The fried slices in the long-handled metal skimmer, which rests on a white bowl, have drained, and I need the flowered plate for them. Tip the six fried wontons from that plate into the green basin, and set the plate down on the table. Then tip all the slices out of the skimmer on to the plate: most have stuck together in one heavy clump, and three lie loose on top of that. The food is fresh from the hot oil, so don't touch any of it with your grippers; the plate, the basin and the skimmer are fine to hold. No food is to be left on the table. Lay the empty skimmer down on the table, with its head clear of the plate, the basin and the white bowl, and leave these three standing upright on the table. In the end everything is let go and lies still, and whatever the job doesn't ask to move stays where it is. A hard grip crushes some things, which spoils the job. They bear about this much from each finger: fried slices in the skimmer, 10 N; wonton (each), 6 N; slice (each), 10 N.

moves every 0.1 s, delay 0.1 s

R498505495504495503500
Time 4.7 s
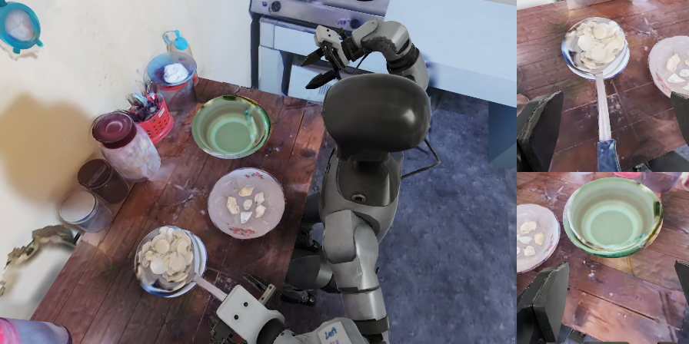C561 R529632394420560493493503600080e594625382 L486634261437557552561497579080e545631234

R495511491509489505500
R491517485515481508490
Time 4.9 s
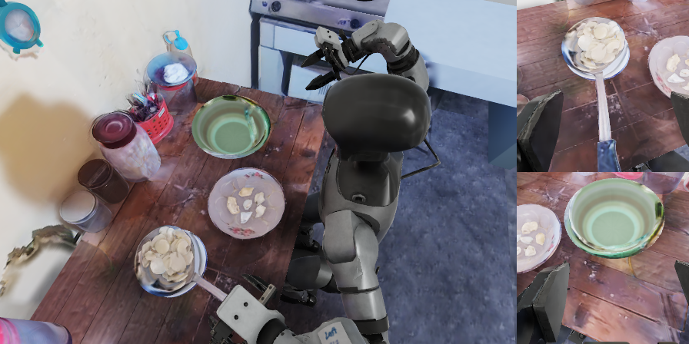C561 R528633393419558491491502600080e594627381 L486634261437557552561497579080e545631234

R489521481520477510490
R487526476524472513487
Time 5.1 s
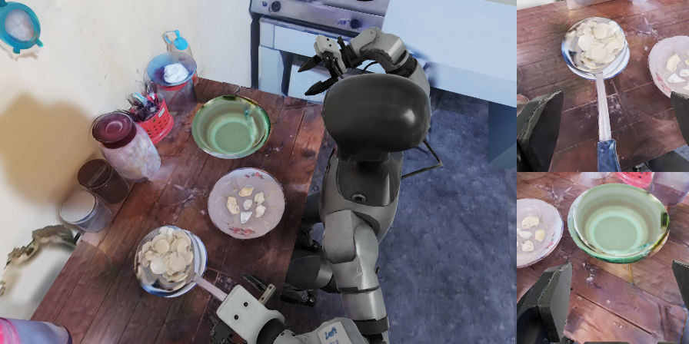C561 R527637390416552486478490597071e596633377 L486634261437557552561497579080e545631234

R486530472526469513491
R485532470528466513488
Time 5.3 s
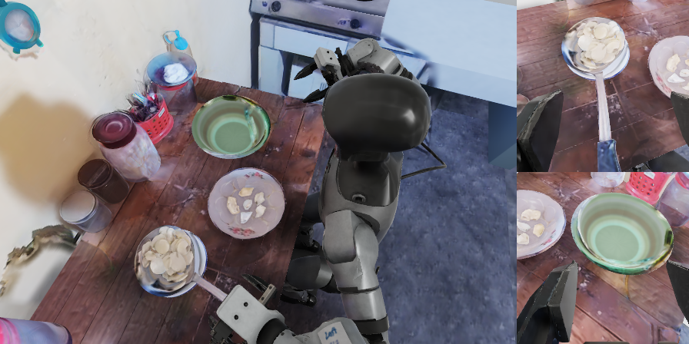C561 R524642386414546479465474590063e596640373 L486634261437557552561497579080e545631234

R486533469529466513492
R487534469528466513488
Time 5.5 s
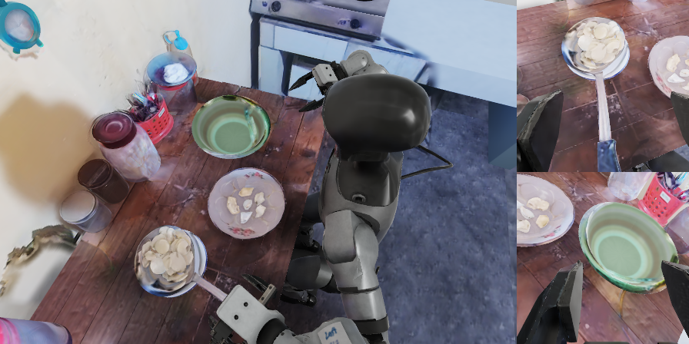C561 R522647382414542470452457576056e594647370 L486634261437557552561497579080e545631234

R488535468528466513491e486519497
R489535468527466513488e484513503
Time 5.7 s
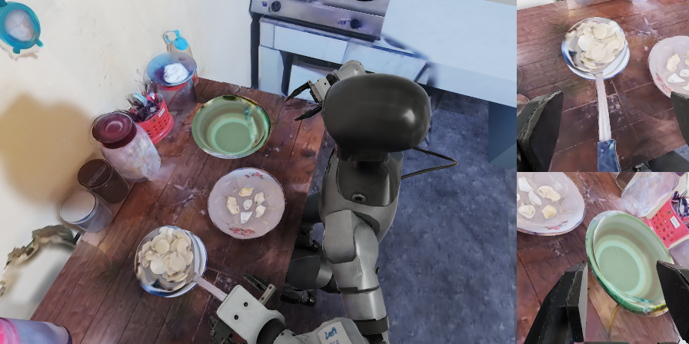C561 R520652379416541464446445563050e592650368 L486634261437557552561497579080e545631234

R490534467527466514492
R489532469525467515492
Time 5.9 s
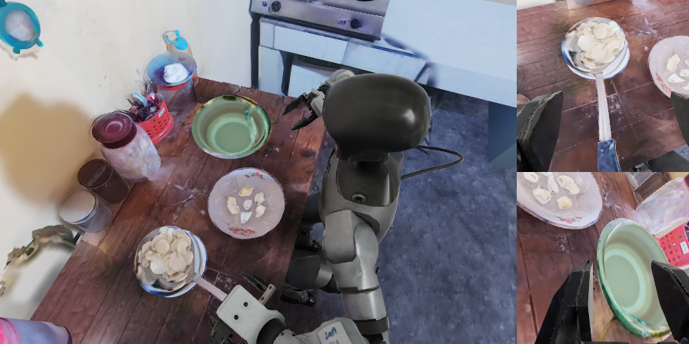C561 R518658374421542455440432542042e589653369 L486634261437557552561497579080e545631234

R491534470525468514495
R492535471524469513495e475509511
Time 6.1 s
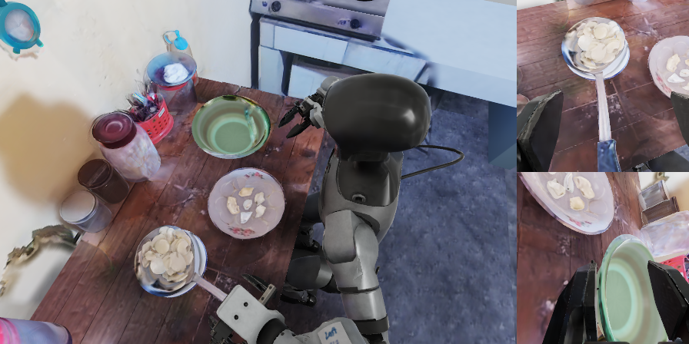C561 R515663370426542447441422520037e584656370 L486634261437557552561497579080e545631234

R493536471523470513500e474507510
R495533473521472512500
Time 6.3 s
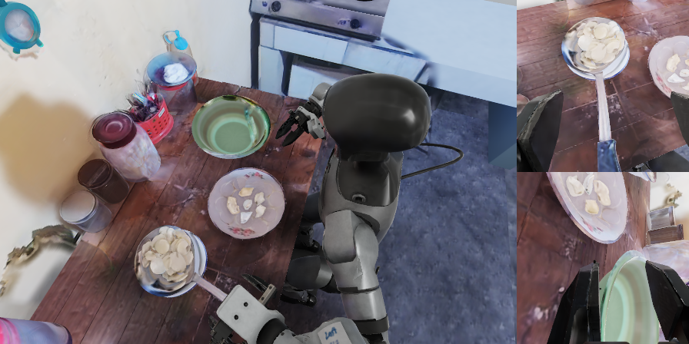C561 R513670366433544441446416499034e579658371 L486634261437557552561497579080e545631234

R495529475519474512500
R496524479515479509500
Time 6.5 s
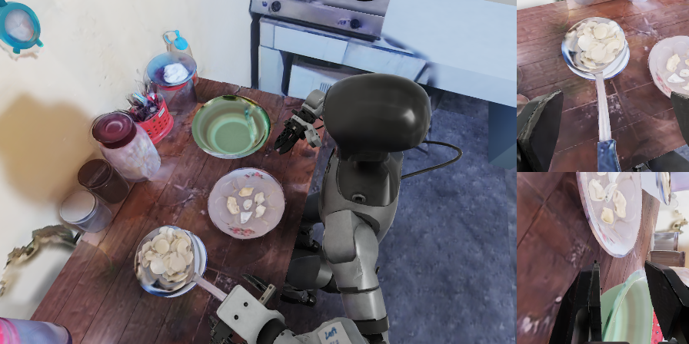C561 R511677361441548435456413476033e572660372 L486634261437557552561497579080e545631234

R497520483513482508500
R499511489508489505500
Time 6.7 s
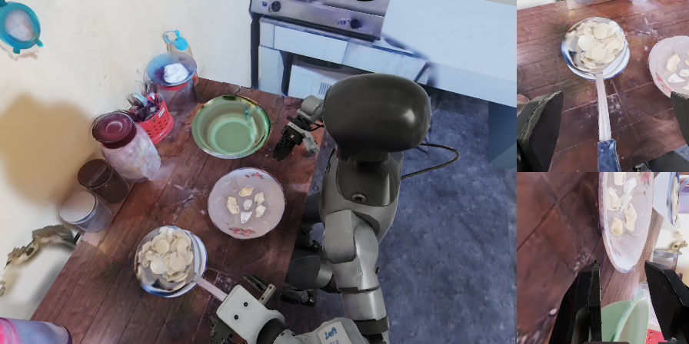C561 R510681358445551433463414466033e568662372 L486634261437557552561497579080e545631234

R500503494504493503500
R499498497501497502500
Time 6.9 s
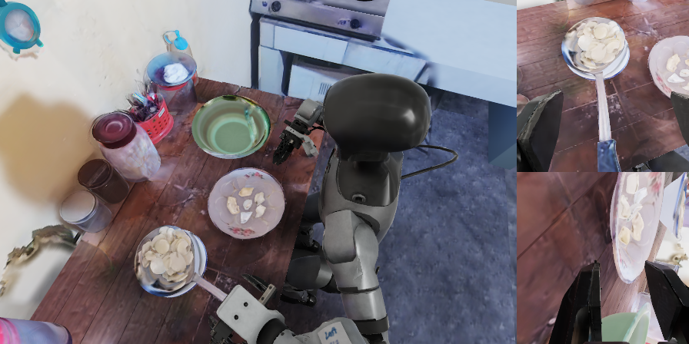C561 R511682357447552433464415462033e567662372 L486634261437557552561497579080e545631234

R499496497501498502500
R498496497501498502500
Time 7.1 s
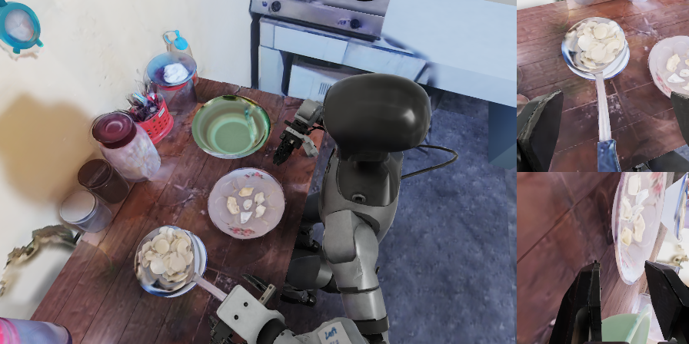C561 R511683357448552433464415462033e567662372 L486634261437557552561497579080e545631234

R498495497501498503500
R499497497
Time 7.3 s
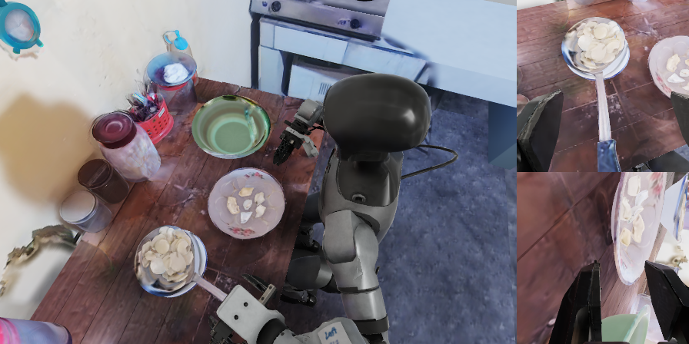C561 R511682357448552433465415461033e567662372 L486634261437557552561497579080e545631234

R499497498
R499498499
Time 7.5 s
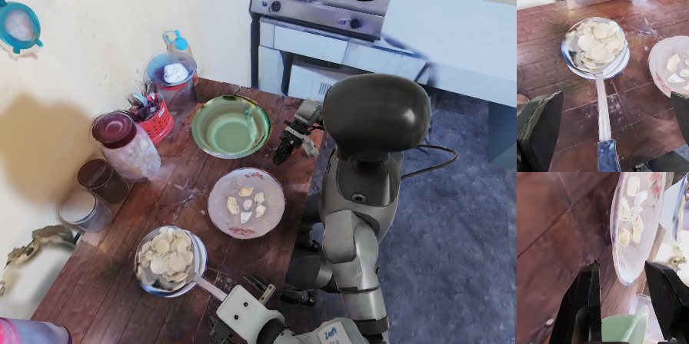C561 R511682357448552433466415460033e567662372 L486634261437557552561497579080e545631234

hold
hold
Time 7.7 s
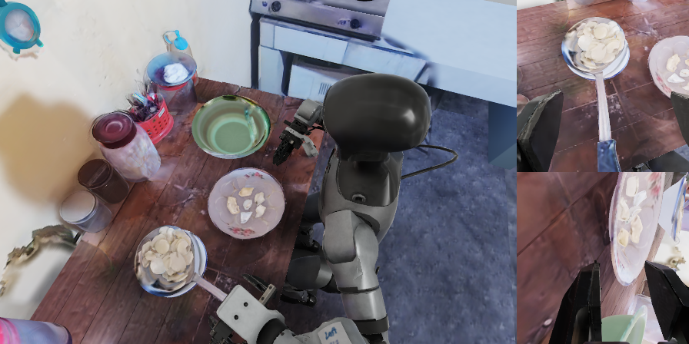C561 R510682357448552432467414460033e567662371 L486634261437557552561497579080e545631234

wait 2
R496504493
R492508487
R488515481
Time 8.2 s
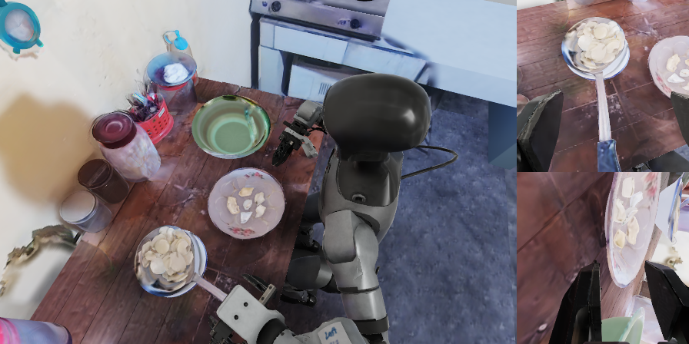C561 R509682354447550431468413462033e565664369 L486634261437557552561497579080e545631234

R486519480
R487519482503500498495
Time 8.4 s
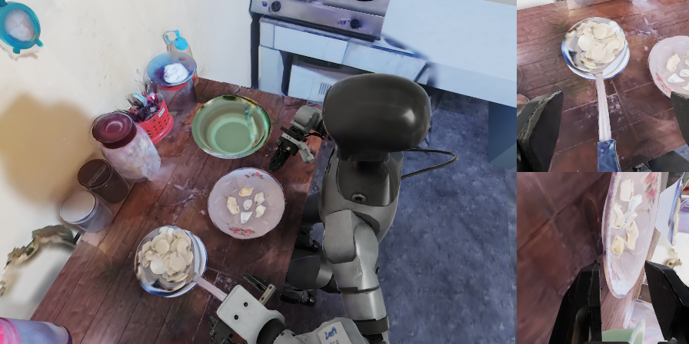C561 R507684351447549431468413463033e564665367 L486634261437557552561497579080e545631234

R490517486503500498495
R493512491
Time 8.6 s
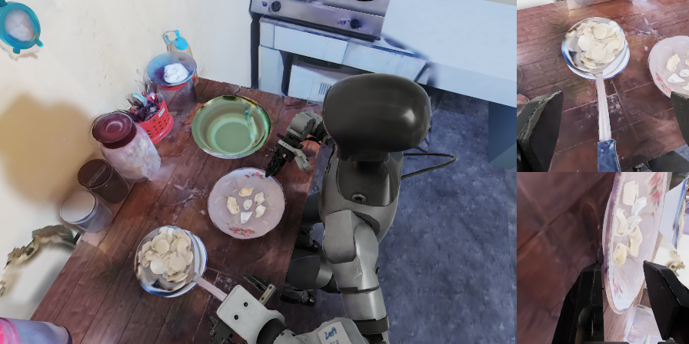C561 R504687347447550431468413462030e562666364 L486634261437557552561497579080e545631234

R495510494
R498506497502499499472
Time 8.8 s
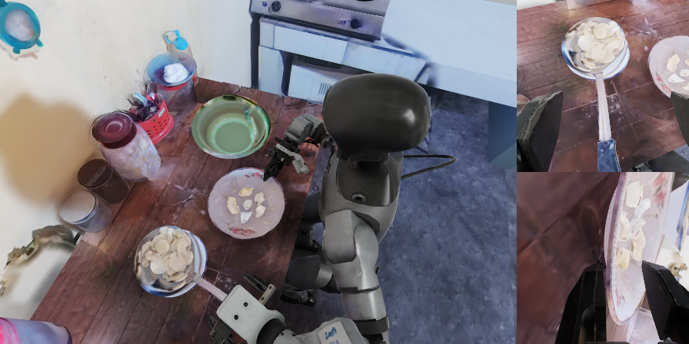C561 R503688346447550432467414462029e561667363 L486634261437557552561497579080e545631234

R499504498501499499472
R500501499501499500487
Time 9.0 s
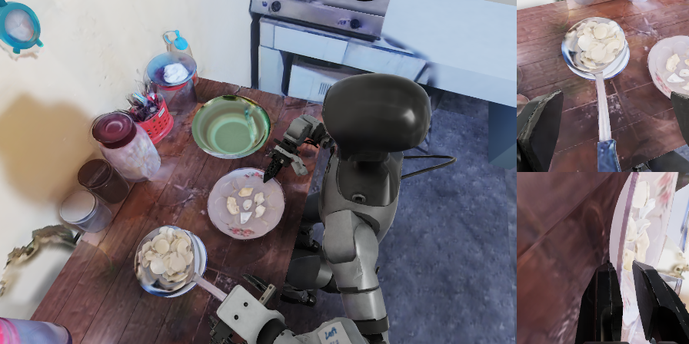C561 R503688345447548431469413462006e560667362 L486634261437557552561497579080e545631234

R501506501502500498500
R502506501502500497500
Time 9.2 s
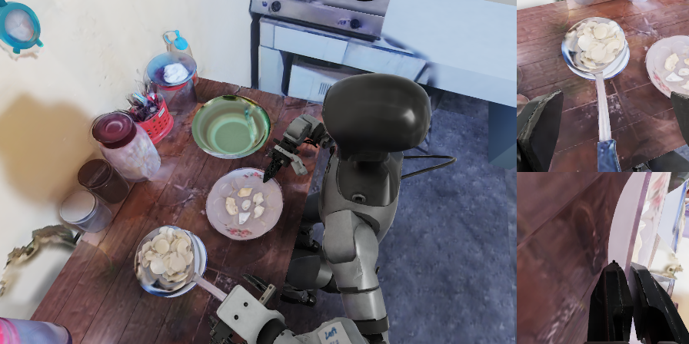C561 R502687344447548430470412463005e560667362 L486634261437557552561497579080e545631234

R502507501503500497500
R502498502499501500496
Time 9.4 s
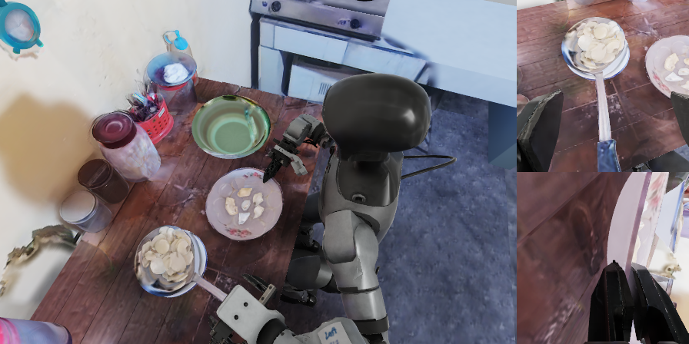C561 R502687344447547430471412463005e560667362 L486634261437557552561497579080e545631234

R502490502495501503496
R503475503492502505496
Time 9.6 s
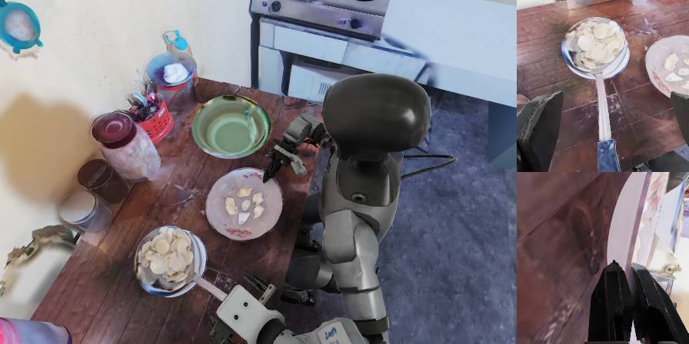C561 R502687344446547430470412463005e561667363 L486634261437557552561497579080e545631234

R502462503490503508497e522491519
R499454501490503509497e523489520
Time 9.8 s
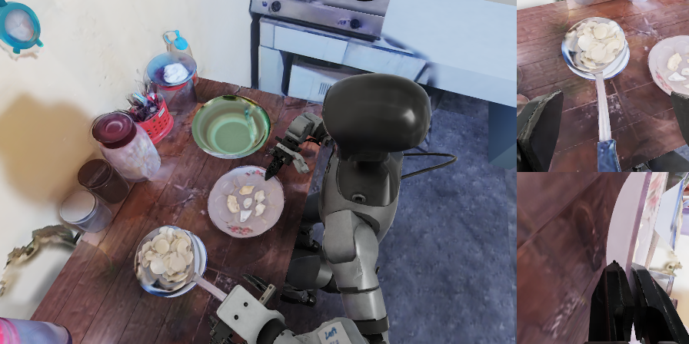C561 R504686347446548431468412464005e564666365 L486634261437557552561497579080e545631234

R495447496488503512497
R493456492488502512497
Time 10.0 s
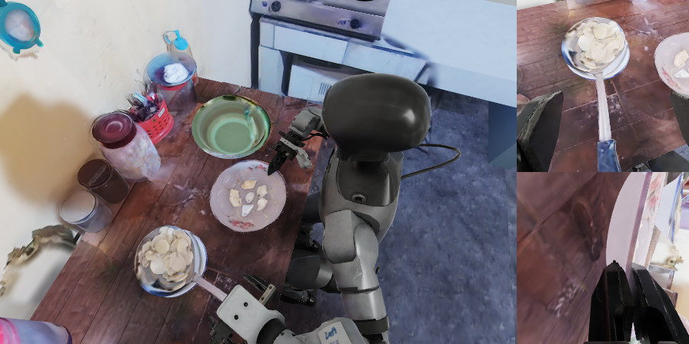C561 R505680348443546432469411467005e568663369 L486634261437557552561497579080e545631234

R494470494491501509497
R495482496494500507497
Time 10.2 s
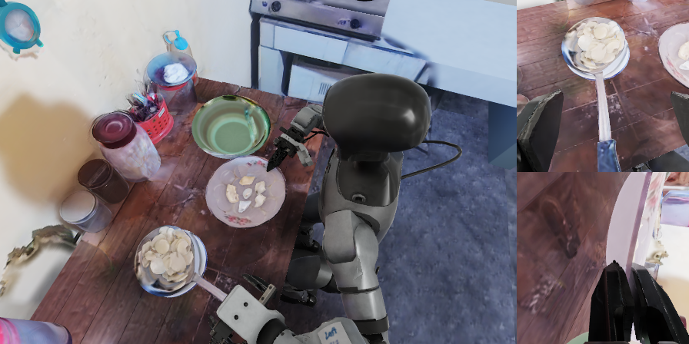C561 R504677348441543432470410469005e569663369 L486634261437557552561497579080e545631234

R496484495494499506497
R497484495494499507497
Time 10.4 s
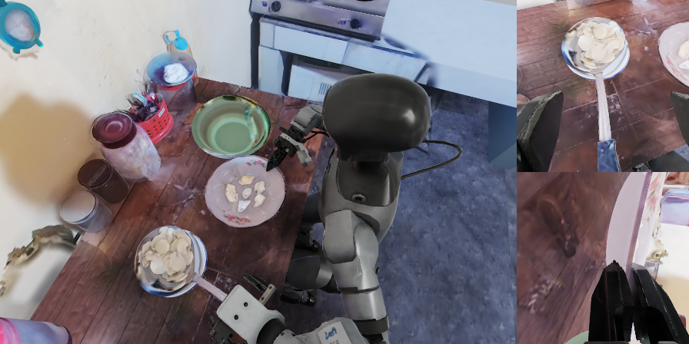C561 R504677348441543432470410469005e570663369 L486634261437557552561497579080e545631234

R496484496494499507497
R497485497495499506497
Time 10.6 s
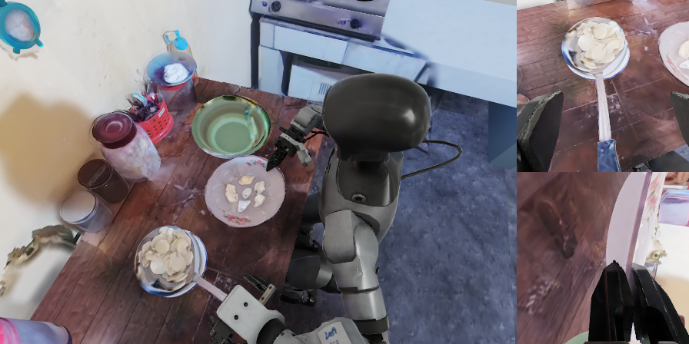C561 R504675347440540430472408472005e569663369 L486634261437557552561497579080e545631234

R498490498497500504497
R499496500
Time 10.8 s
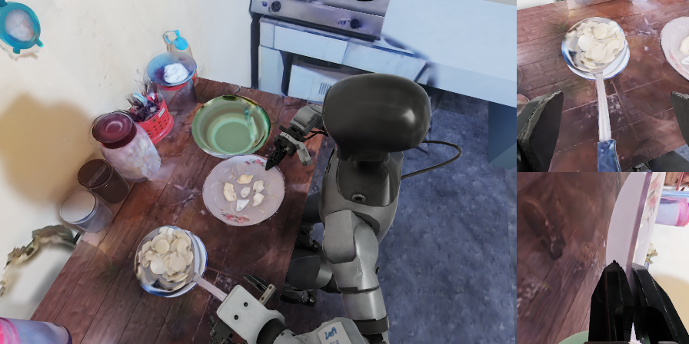C561 R504673347439536429475407473005e569663369 L486634261437557552561497579080e545631234

hold
hold
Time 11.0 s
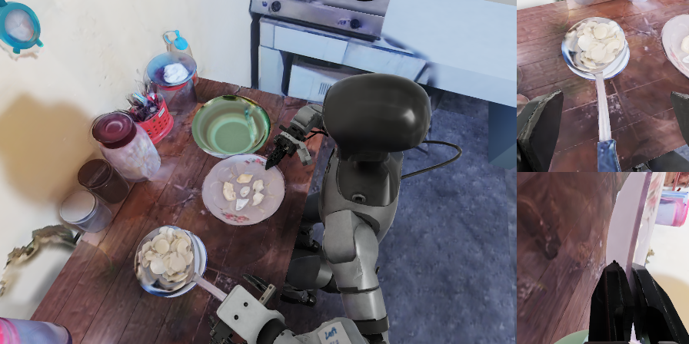C561 R503672347439535429476406474005e569663369 L486634261437557552561497579080e545631234

hold
hold
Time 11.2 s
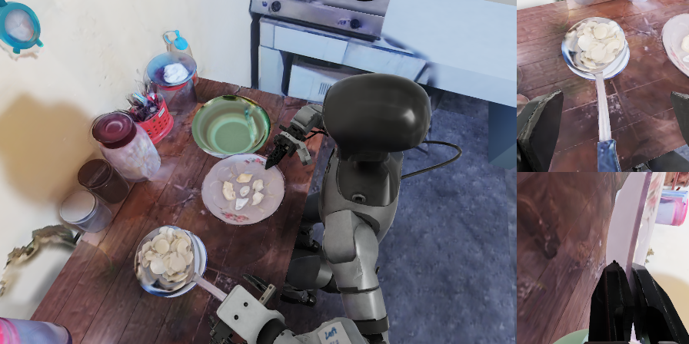C561 R503672347439535429476406474005e570663370 L486634261437557552561497579080e545631234

R507495510500502499497
R513489520500504498497
R517482528498507497497
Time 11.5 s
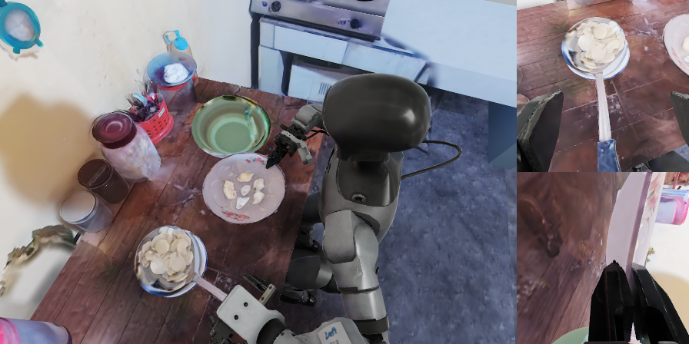C561 R505672349438536430474407474005e571662370 L486634261437557552561497579080e545631234

R515478531496509498497
R510483523496507498497
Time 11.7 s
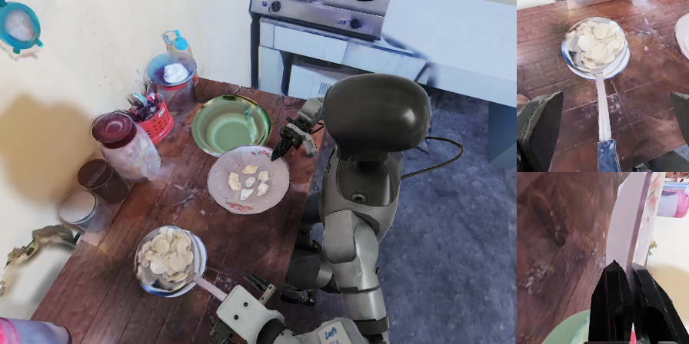C561 R508669354436537432471407476005e575659373 L486634261437557552561497579080e545631234

R505484520493509497497
R503485520490513494497
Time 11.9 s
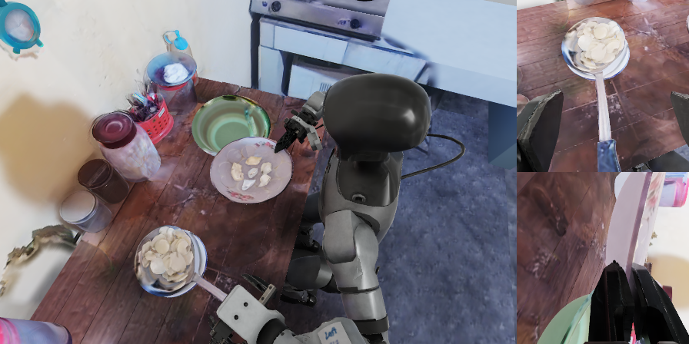C561 R510666358433535435468407482005e579655375 L486634261437557552561497579080e545631234

R504485521488515490497
R502484519487515489497
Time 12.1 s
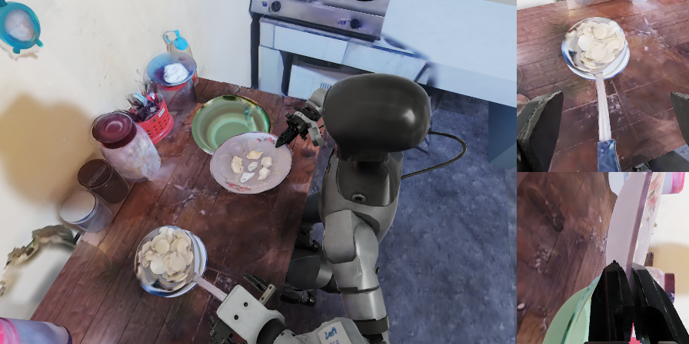C561 R511664362429535439461408493005e582653376 L486634261437557552561497579080e545631234

R502484513487514489497
R502485511487514488497
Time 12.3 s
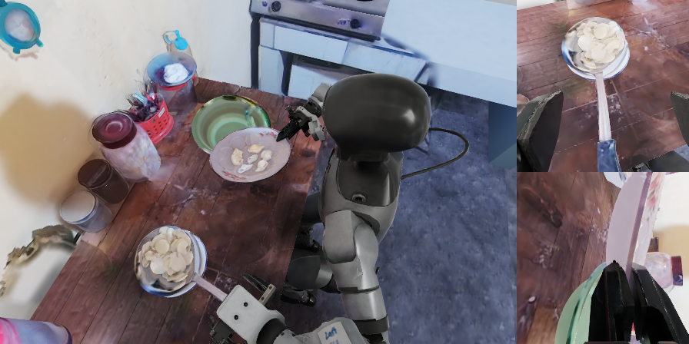C561 R512662364427535441456410501005e585651376 L486634261437557552561497579080e545631234

R502486508488513486497
R502486507488512485497
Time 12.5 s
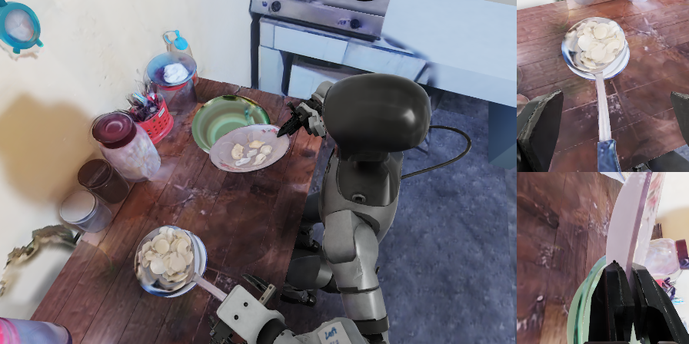C561 R512660366424537446448416516005e588647376 L486634261437557552561496579080e545631234

R499486506488511485497
R497486506488511486497
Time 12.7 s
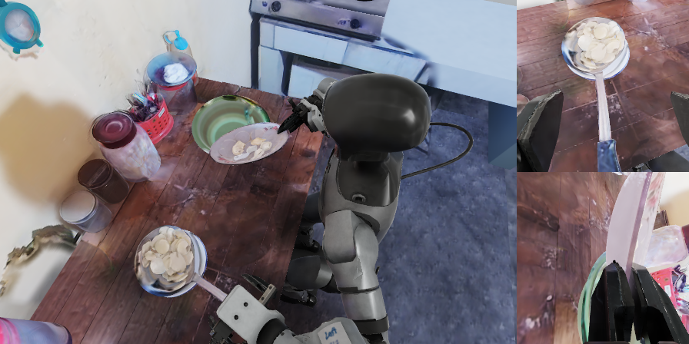C561 R512657367424539448442423527005e590644377 L486634261437557552561496579080e545631234

R495487506488510485497
R494487506487510485497
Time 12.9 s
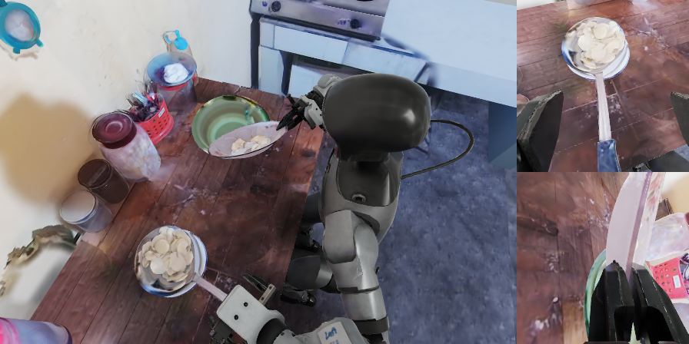C561 R511655367424541450439429535005e590642379 L486634261437557552561496579080e545631234

R493488507487509484497
R493488508487510484497
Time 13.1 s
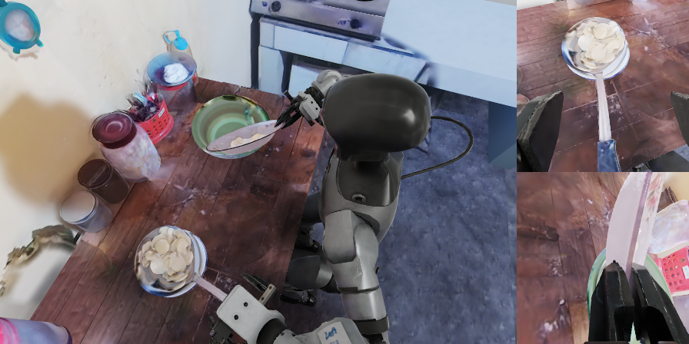C561 R510653368425544450434441547005e590638382 L486634261437557552561496579080e545631234

R492488511487509484497
R490487513487508485497
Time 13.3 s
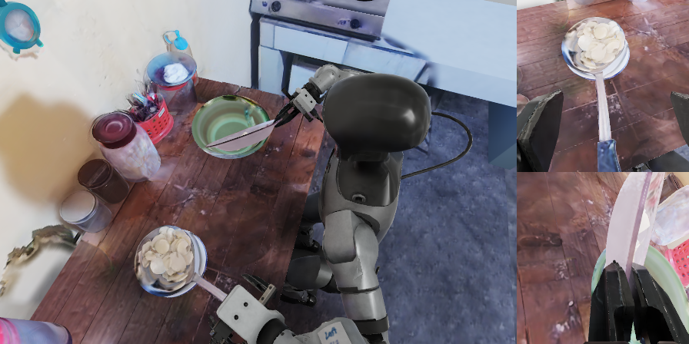C561 R509651369427546451432449553005e588635384 L486634261437557552561496579080e545631234

R489487516486507485497
R489488519486508484497
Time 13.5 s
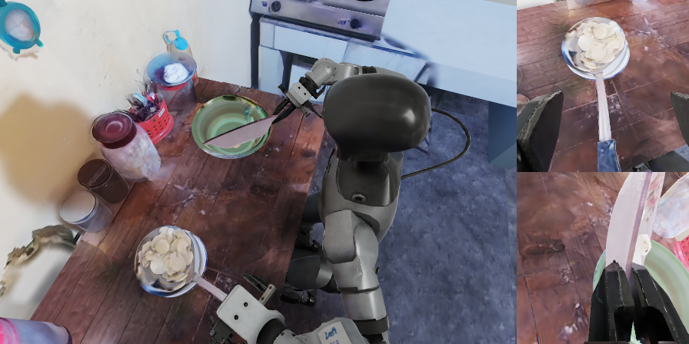C561 R506649371429549449431464562005e584631388 L486634261437557552561496579080e545631234

R488488522485507484497
R488487523485505486497
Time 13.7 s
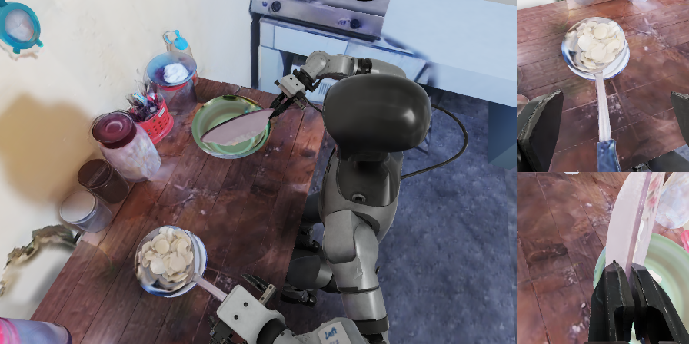C561 R504647373431551448430474567005e581629390 L486634261437557552561496579080e545631234

R493491518489503491497
R495494517491503492497
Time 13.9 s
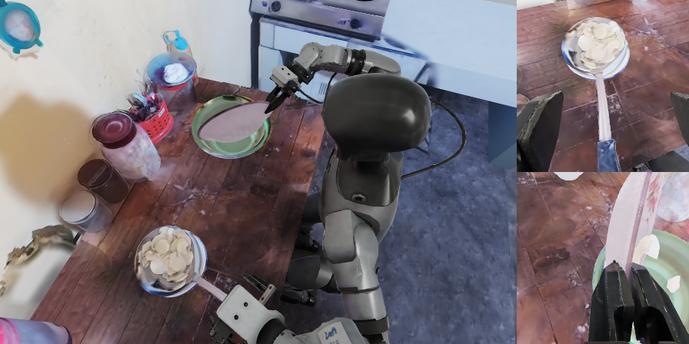C561 R502645378434551446432488572005e577625392 L486634261437557552561496579080e545631234

R495493514493501493497
R494490513493500494497
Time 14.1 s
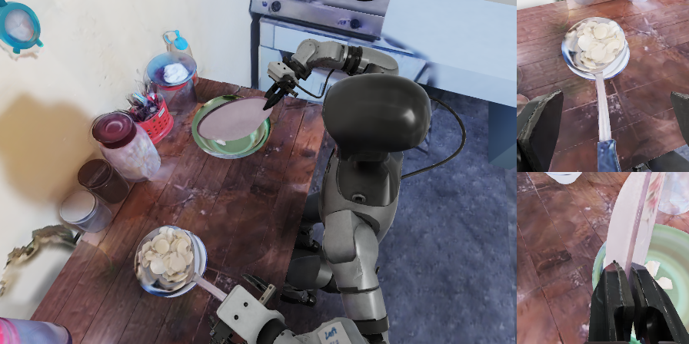C561 R501645379436552444432495573005e575623393 L486634261437557552561496579080e545631234

R496492513494501495497
R498494510496500496497
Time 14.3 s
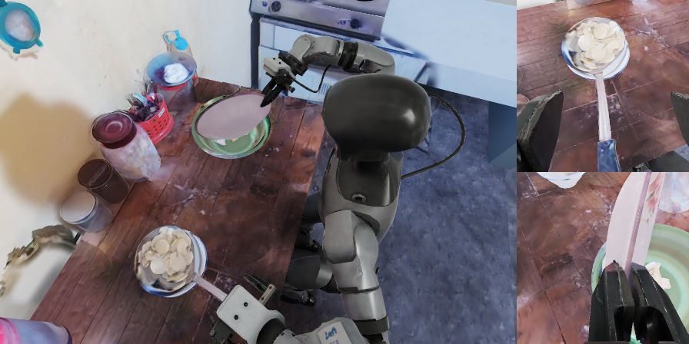C561 R499644381436551442433501574005e573622394 L486634261437557552561496579080e545631234

R498493508497500497497
R498492508498499498497
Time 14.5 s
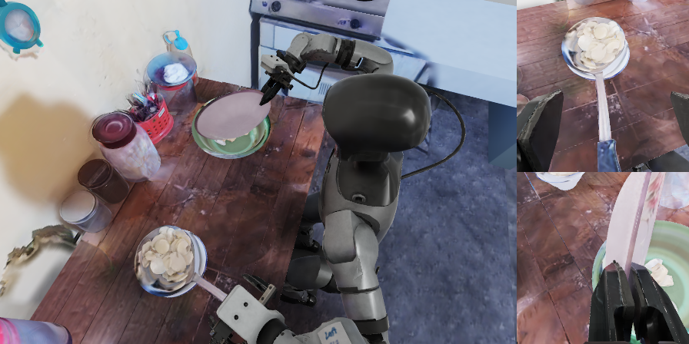C561 R499644382437551441434505575005e571621394 L486634261437557552561496579080e545631234

R498491508498499498497
R498491508497499497497
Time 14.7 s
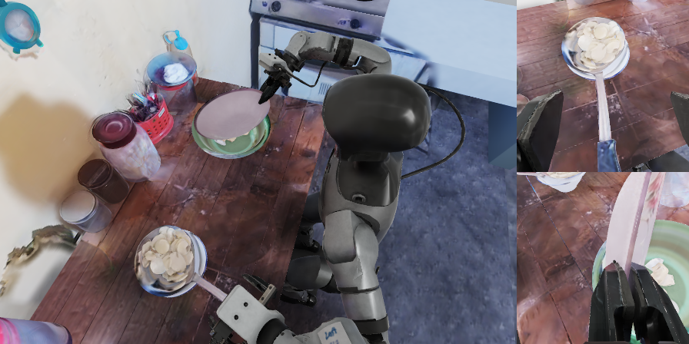C561 R498644383438551440434507575005e570620395 L486634261437557552561496579080e545631234

R499492507498500498497
R500493506
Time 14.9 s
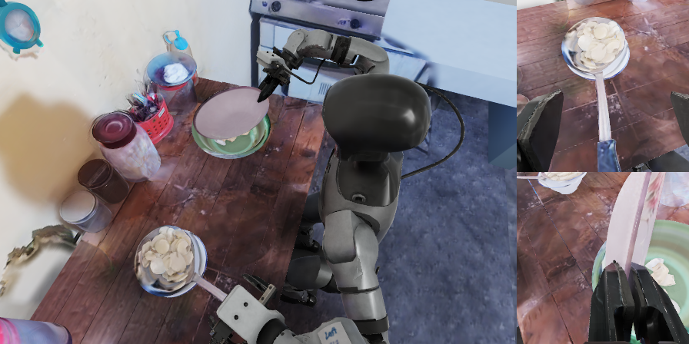C561 R498644384438551440435510575005e569620395 L486634261437557552561496579080e545631234

R502493504
R501491502
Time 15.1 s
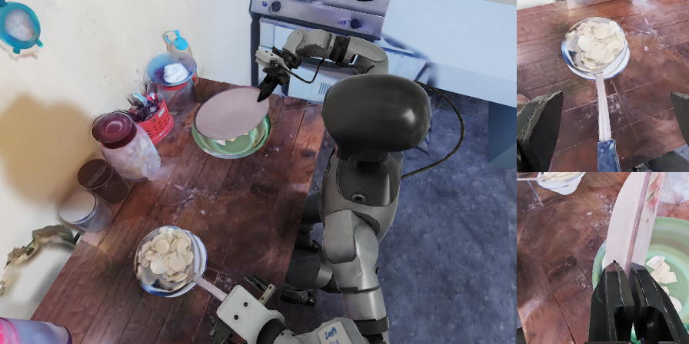C561 R498644384439551440436513576005e568620395 L486634261437557552561496579080e545631234

R501490502502497502497
R501490502502497502497
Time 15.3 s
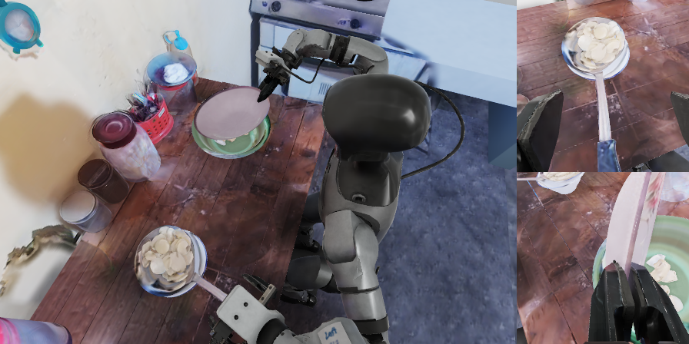C561 R498644384439551440436513576005e568620395 L486634261437557552561496579080e545631234

R501491502502498502497
R500494502
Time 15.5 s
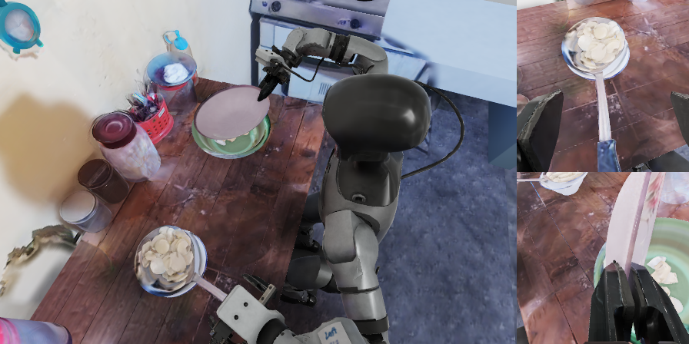C561 R498643384439551439435513575005e568619395 L486634261437557552561496579080e545631234

R500495502
R500496501
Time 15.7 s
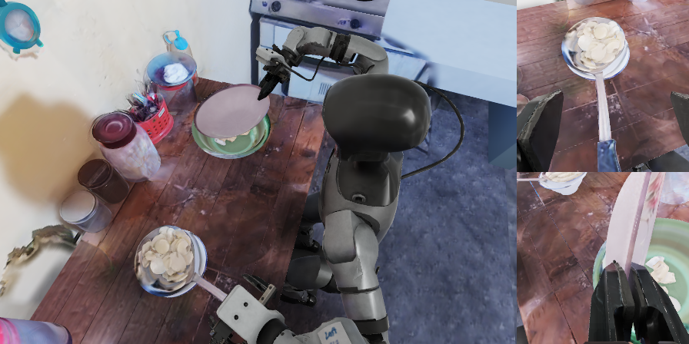C561 R498642385439551439435511575005e568619395 L486634261437557552561496579080e545631234

R500498501
hold
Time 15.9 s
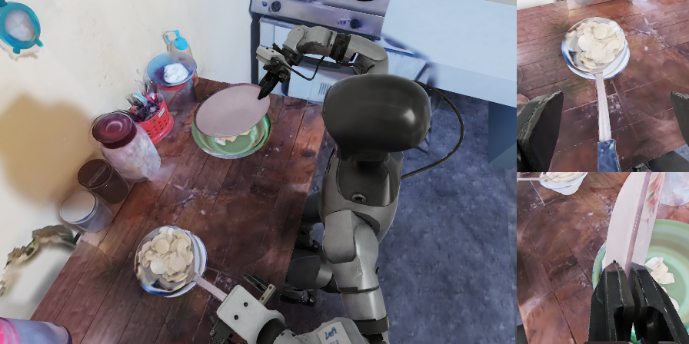C561 R498642385439551439435511575005e568619395 L486634261437557552561496579080e545631234

hold
hold
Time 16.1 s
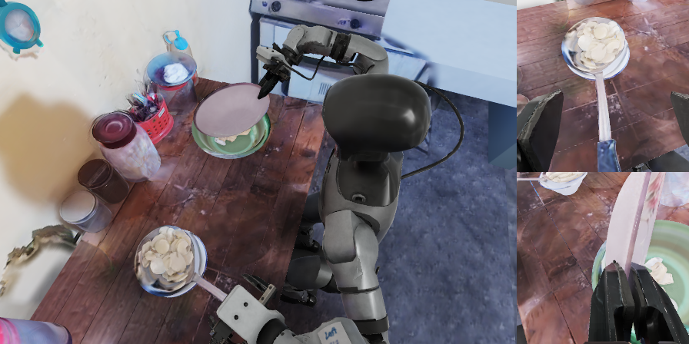C561 R498642385439551439434511575005e568619395 L486634261437557552561496579080e545631234

hold
R503501495504497504497
R506501490508494508497
R511502482514490515497
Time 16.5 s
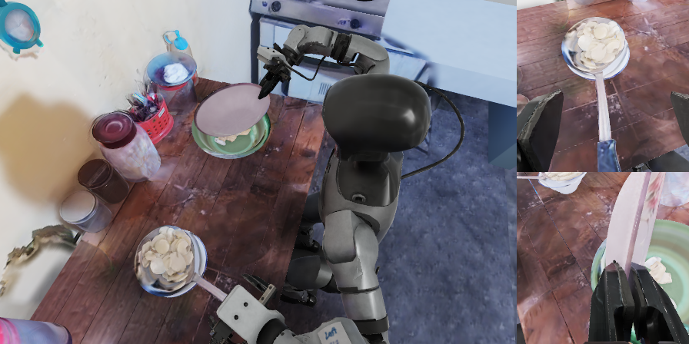C561 R500643384439552440433506574005e570620394 L486634261437557552561496579080e545631234

R512498476518488521497 Le508494500
R513498474521486524497 Le510492500
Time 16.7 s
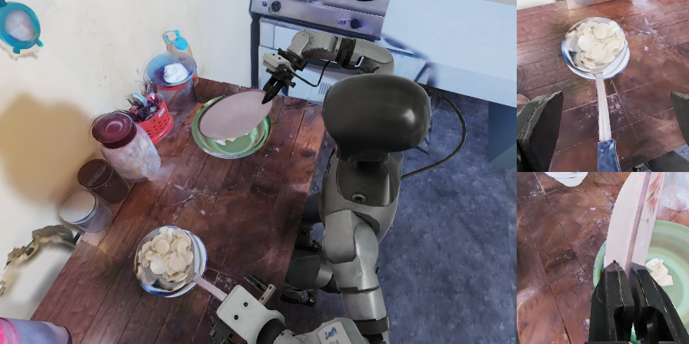C561 R503645380439551440428494569005e574622393 L486635260437558551560497580080e546630234

R513498473523485526497 L500498502
R514504473524485525497 L499496501
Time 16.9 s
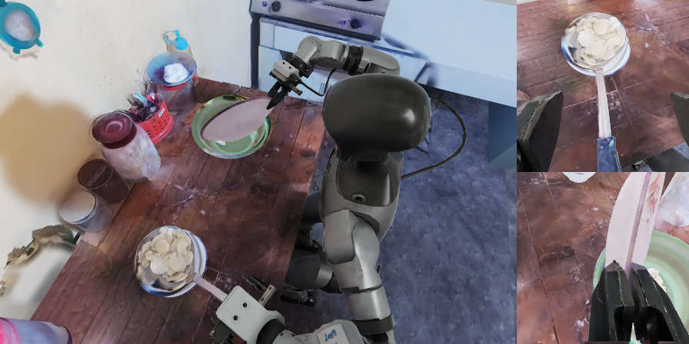C561 R505644376436549441424474560005e579627391 L486634261437558552561496579080e547629234

R516509472524486524497
R516514471523486524497 L499505499499499499500e510492501
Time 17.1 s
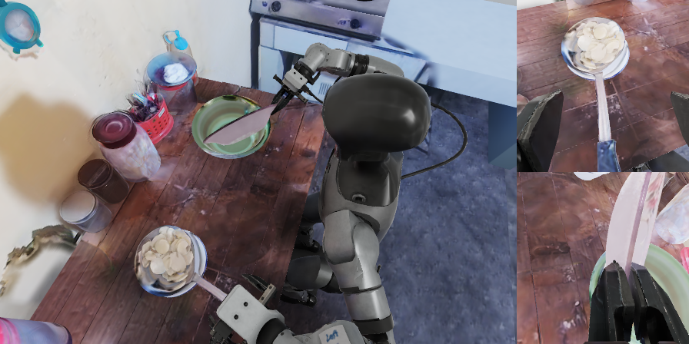C561 R508646371435549442424456548005e583631388 L485634261436557552561497579080e547629234

R516517471522485524497 L499510500498499498500e511493501
R517521470522485524497 L498515502498499497494
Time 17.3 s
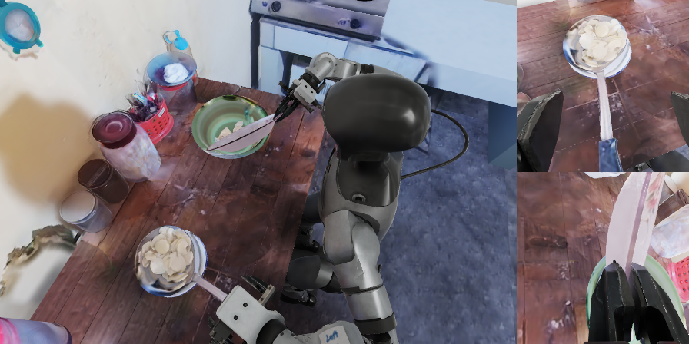C561 R510648368433547443427443538005e586635386 L485635260436559550560497580080e548628235

R518526469521485522497 L497518502498499497494
R518531467521485522497 L497525502497499495493
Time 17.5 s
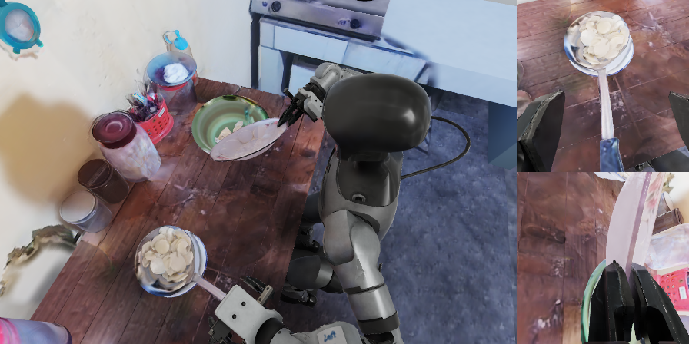C561 R513651364431546444434429523005e589640381 L485637260437560549560497580076e549628235

R519534466520484522497 L497528501496499494495
R519540465519483522497 L497530501496498494493
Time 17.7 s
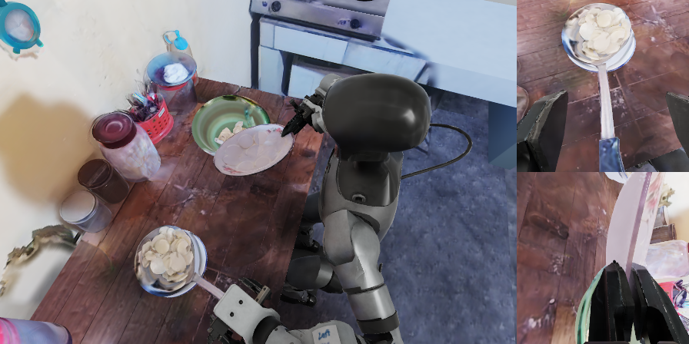C561 R515657360430545445443418506005e591645375 L484641261438562548559497580072e549629235

R520545465518483521497 L497530500495497494495
R517547467515485516497 L497530500495497494493e501499500
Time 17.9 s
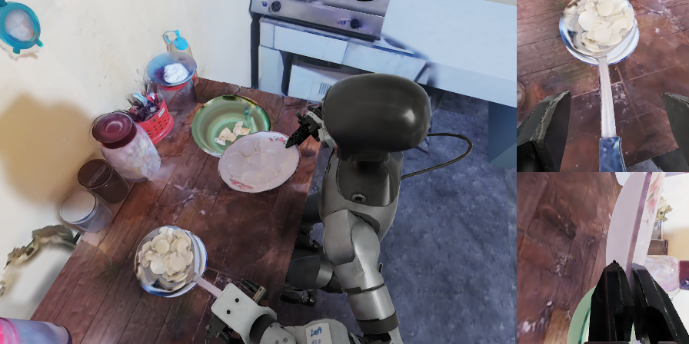C561 R518664356428543445455411490005e591651368 L484646261440565546558497581067e549630235

R515546470512487511497 L497530500495498494495e500498500
R510541479507491504497 L497529502496499494493
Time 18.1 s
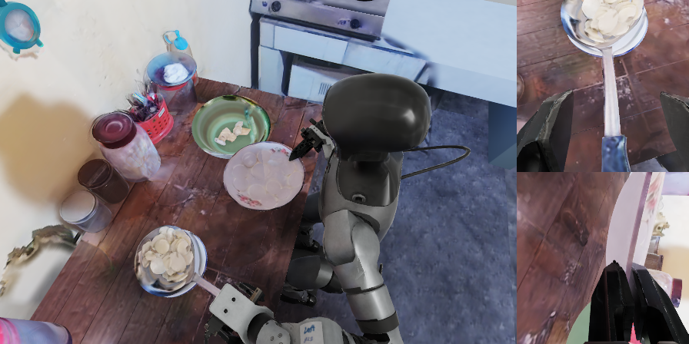C561 R521675351429543445466410474005e587659359 L483652260441570541556498583062e548630235

R507536484503494500497 L497529503496499495495
R505528488500496497497 L497527501496498495494
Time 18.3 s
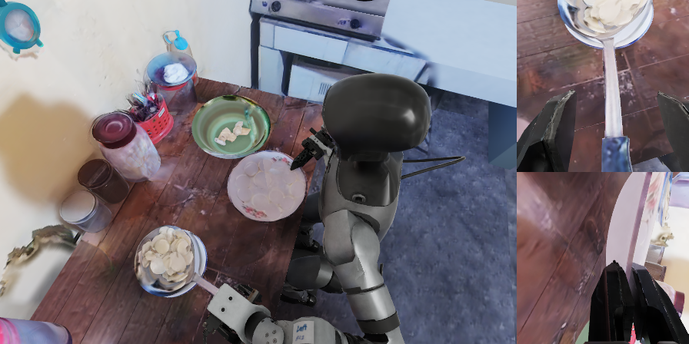C561 R522680350430545444467411469005e585661356 L482656260443572540555497583059e548630235

R504522488500497497497 L498525501496498495500
R501512486498497498497 L498521500496499496500
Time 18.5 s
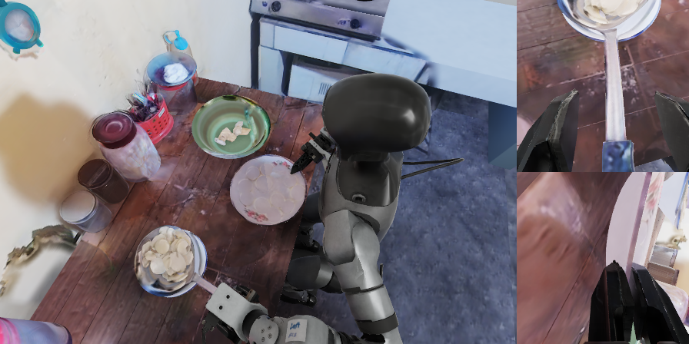C561 R523686351432549446464413467005e584662355 L482660261445574538554498584055e547631235

R502511487499497497497 L499517500497499497500
R503508488499497497497 L499511499
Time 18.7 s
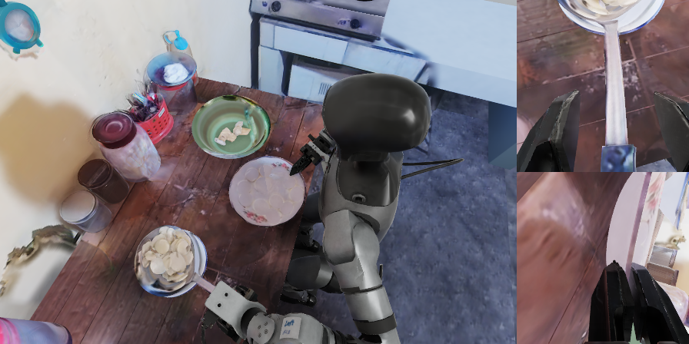C561 R522687350431548445466412467005e583662354 L482664261447576536554498584054e546631235

R504506489499497497497e506496500 L499505500
R505505489499497497527e508496500
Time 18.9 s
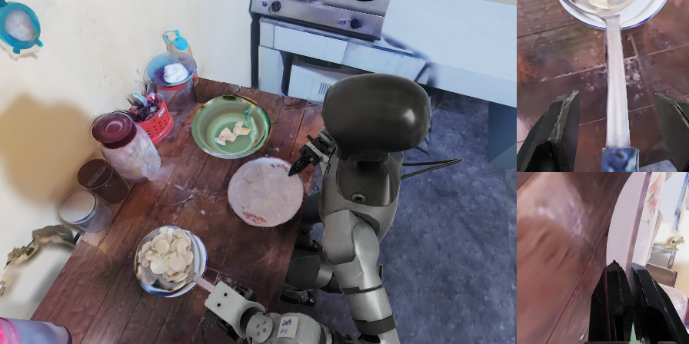C561 R521687350431547445466412467005e583662355 L481666261447577535554498584054e546632235

R504505489499498497527
R501499488496499500518
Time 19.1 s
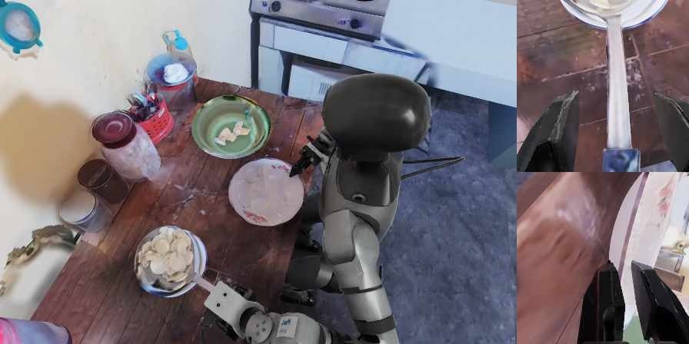C561 R522689350434551445463414464020e584662355 L481665261447577535554498584054e546632235

R500498489497499501500
R501498491
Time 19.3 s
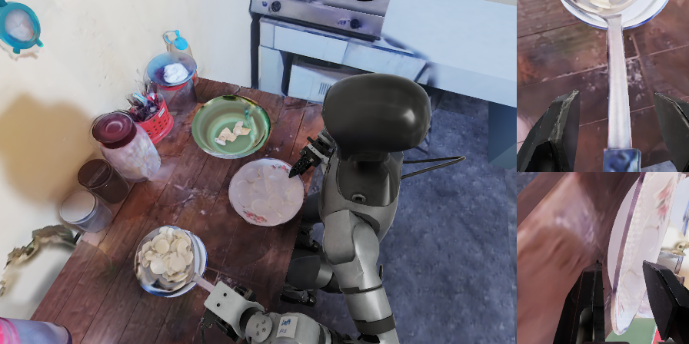C561 R523689348434550444464414465030e584662355 L481666261447577535553499585054e546632235

R500499495
R500500497
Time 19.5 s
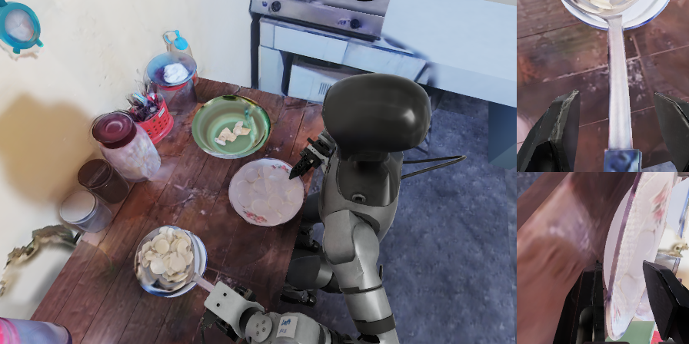C561 R523689347434550443464413465030e584661354 L481665261446577535553499585054e546632235

hold
hold
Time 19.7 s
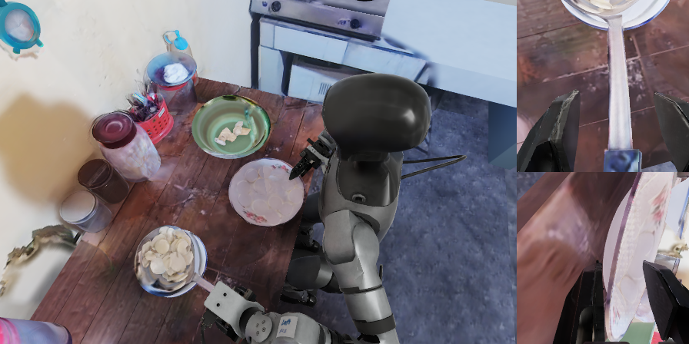C561 R522689347434549443464413466030e584661354 L481666261447577535553499585054e546632235

hold
hold
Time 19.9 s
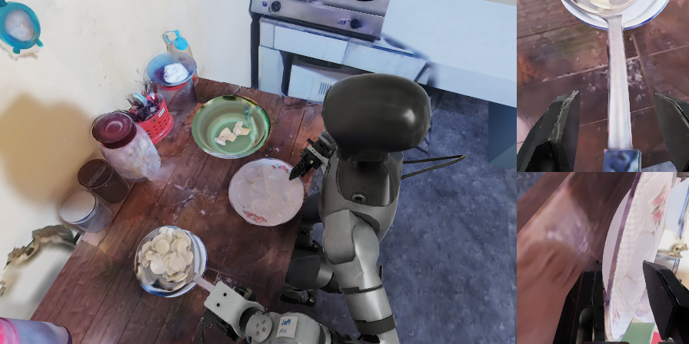C561 R522689347434549443465413466030e585661354 L481666261447577535553499585054e545632234

R505498504 L495505504
R509496508 L490509507
R514490514 L483515512500500500495
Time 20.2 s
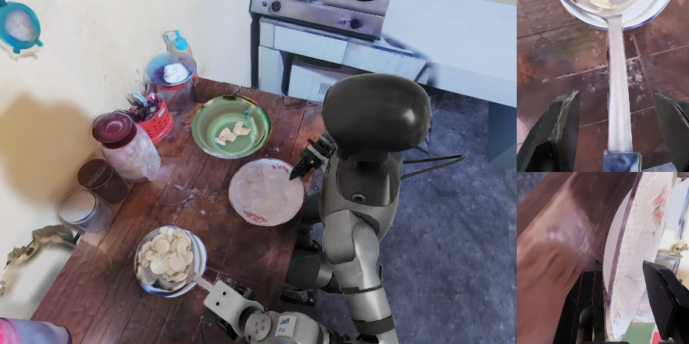C561 R523689348434550443464413466030e585661355 L480666262447577535554499584054e544632234

R517485516e521479520 L479519515500500499495
R517477519499500501515e525471526 L479522516
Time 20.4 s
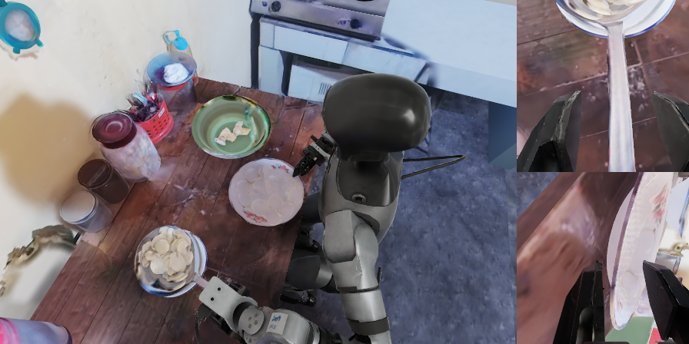C561 R526687350434550444463414465030e588659357 L477669264446577535554500584051e541632234

R515472519499500501515 L480523515
R509464519498501503523 L485521512
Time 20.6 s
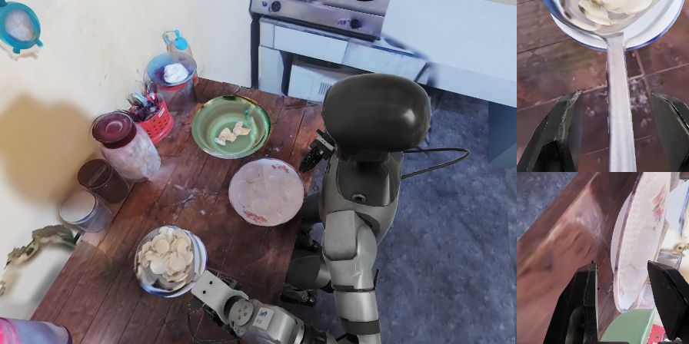C561 R531684354436552443462415464041e593653361 L472672267447577534554500584050e536633235

R509463521499502503517 L489517509
R504474516500502503509e512470517 L495511505
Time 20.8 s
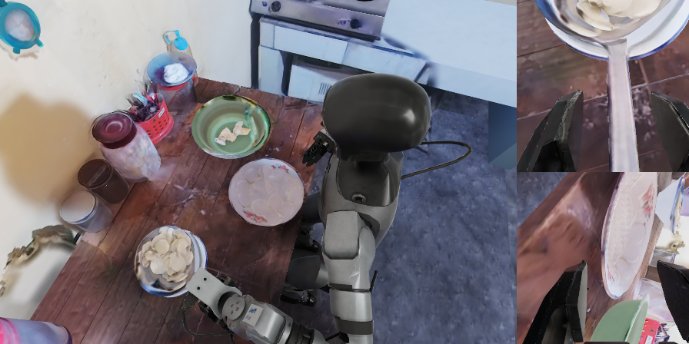C561 R534677357436551442463414465060e596647366 L469676269447578534554499584050e532634235

R503479513500502503510e509473514 L495506504500500500494
R503481513500501502509 L494504503500500501494
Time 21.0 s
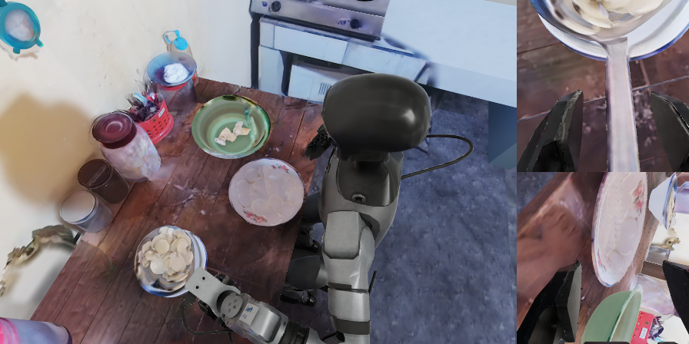C561 R534674359435549443464413467065e598642369 L469678269448578534553499584047e531634235

R502486511501501501505 L495501503500500502460
R499490508 L497500502500500501460
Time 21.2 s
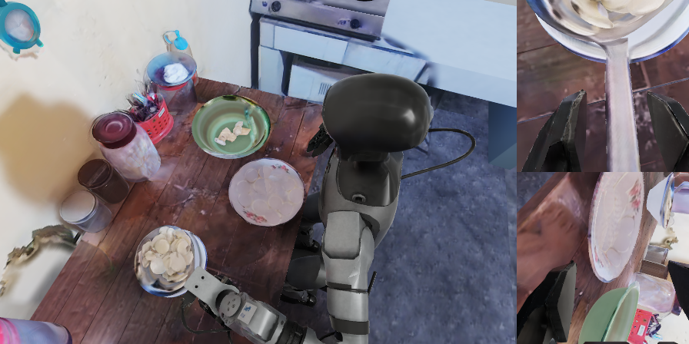C561 R535672360435550442463413466070e599639370 L468679270448578534553499585038e530634236

R498495506 L498498502500501501469
R499497505 L498498502500501501469
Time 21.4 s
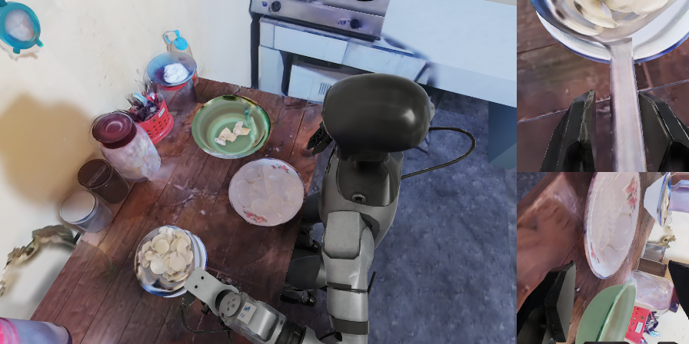C561 R535671361435549443464413466070e599638370 L468679270448578534553499585031e530634236

R499498504 L498497501500501501469
R499498505 L498493501
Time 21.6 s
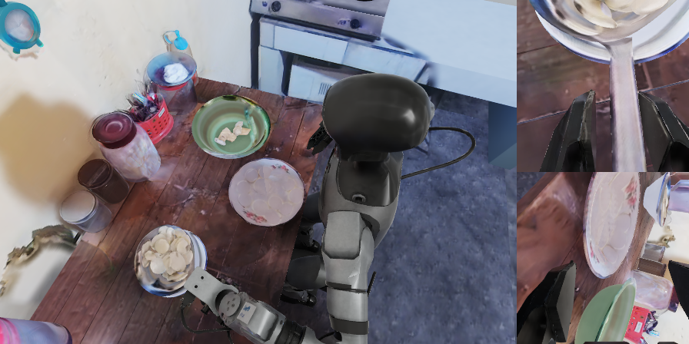C561 R535671361435549443464413466070e599638370 L468679270448578534553499585031e530634236

R499498504 L498489501501501502490
R500499502 L497483501503501505490
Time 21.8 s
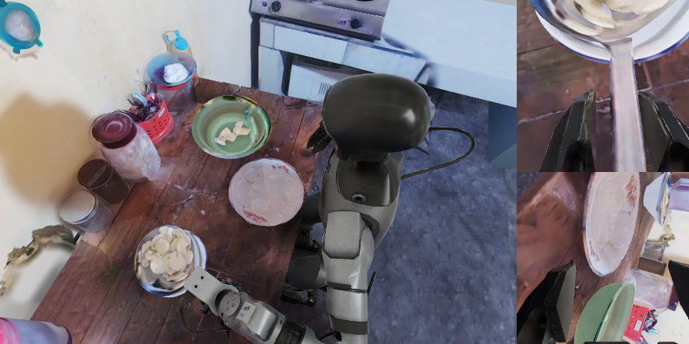C561 R535670362434549443464413466070e599638371 L468679269448579533553499585031e530634236

L496480502505502508490
Re502490504 L493480504505502509490
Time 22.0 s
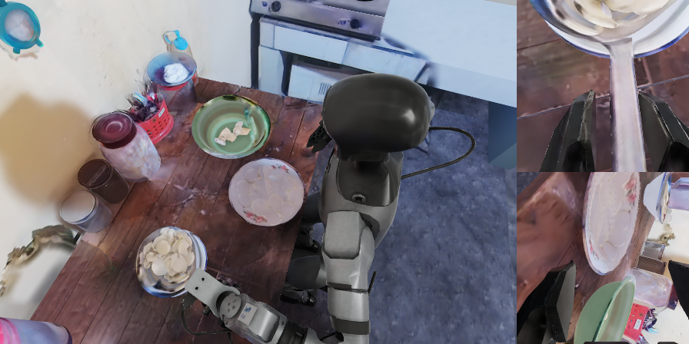C561 R535670362434549444464413466070e599637371 L470678269449578535553497585031e532634235

Re502488505 L490479503504502512490
R500502500 L489479504505502512490
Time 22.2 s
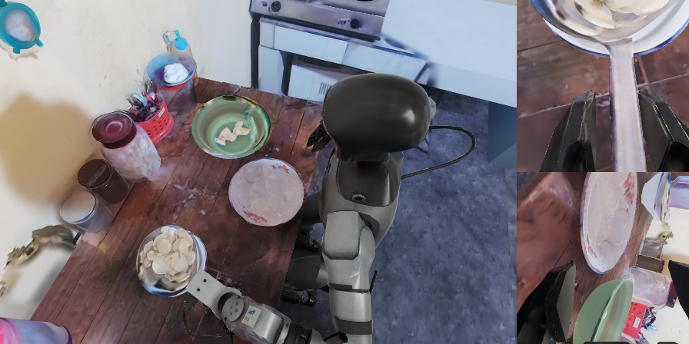C561 R535670362434550444464413466070e599636371 L469676269446576537554497584031e533635235

L491480503505502512490
L491481503505502511490
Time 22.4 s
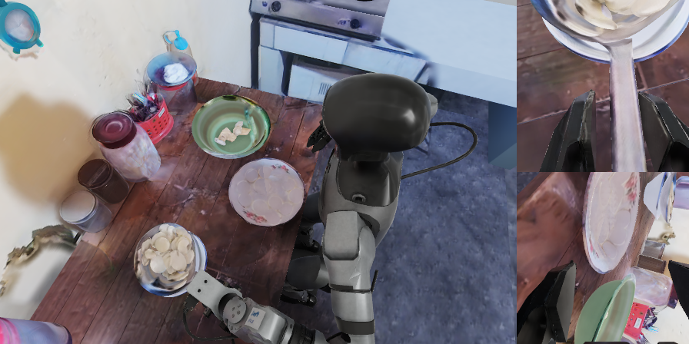C561 R535670362434549444464413466070e600635372 L469675269444574538554497584031e535635235

L491481503505502511490
L491481503505502511490
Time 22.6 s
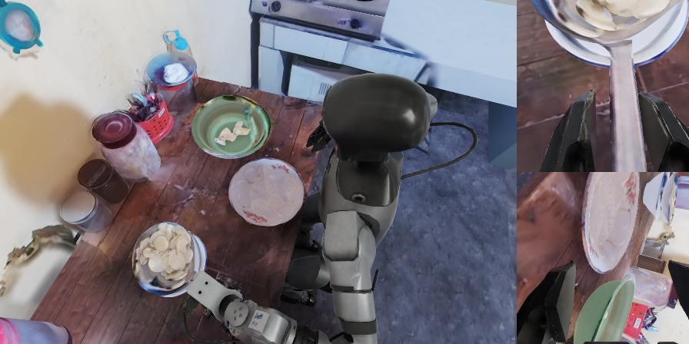C561 R535670362434549444464413466070e600635372 L469674269442571540555497584031e536636235

L492482503504502511490
Re501492503 L493484503502502509490
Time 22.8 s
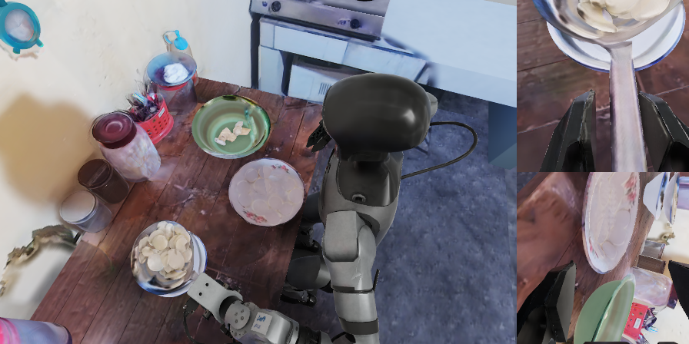C561 R535670362434549444464413466070e600634372 L468673269439567542555497584031e537637235

Re501493503 L494487503501502507490
L494488503501501505490
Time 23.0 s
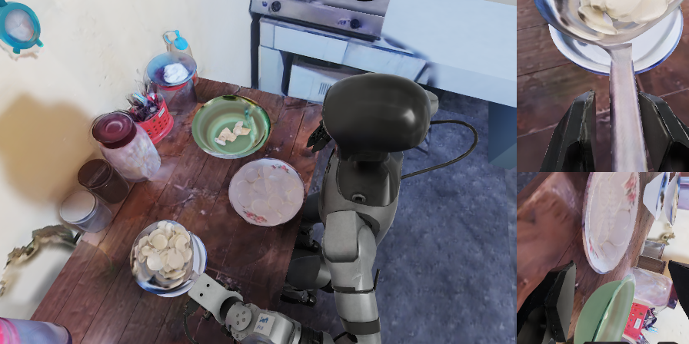C561 R535670362434550444464413466070e600634372 L468672269439567543555498583031e538637235

L494489503501501505490
L494489503502501505490
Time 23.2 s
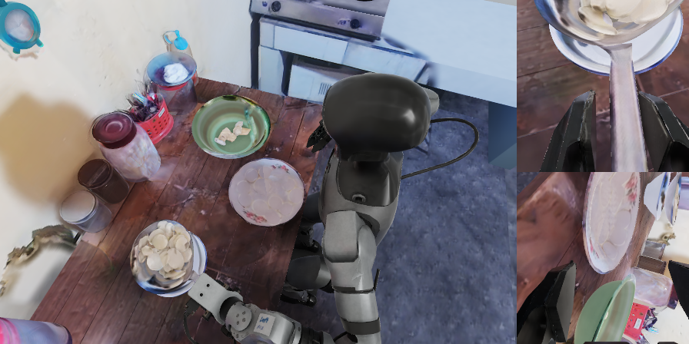C561 R535670362434550444464413466070e600633372 L468672268438566542555498583031e538637235

L495491504502501504490
L496493503501501503490
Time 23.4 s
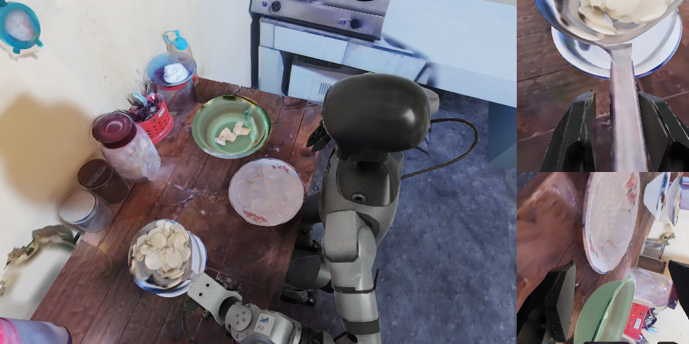C561 R535670362434550444464413466070e600633372 L467671269437565543556499583031e538637235

L499497501
hold
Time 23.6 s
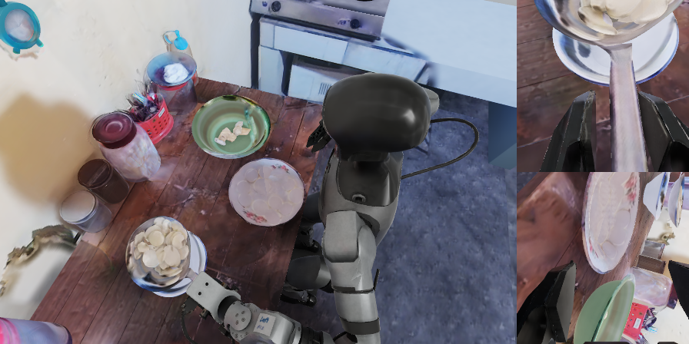C561 R535670362434549444464413466070e600633372 L467670269436563544556499583031e538637235

hold
hold
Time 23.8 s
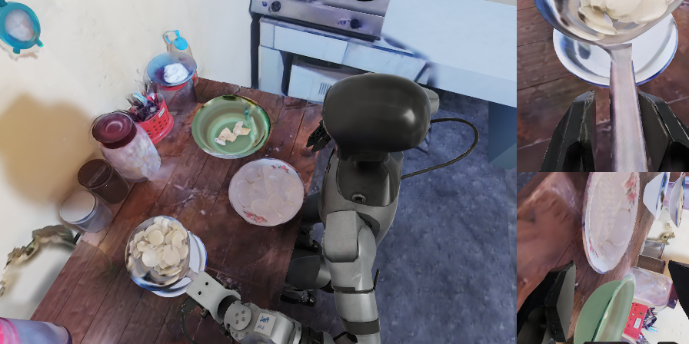C561 R535670362434549444464413466070e600633372 L466669269436563544556500583031e538637235

hold
L509501508500504500490
L518501516499509500490
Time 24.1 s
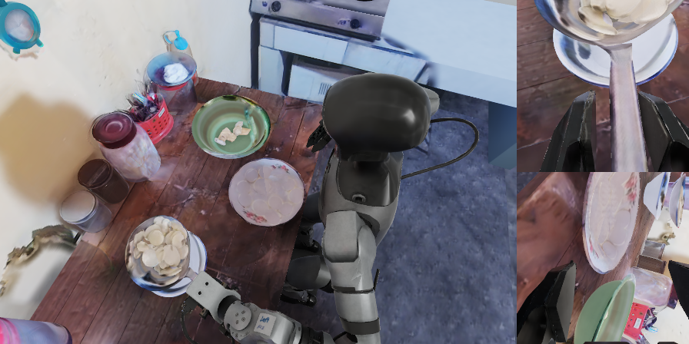C561 R535670362434549444464413466070e600633372 L467669270436563544557500582031e538637235

L526499525499514501490
L528498528498516502490
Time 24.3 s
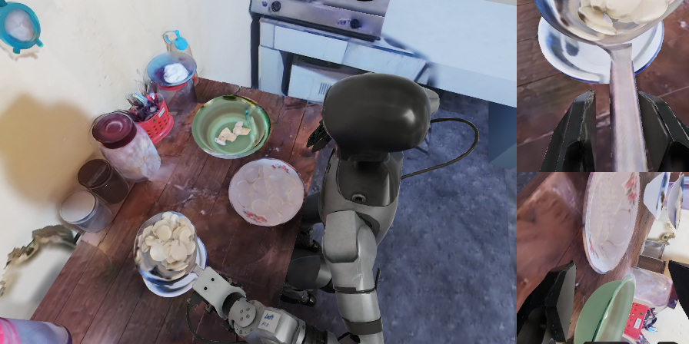C561 R535670362434549444464413466070e600633372 L472670274441564549563499577031e540637235

L526498526499515502490
L527499527499515501490
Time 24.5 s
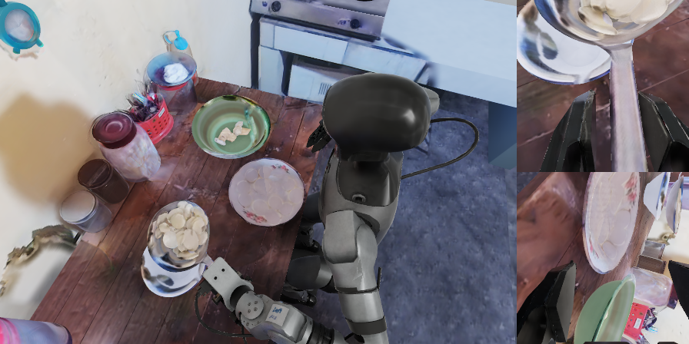C561 R535670362434549444464413466070e600633372 L477669279445564554571501571031e542636235

L528499527499515501490
L529500527499515500490
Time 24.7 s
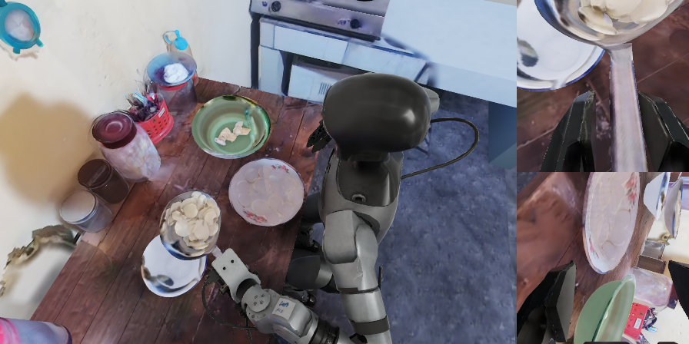C561 R535670362434549444464413466070e600633372 L480669282448563557575502566031e543636235

L529503528499516501490
L529506529499516502490
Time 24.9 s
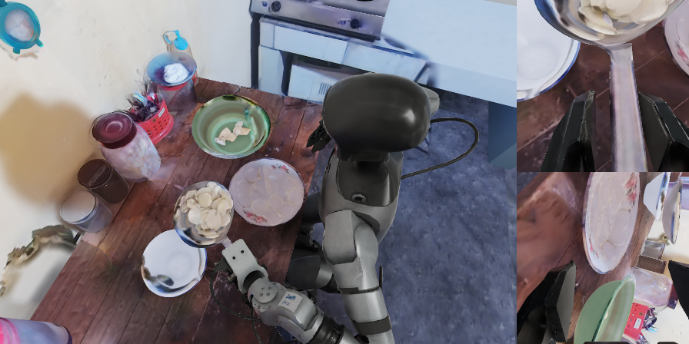C561 R535670362434549444464413466070e600633372 L485668288454563562582503557031e544635235

L529509527499514502490
L529514528500514503490e500494499
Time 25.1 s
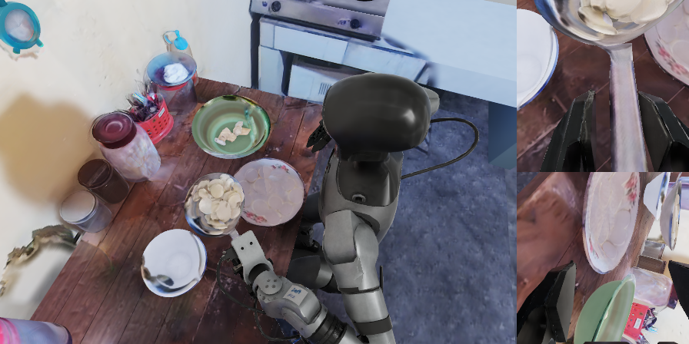C561 R535670362434549444464413466070e600633372 L490669293459563566587506548031e544635235

L528518529500513505490e497495499
L526519528501513506490
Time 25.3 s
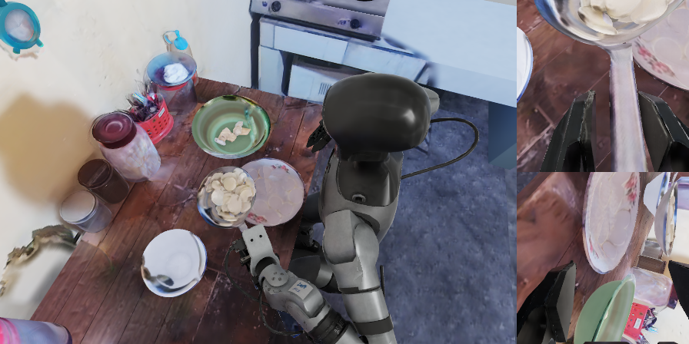C561 R535670362434549444464413466070e600633372 L493671296462563568590508543031e544634235

L526519530501513509490
L528519534501516511490
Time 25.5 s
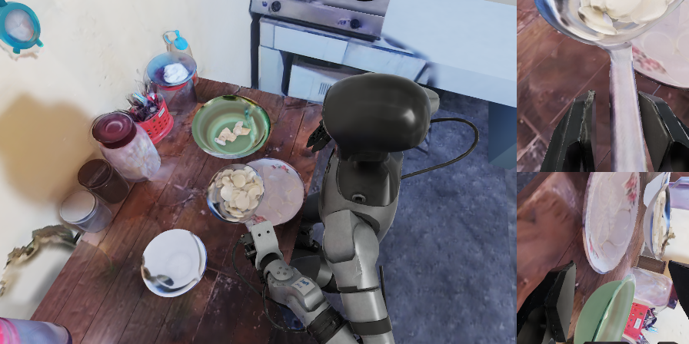C561 R535670362434549444464413466070e600633372 L496675301463561570592515535031e542635235

L524515526501512507490
L517512516500509509490
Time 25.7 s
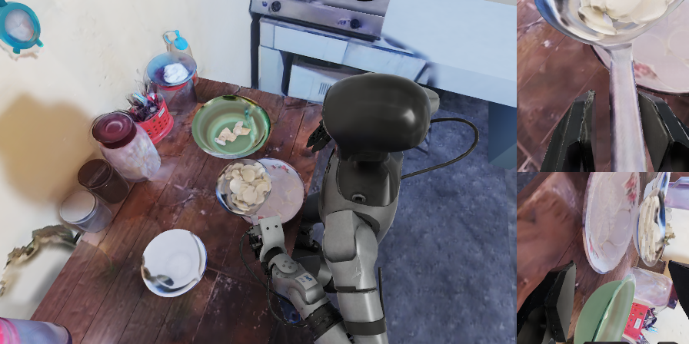C561 R535670362434549444464413466070e600633372 L498678305465559573594521528031e540636235

L508511508497506513490e494502501
L500509504496506518490e493501500
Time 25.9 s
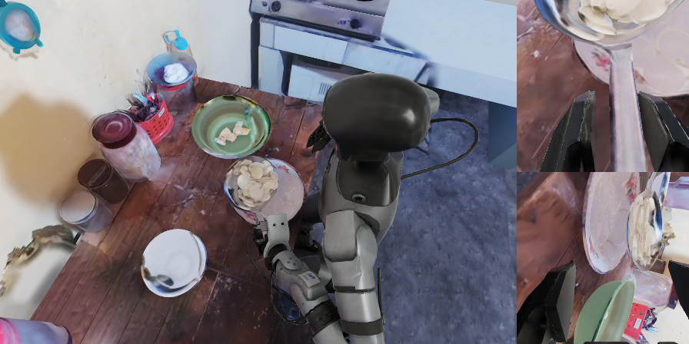C561 R535670362434549444464413466070e600633372 L500679307464558574593528524031e539637235

L497507501495505519490
L496504498495503520490
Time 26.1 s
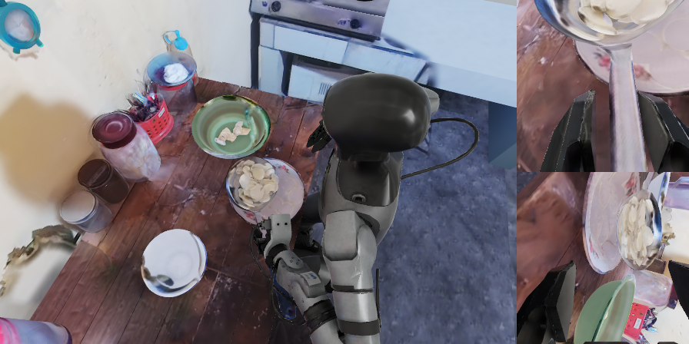C561 R535670362434549444464413466070e600633372 L498681307460556573590539519031e537637235

L496501498495503521490
L500496500495504521490
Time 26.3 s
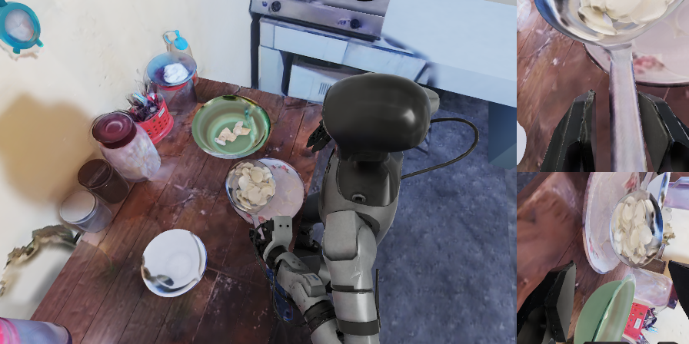C561 R535670362434549444464413466070e600633372 L496681306453553571583555514031e537637236

L502494501495504521490
L504493501495504520490
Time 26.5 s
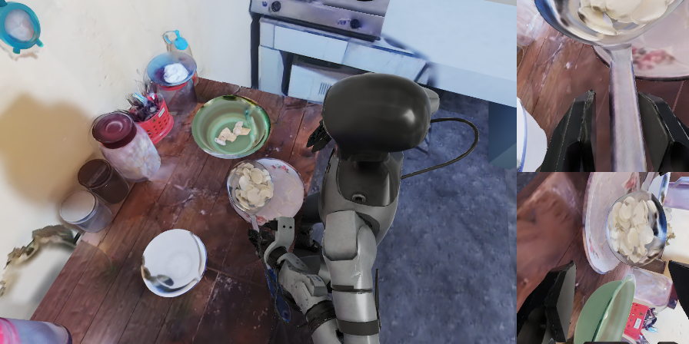C561 R535670362434549444464413466070e600633372 L495681306449549570575565509031e538637235

L504492501495503521490
L505490502496503520490
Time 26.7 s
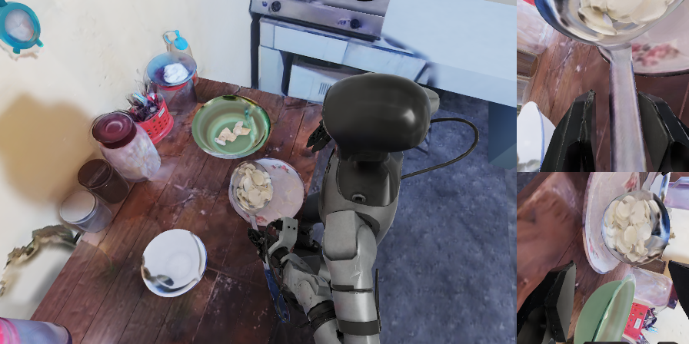C561 R535670362434549444464413466070e600633372 L495680305445545570566575504031e538637235

L506489502497502520490
L507489502498502518490e515505501
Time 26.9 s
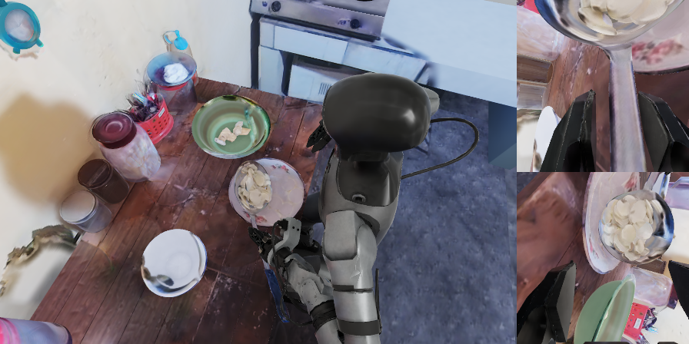C561 R535670362434549444464413466070e600633372 L495678306441540570557582500031e539637235

L508489502498502517490e517505502
L507490502498502517490
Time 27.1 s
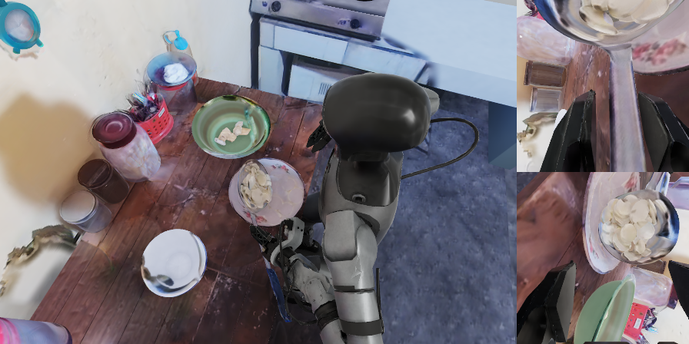C561 R535670362434549444464413466070e600633372 L496677306439537570550586498031e541637236

L507490502498502517490
L508492502500501515490
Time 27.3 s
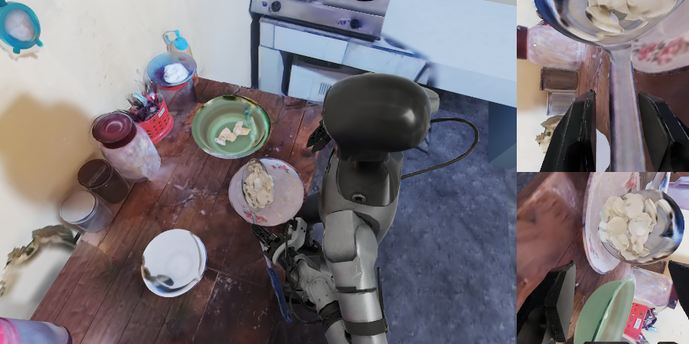C561 R535670362434549444464413466070e600633372 L496675306436530571537593495031e543638236

L509493501500502514490
L508495501500501513490
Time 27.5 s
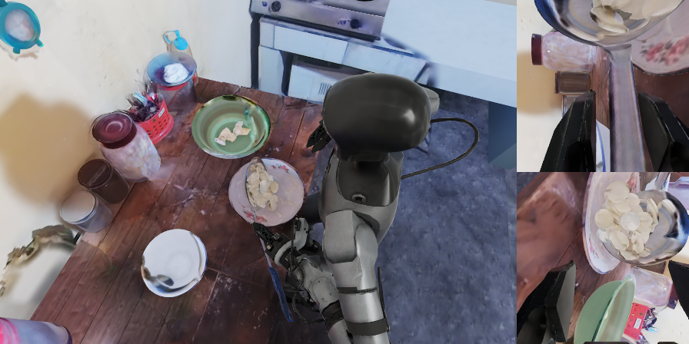C561 R535670362434549444464413466070e600633372 L497673306435524572528596494031e544639236

L508496501500501511490
L506497501501500510490
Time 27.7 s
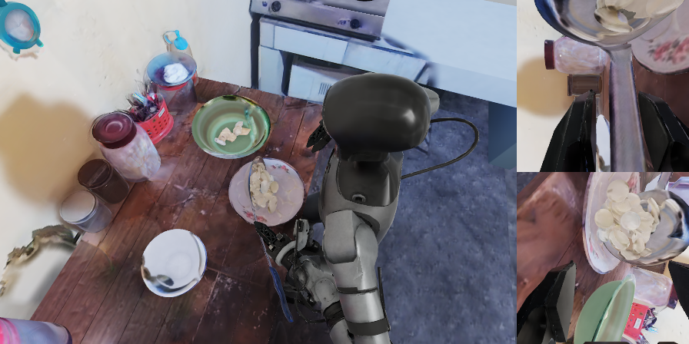C561 R535670362434549444464413466070e600633372 L497672306434520573522597493031e545639236

L503497501501500510490
L495498501502500508490
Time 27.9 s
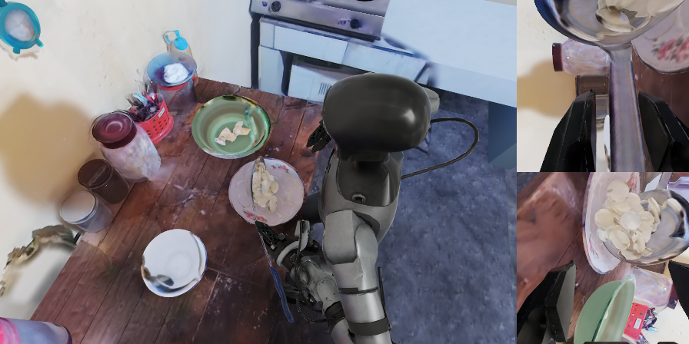C561 R535670362434549444464413466070e600633372 L497672306434516573515599492031e545640237

L489498501502500507490
L482497501502499504490e495510503
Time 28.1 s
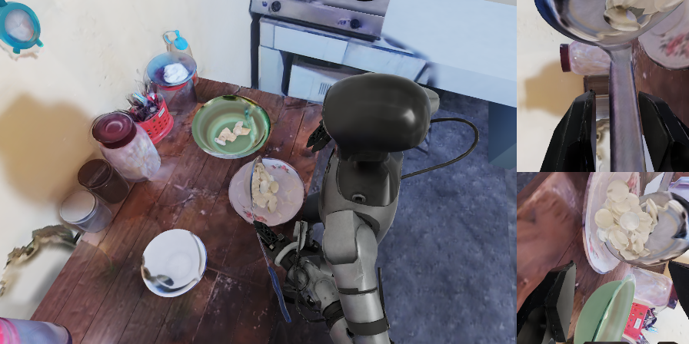C561 R535670362434549444464413466070e600633372 L495671306433512574509599492031e545641237

L478496500501498503490e493509503
L484497500
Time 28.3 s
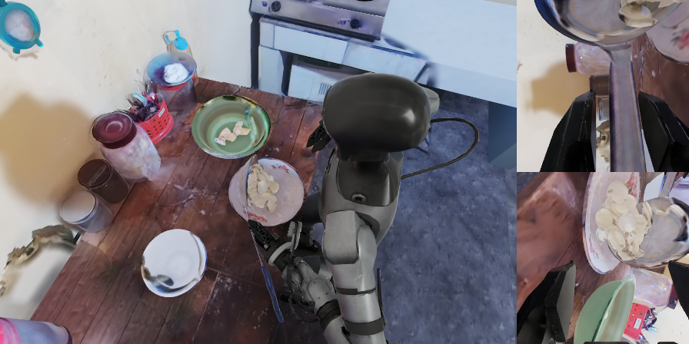C561 R535670362434549444464413466070e600633372 L490670307433508573504600493031e543643238

L488496500
L489495500
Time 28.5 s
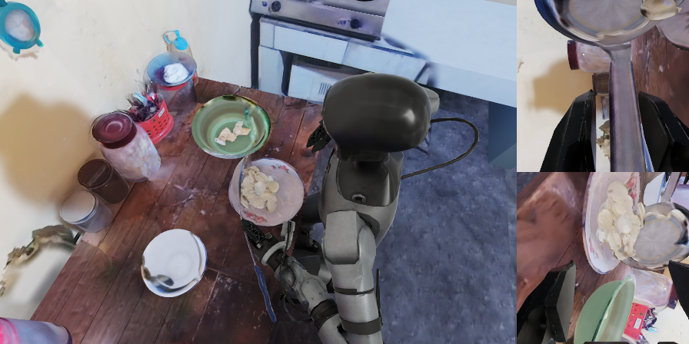C561 R535670362434549444464413466070e600633372 L488670307433508574504600492031e542644238

L488493500
L490493500
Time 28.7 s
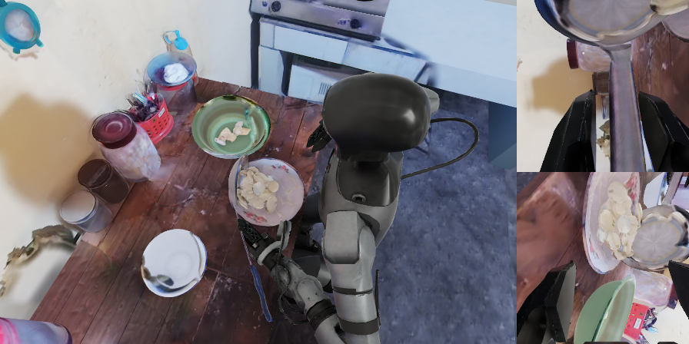C561 R535670362434549444464413466070e600633372 L485669307433509574504600492031e540644238

L494495500
L492493500
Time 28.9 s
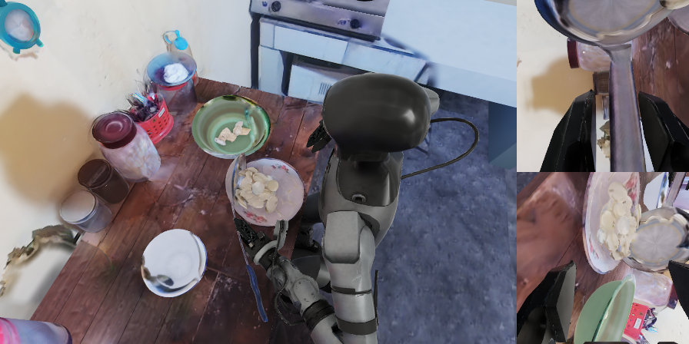C561 R535670362434549444464413466070e600633372 L483668307433509574505600492031e539643238

L488490500
L491491500
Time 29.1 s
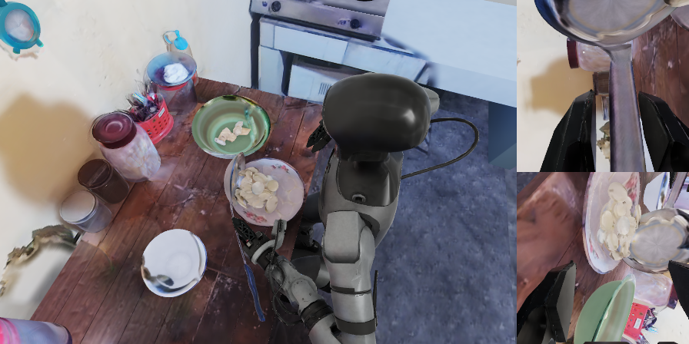C561 R535670362434549444464413466070e600633372 L482667307434509574505600492031e537643238

L496495500
hold
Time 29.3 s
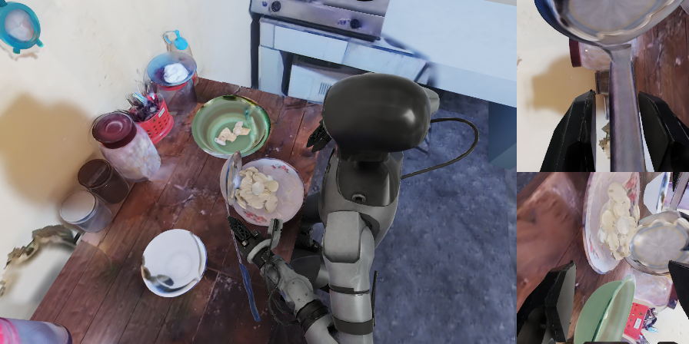C561 R535670362434549444464413466070e600633372 L480666307433509574505600492031e536643238

hold
hold
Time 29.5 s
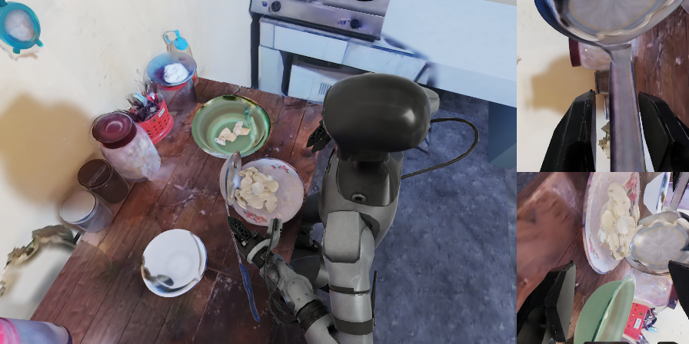C561 R535670362434549444464413466070e600633372 L480666307433509574505600492031e536643238

L495497500
L489496501
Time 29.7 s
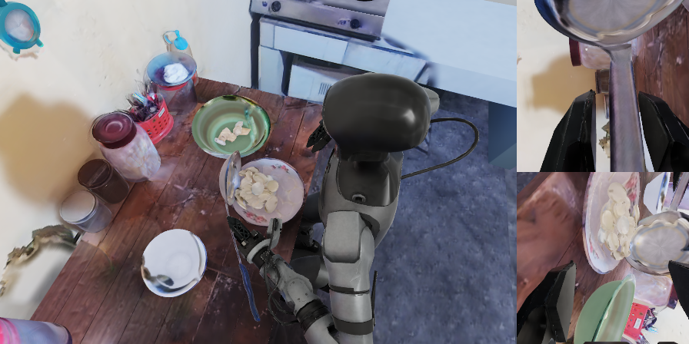C561 R535670362434549444464413466070e600633372 L480665307432509573505600493031e536643238

L483494502502499498490
L478495500502498495490
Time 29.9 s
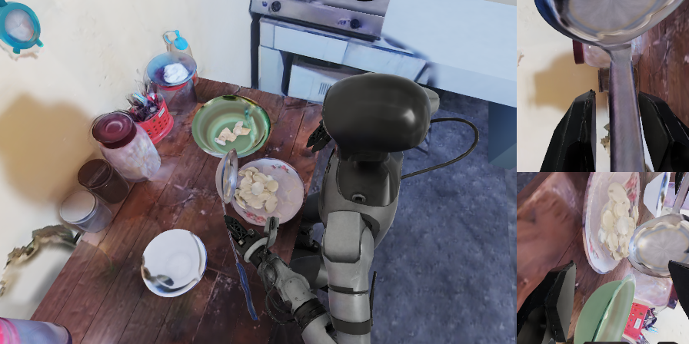C561 R535670362434549444464413466070e600633372 L478664307432507573504600494031e535643238

L481495500504495488490
L485497501506492481490
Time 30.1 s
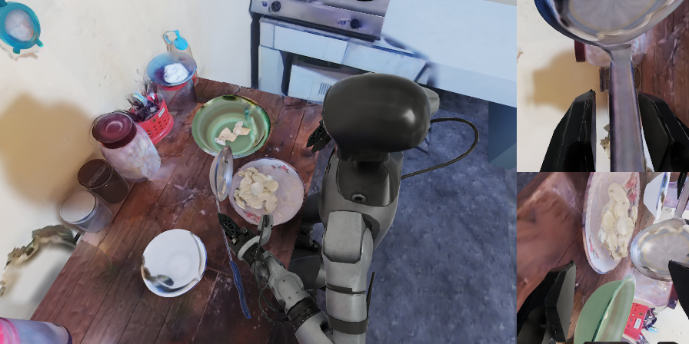C561 R535670362434549444464413466070e600633372 L474662308432508573508600496031e533644238

L491496502508489475490
L494495503510488472490
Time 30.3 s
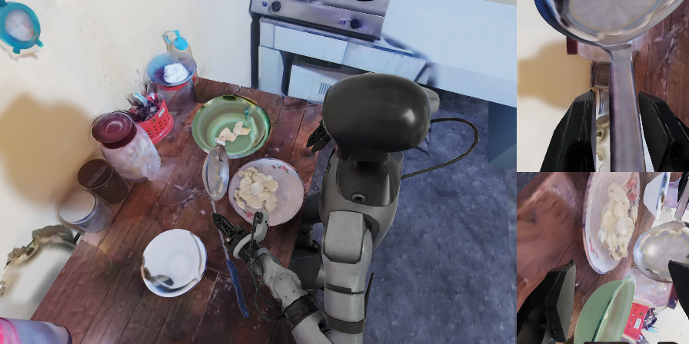C561 R535670362434549444464413466070e600633372 L471661308429516569524597502031e531646239

L496498503510488470490
L496500503510488469490
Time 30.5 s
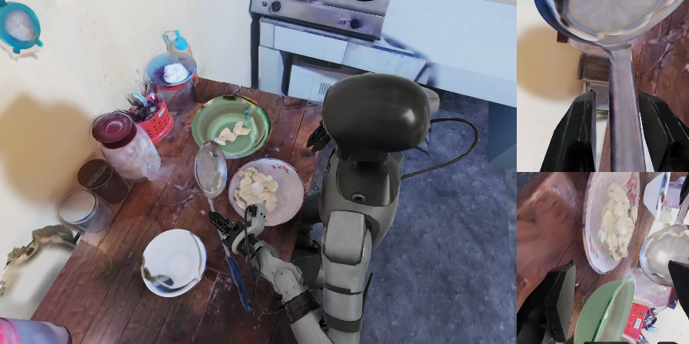C561 R535670362434549444464413466070e600633372 L470660309428523565540591512031e530649242

L497504503510488469490e484526524
L498508502509487469490e488540541
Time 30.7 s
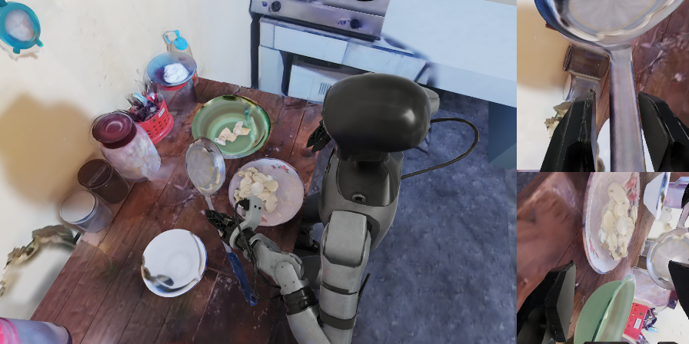C561 R535670362434549444464413466070e600633372 L470660310428530563551584519031e528653244

L499511502509487469490
L499507502509488471490
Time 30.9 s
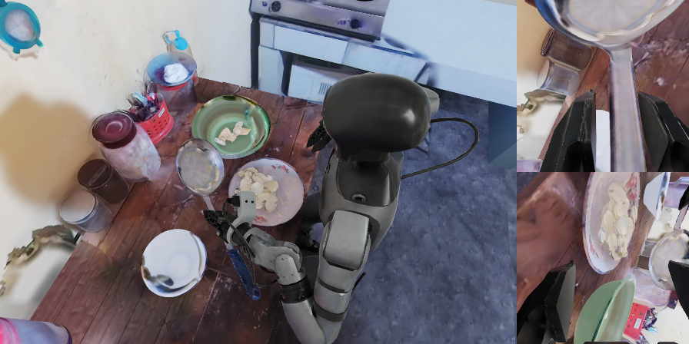C561 R535670362434549444464413466070e600633372 L468662311431542558568566532031e524661254

L501508503509489472490
L503512504510489471490
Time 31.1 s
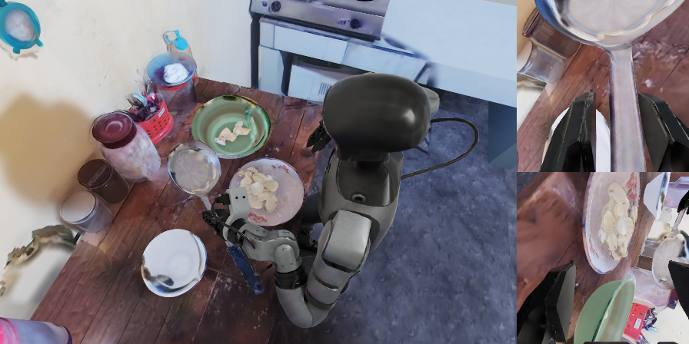C561 R535670362434549444464413466070e600633372 L468662312434550557575553540031e519663260

L503520505510488469490
L501526504509488468490
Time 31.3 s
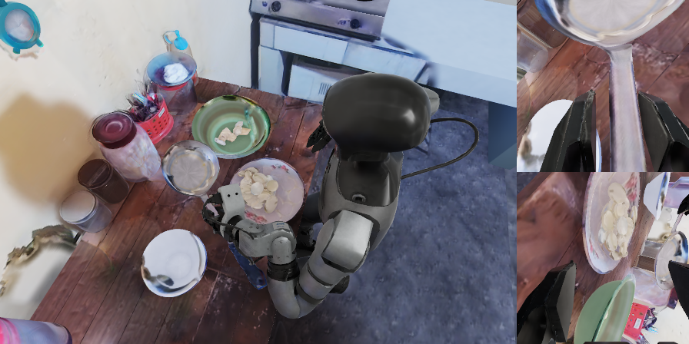C561 R535670362434549444464413466070e600633372 L468663313438554557579541546031e516663264

L498532502509487470490
L495532500507487475490
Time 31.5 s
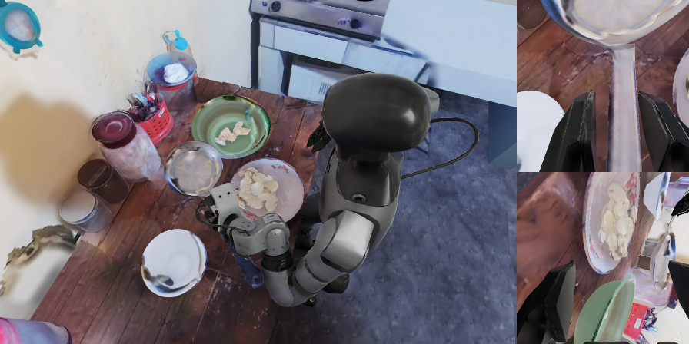C561 R535670362434549444464413466070e600633372 L469669315448563558582517555031e514665271

L496535500508492483490
L498538501508495490490
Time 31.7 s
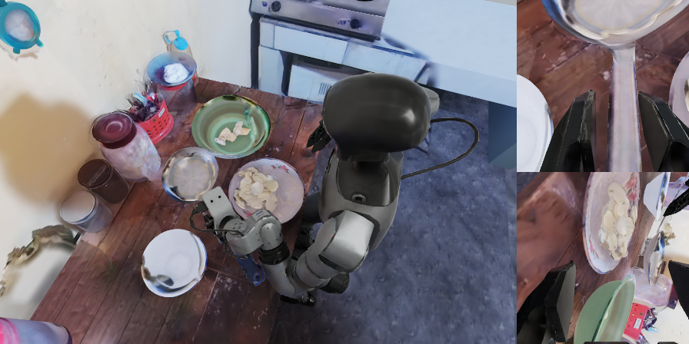C561 R535670362434549444464413466070e600633372 L468674315451566557579507560031e516667274

L500537503508499499490
L496531503506501505490
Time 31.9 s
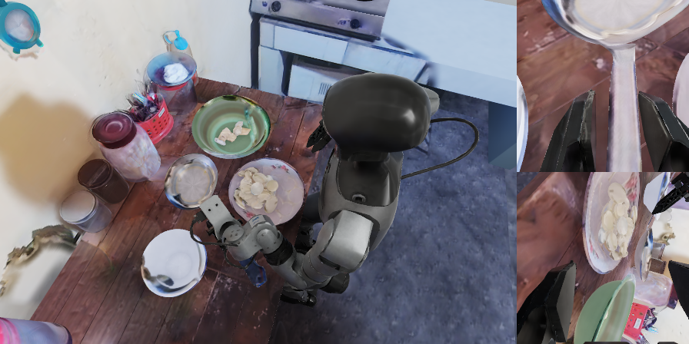C561 R535670362434549444464413466070e600633372 L468683314453566559576497565031e526671279

L497523506505503506490
L497517509504503505490
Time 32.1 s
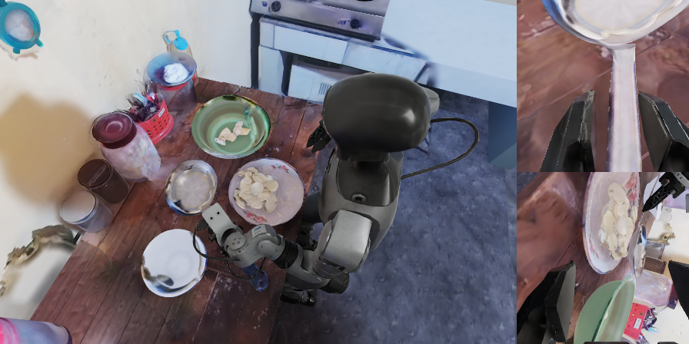C561 R535670362434549444464413466070e600633372 L468689313451563560576497565031e531672280

L499512510503503504490
L501510511502504502490
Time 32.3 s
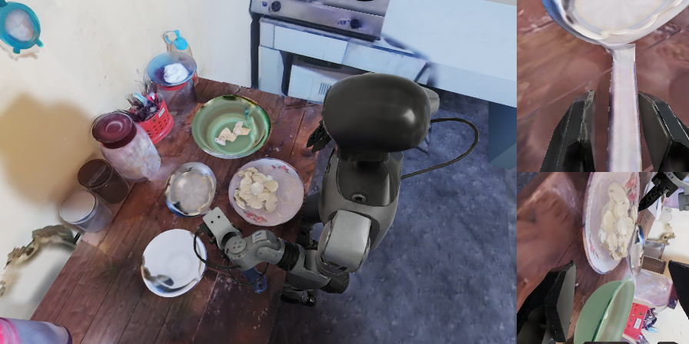C561 R535670362434549444464413466070e600633372 L467691313449560561576499565031e533672281

L503506510501504500490
L505505509501503499490
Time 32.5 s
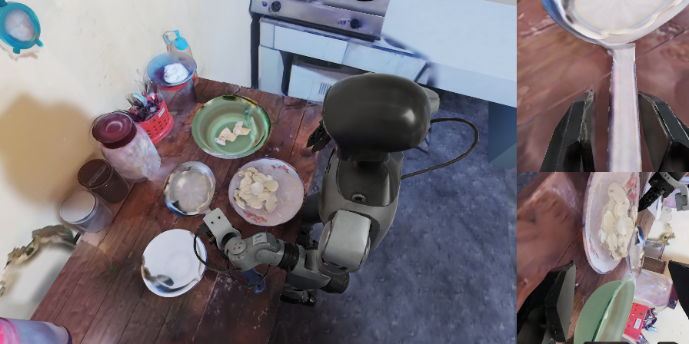C561 R535670362434549444464413466070e600633372 L466692314448559562577500564031e534672281

L506504508501503498490
L506503508501503499490
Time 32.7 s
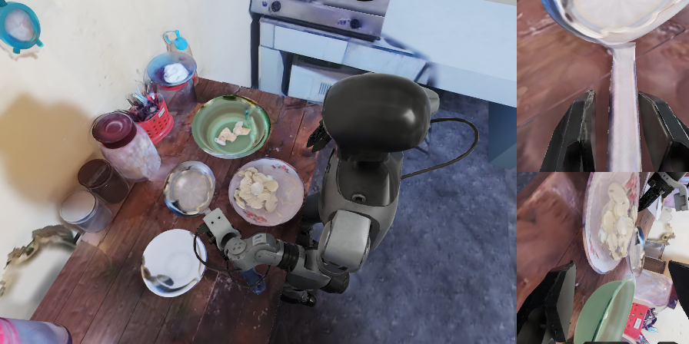C561 R535670362434549444464413466070e600633372 L466692314448559562577500564031e534672281

L506502508501503498490
L506502508500503498490
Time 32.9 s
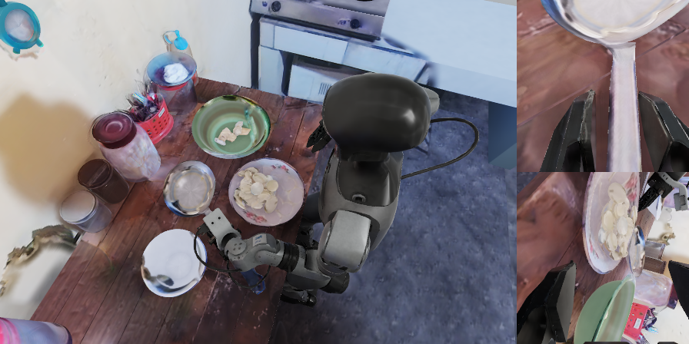C561 R535670362434549444464413466070e600633372 L466692314448559562577500564031e534672281

L505502507
L504501506
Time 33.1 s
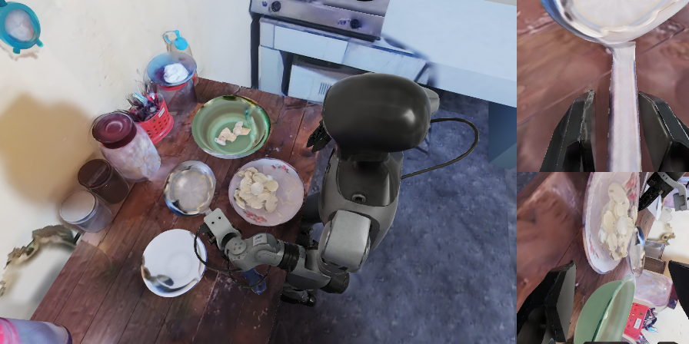C561 R535670362434549444464413466070e600633372 L467693315449559563577499564031e534672281

L502500504
hold
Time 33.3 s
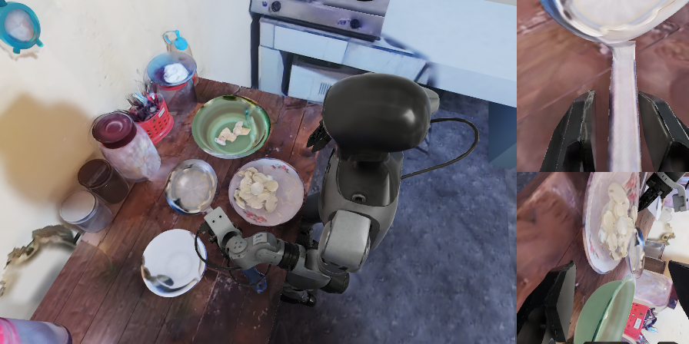C561 R535670362434549444464413466070e600633372 L467693315450559563578499563031e534672281

hold
hold
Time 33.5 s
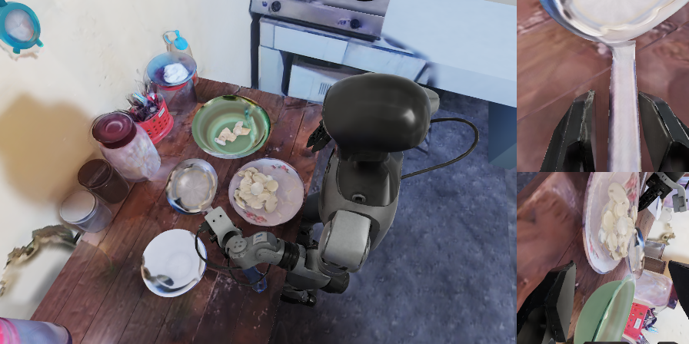C561 R535670362434549444464413466070e600633372 L467693315450559563578499563031e534672281

hold
L499500500501500500514
L499500500500500500514
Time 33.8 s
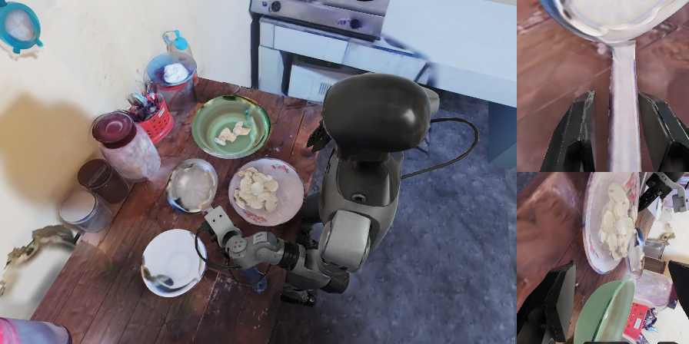C561 R535670362434549444464413466070e600633372 L467693315450560563578498563031e534672281

L499499500501500501512
L499498499
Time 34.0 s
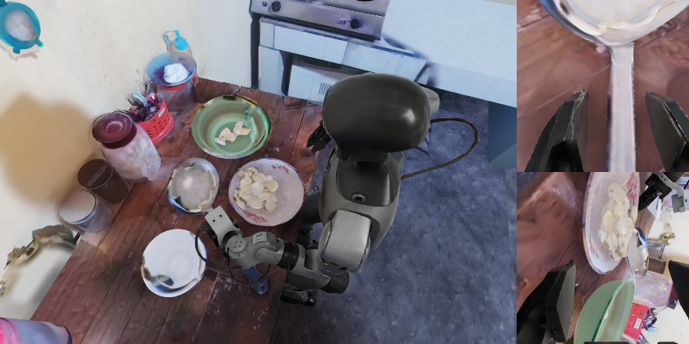C561 R535670362434549444464413466070e600633372 L468693316451560563578498562043e534672281

hold
hold
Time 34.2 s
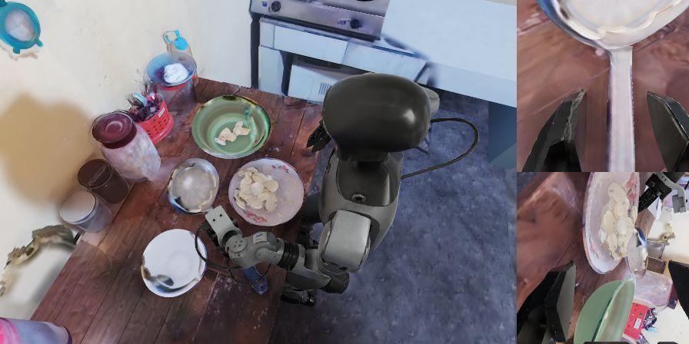C561 R535670362434549444464413466070e600633372 L468693316451559564578498562044e534672281

hold
L501490499
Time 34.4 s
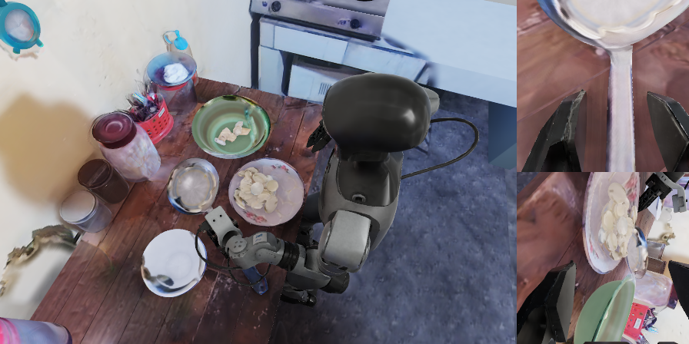C561 R535670362434549444464413466070e600633372 L468693316451559564578498562044e534672281

L501480498
L502465493
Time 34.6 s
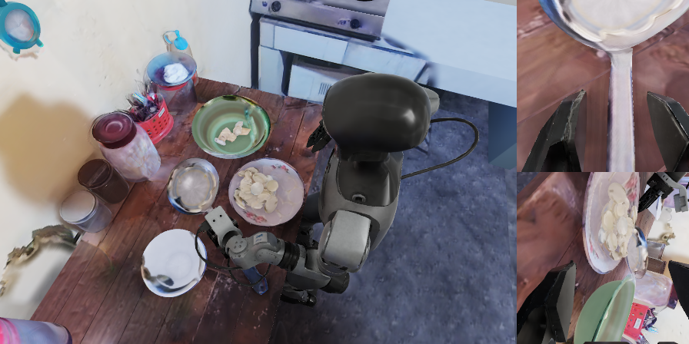C561 R535670362434549444464413466070e600633372 L467690315450558564578498563044e533672281

L503454490
L505449483499499499515
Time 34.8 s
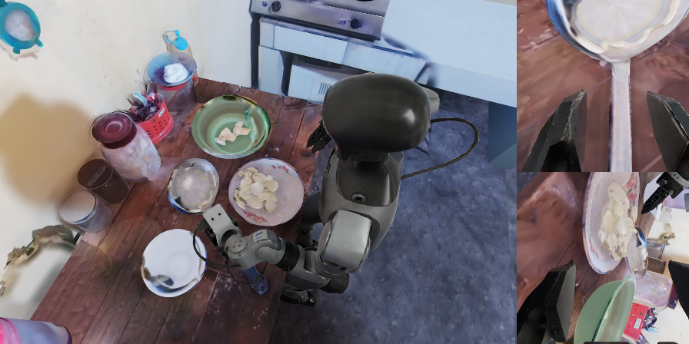C561 R535670362434549444464413466070e600633372 L467684314450558564578499562044e530672279

L506450478500498498515
L506459477501498498523
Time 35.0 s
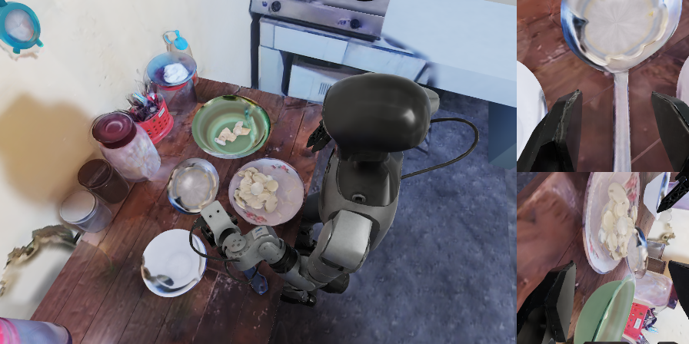C561 R535670362434549444464413466070e600633372 L468672310450559564579501561058e522669273

L505468479502498498516
L503483487502498498508
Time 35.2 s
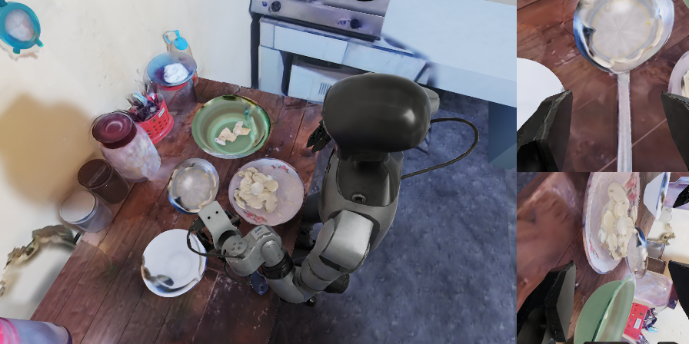C561 R535670362434549444464413466070e600633372 L470666307452559565580499560073e517666268

L498491492501496499500
L497496495500496500500
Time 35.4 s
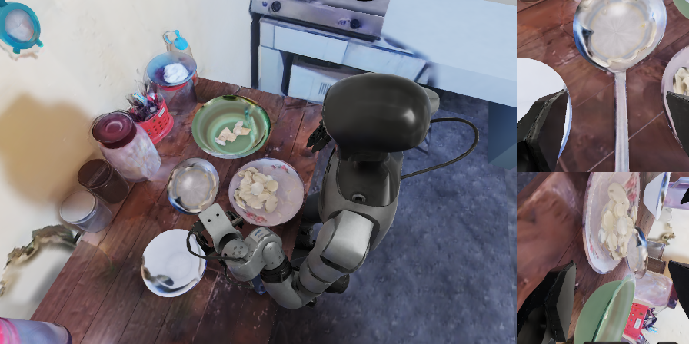C561 R535670362434549444464413466070e600633372 L470665306452558566580498560074e516665267

L496497495499496500500
L497497497499497500500
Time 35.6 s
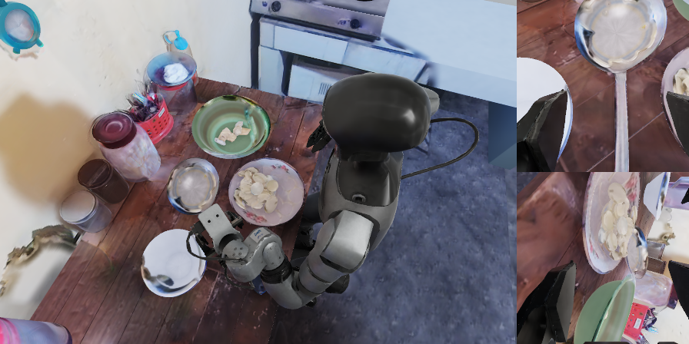C561 R535670362434549444464413466070e600633372 L470664305451558565579499561074e516665267

L498498499
hold
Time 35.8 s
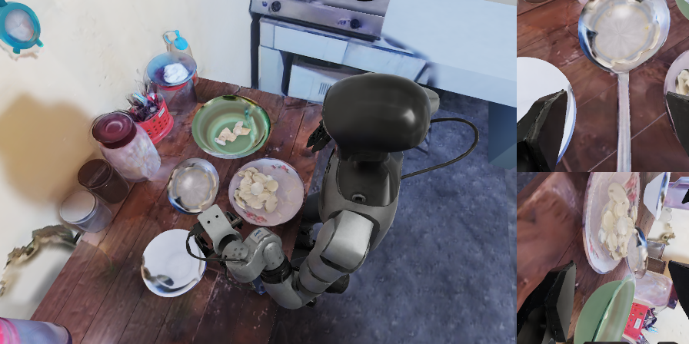C561 R535670362434549444464413466070e600633372 L469664305450558565579499562074e516665267

hold
hold
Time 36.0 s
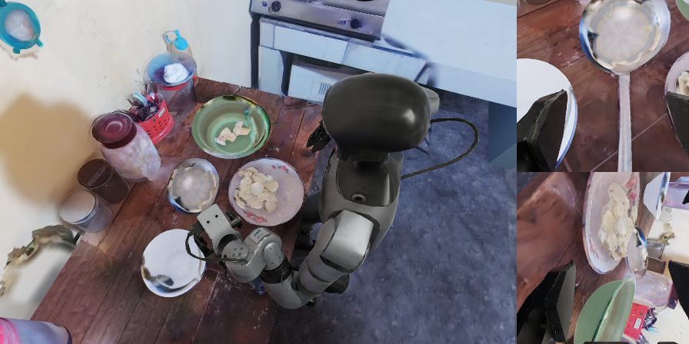C561 R535670362434549444464413466070e600633372 L469664305450557565578499562074e516665267

hold
hold
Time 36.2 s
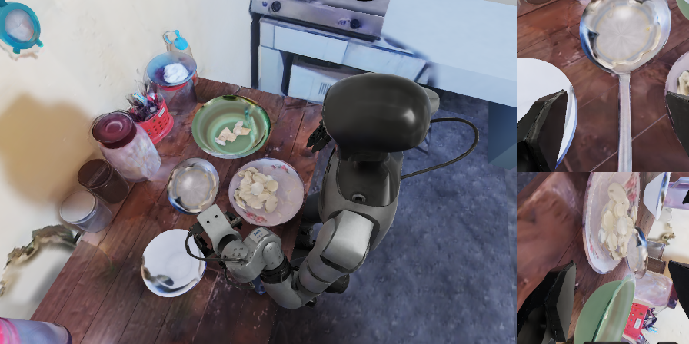C561 R535670362434549444464413466070e600633372 L469664305450557565578499562074e516665267

hold
hold
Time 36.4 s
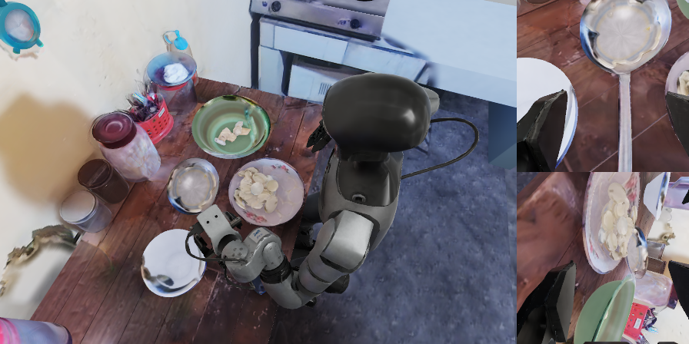C561 R535670362434549444464413466070e600633372 L469664305450558564578499562074e516665267

hold
hold
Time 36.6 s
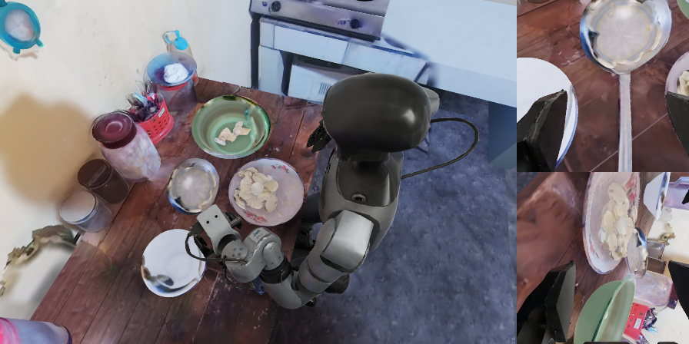C561 R535670362434549444464413466070e600633372 L469664305450558564578499562074e516665267

hold
hold
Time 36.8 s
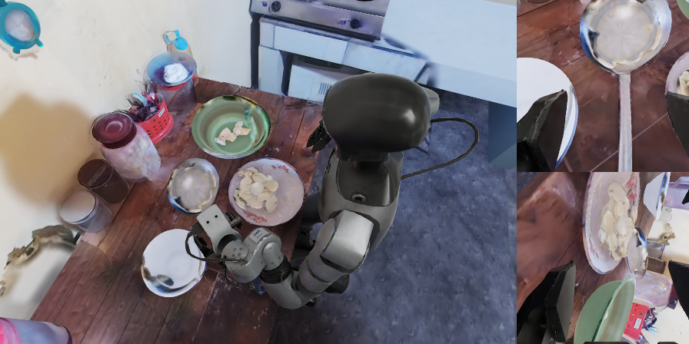C561 R535670362434549444464413466070e600633372 L469664305450558564578499562074e516665267

hold
hold
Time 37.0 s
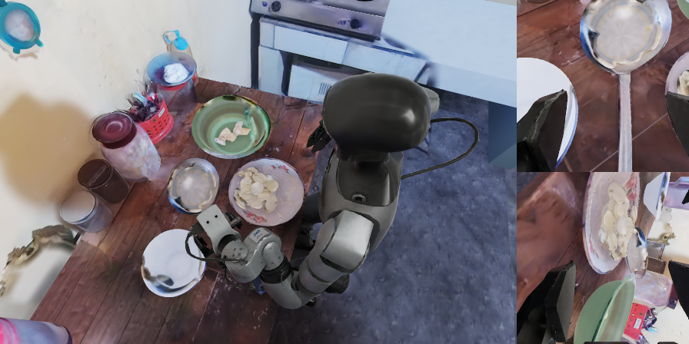C561 R535670362434549444464413466070e600633372 L469664305450558564578499562074e516665267

hold
hold
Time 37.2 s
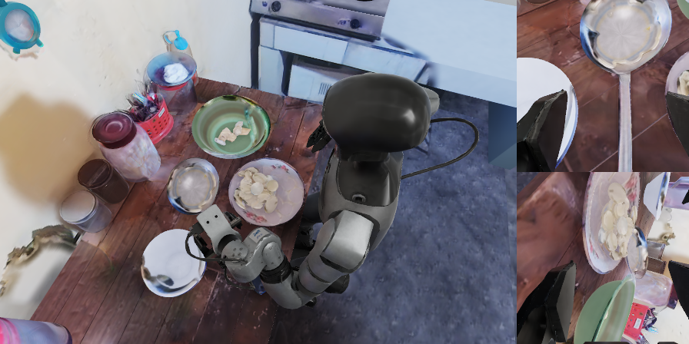C561 R535670362434549444464413466070e600633372 L469664305450558564578499562074e516665267

done
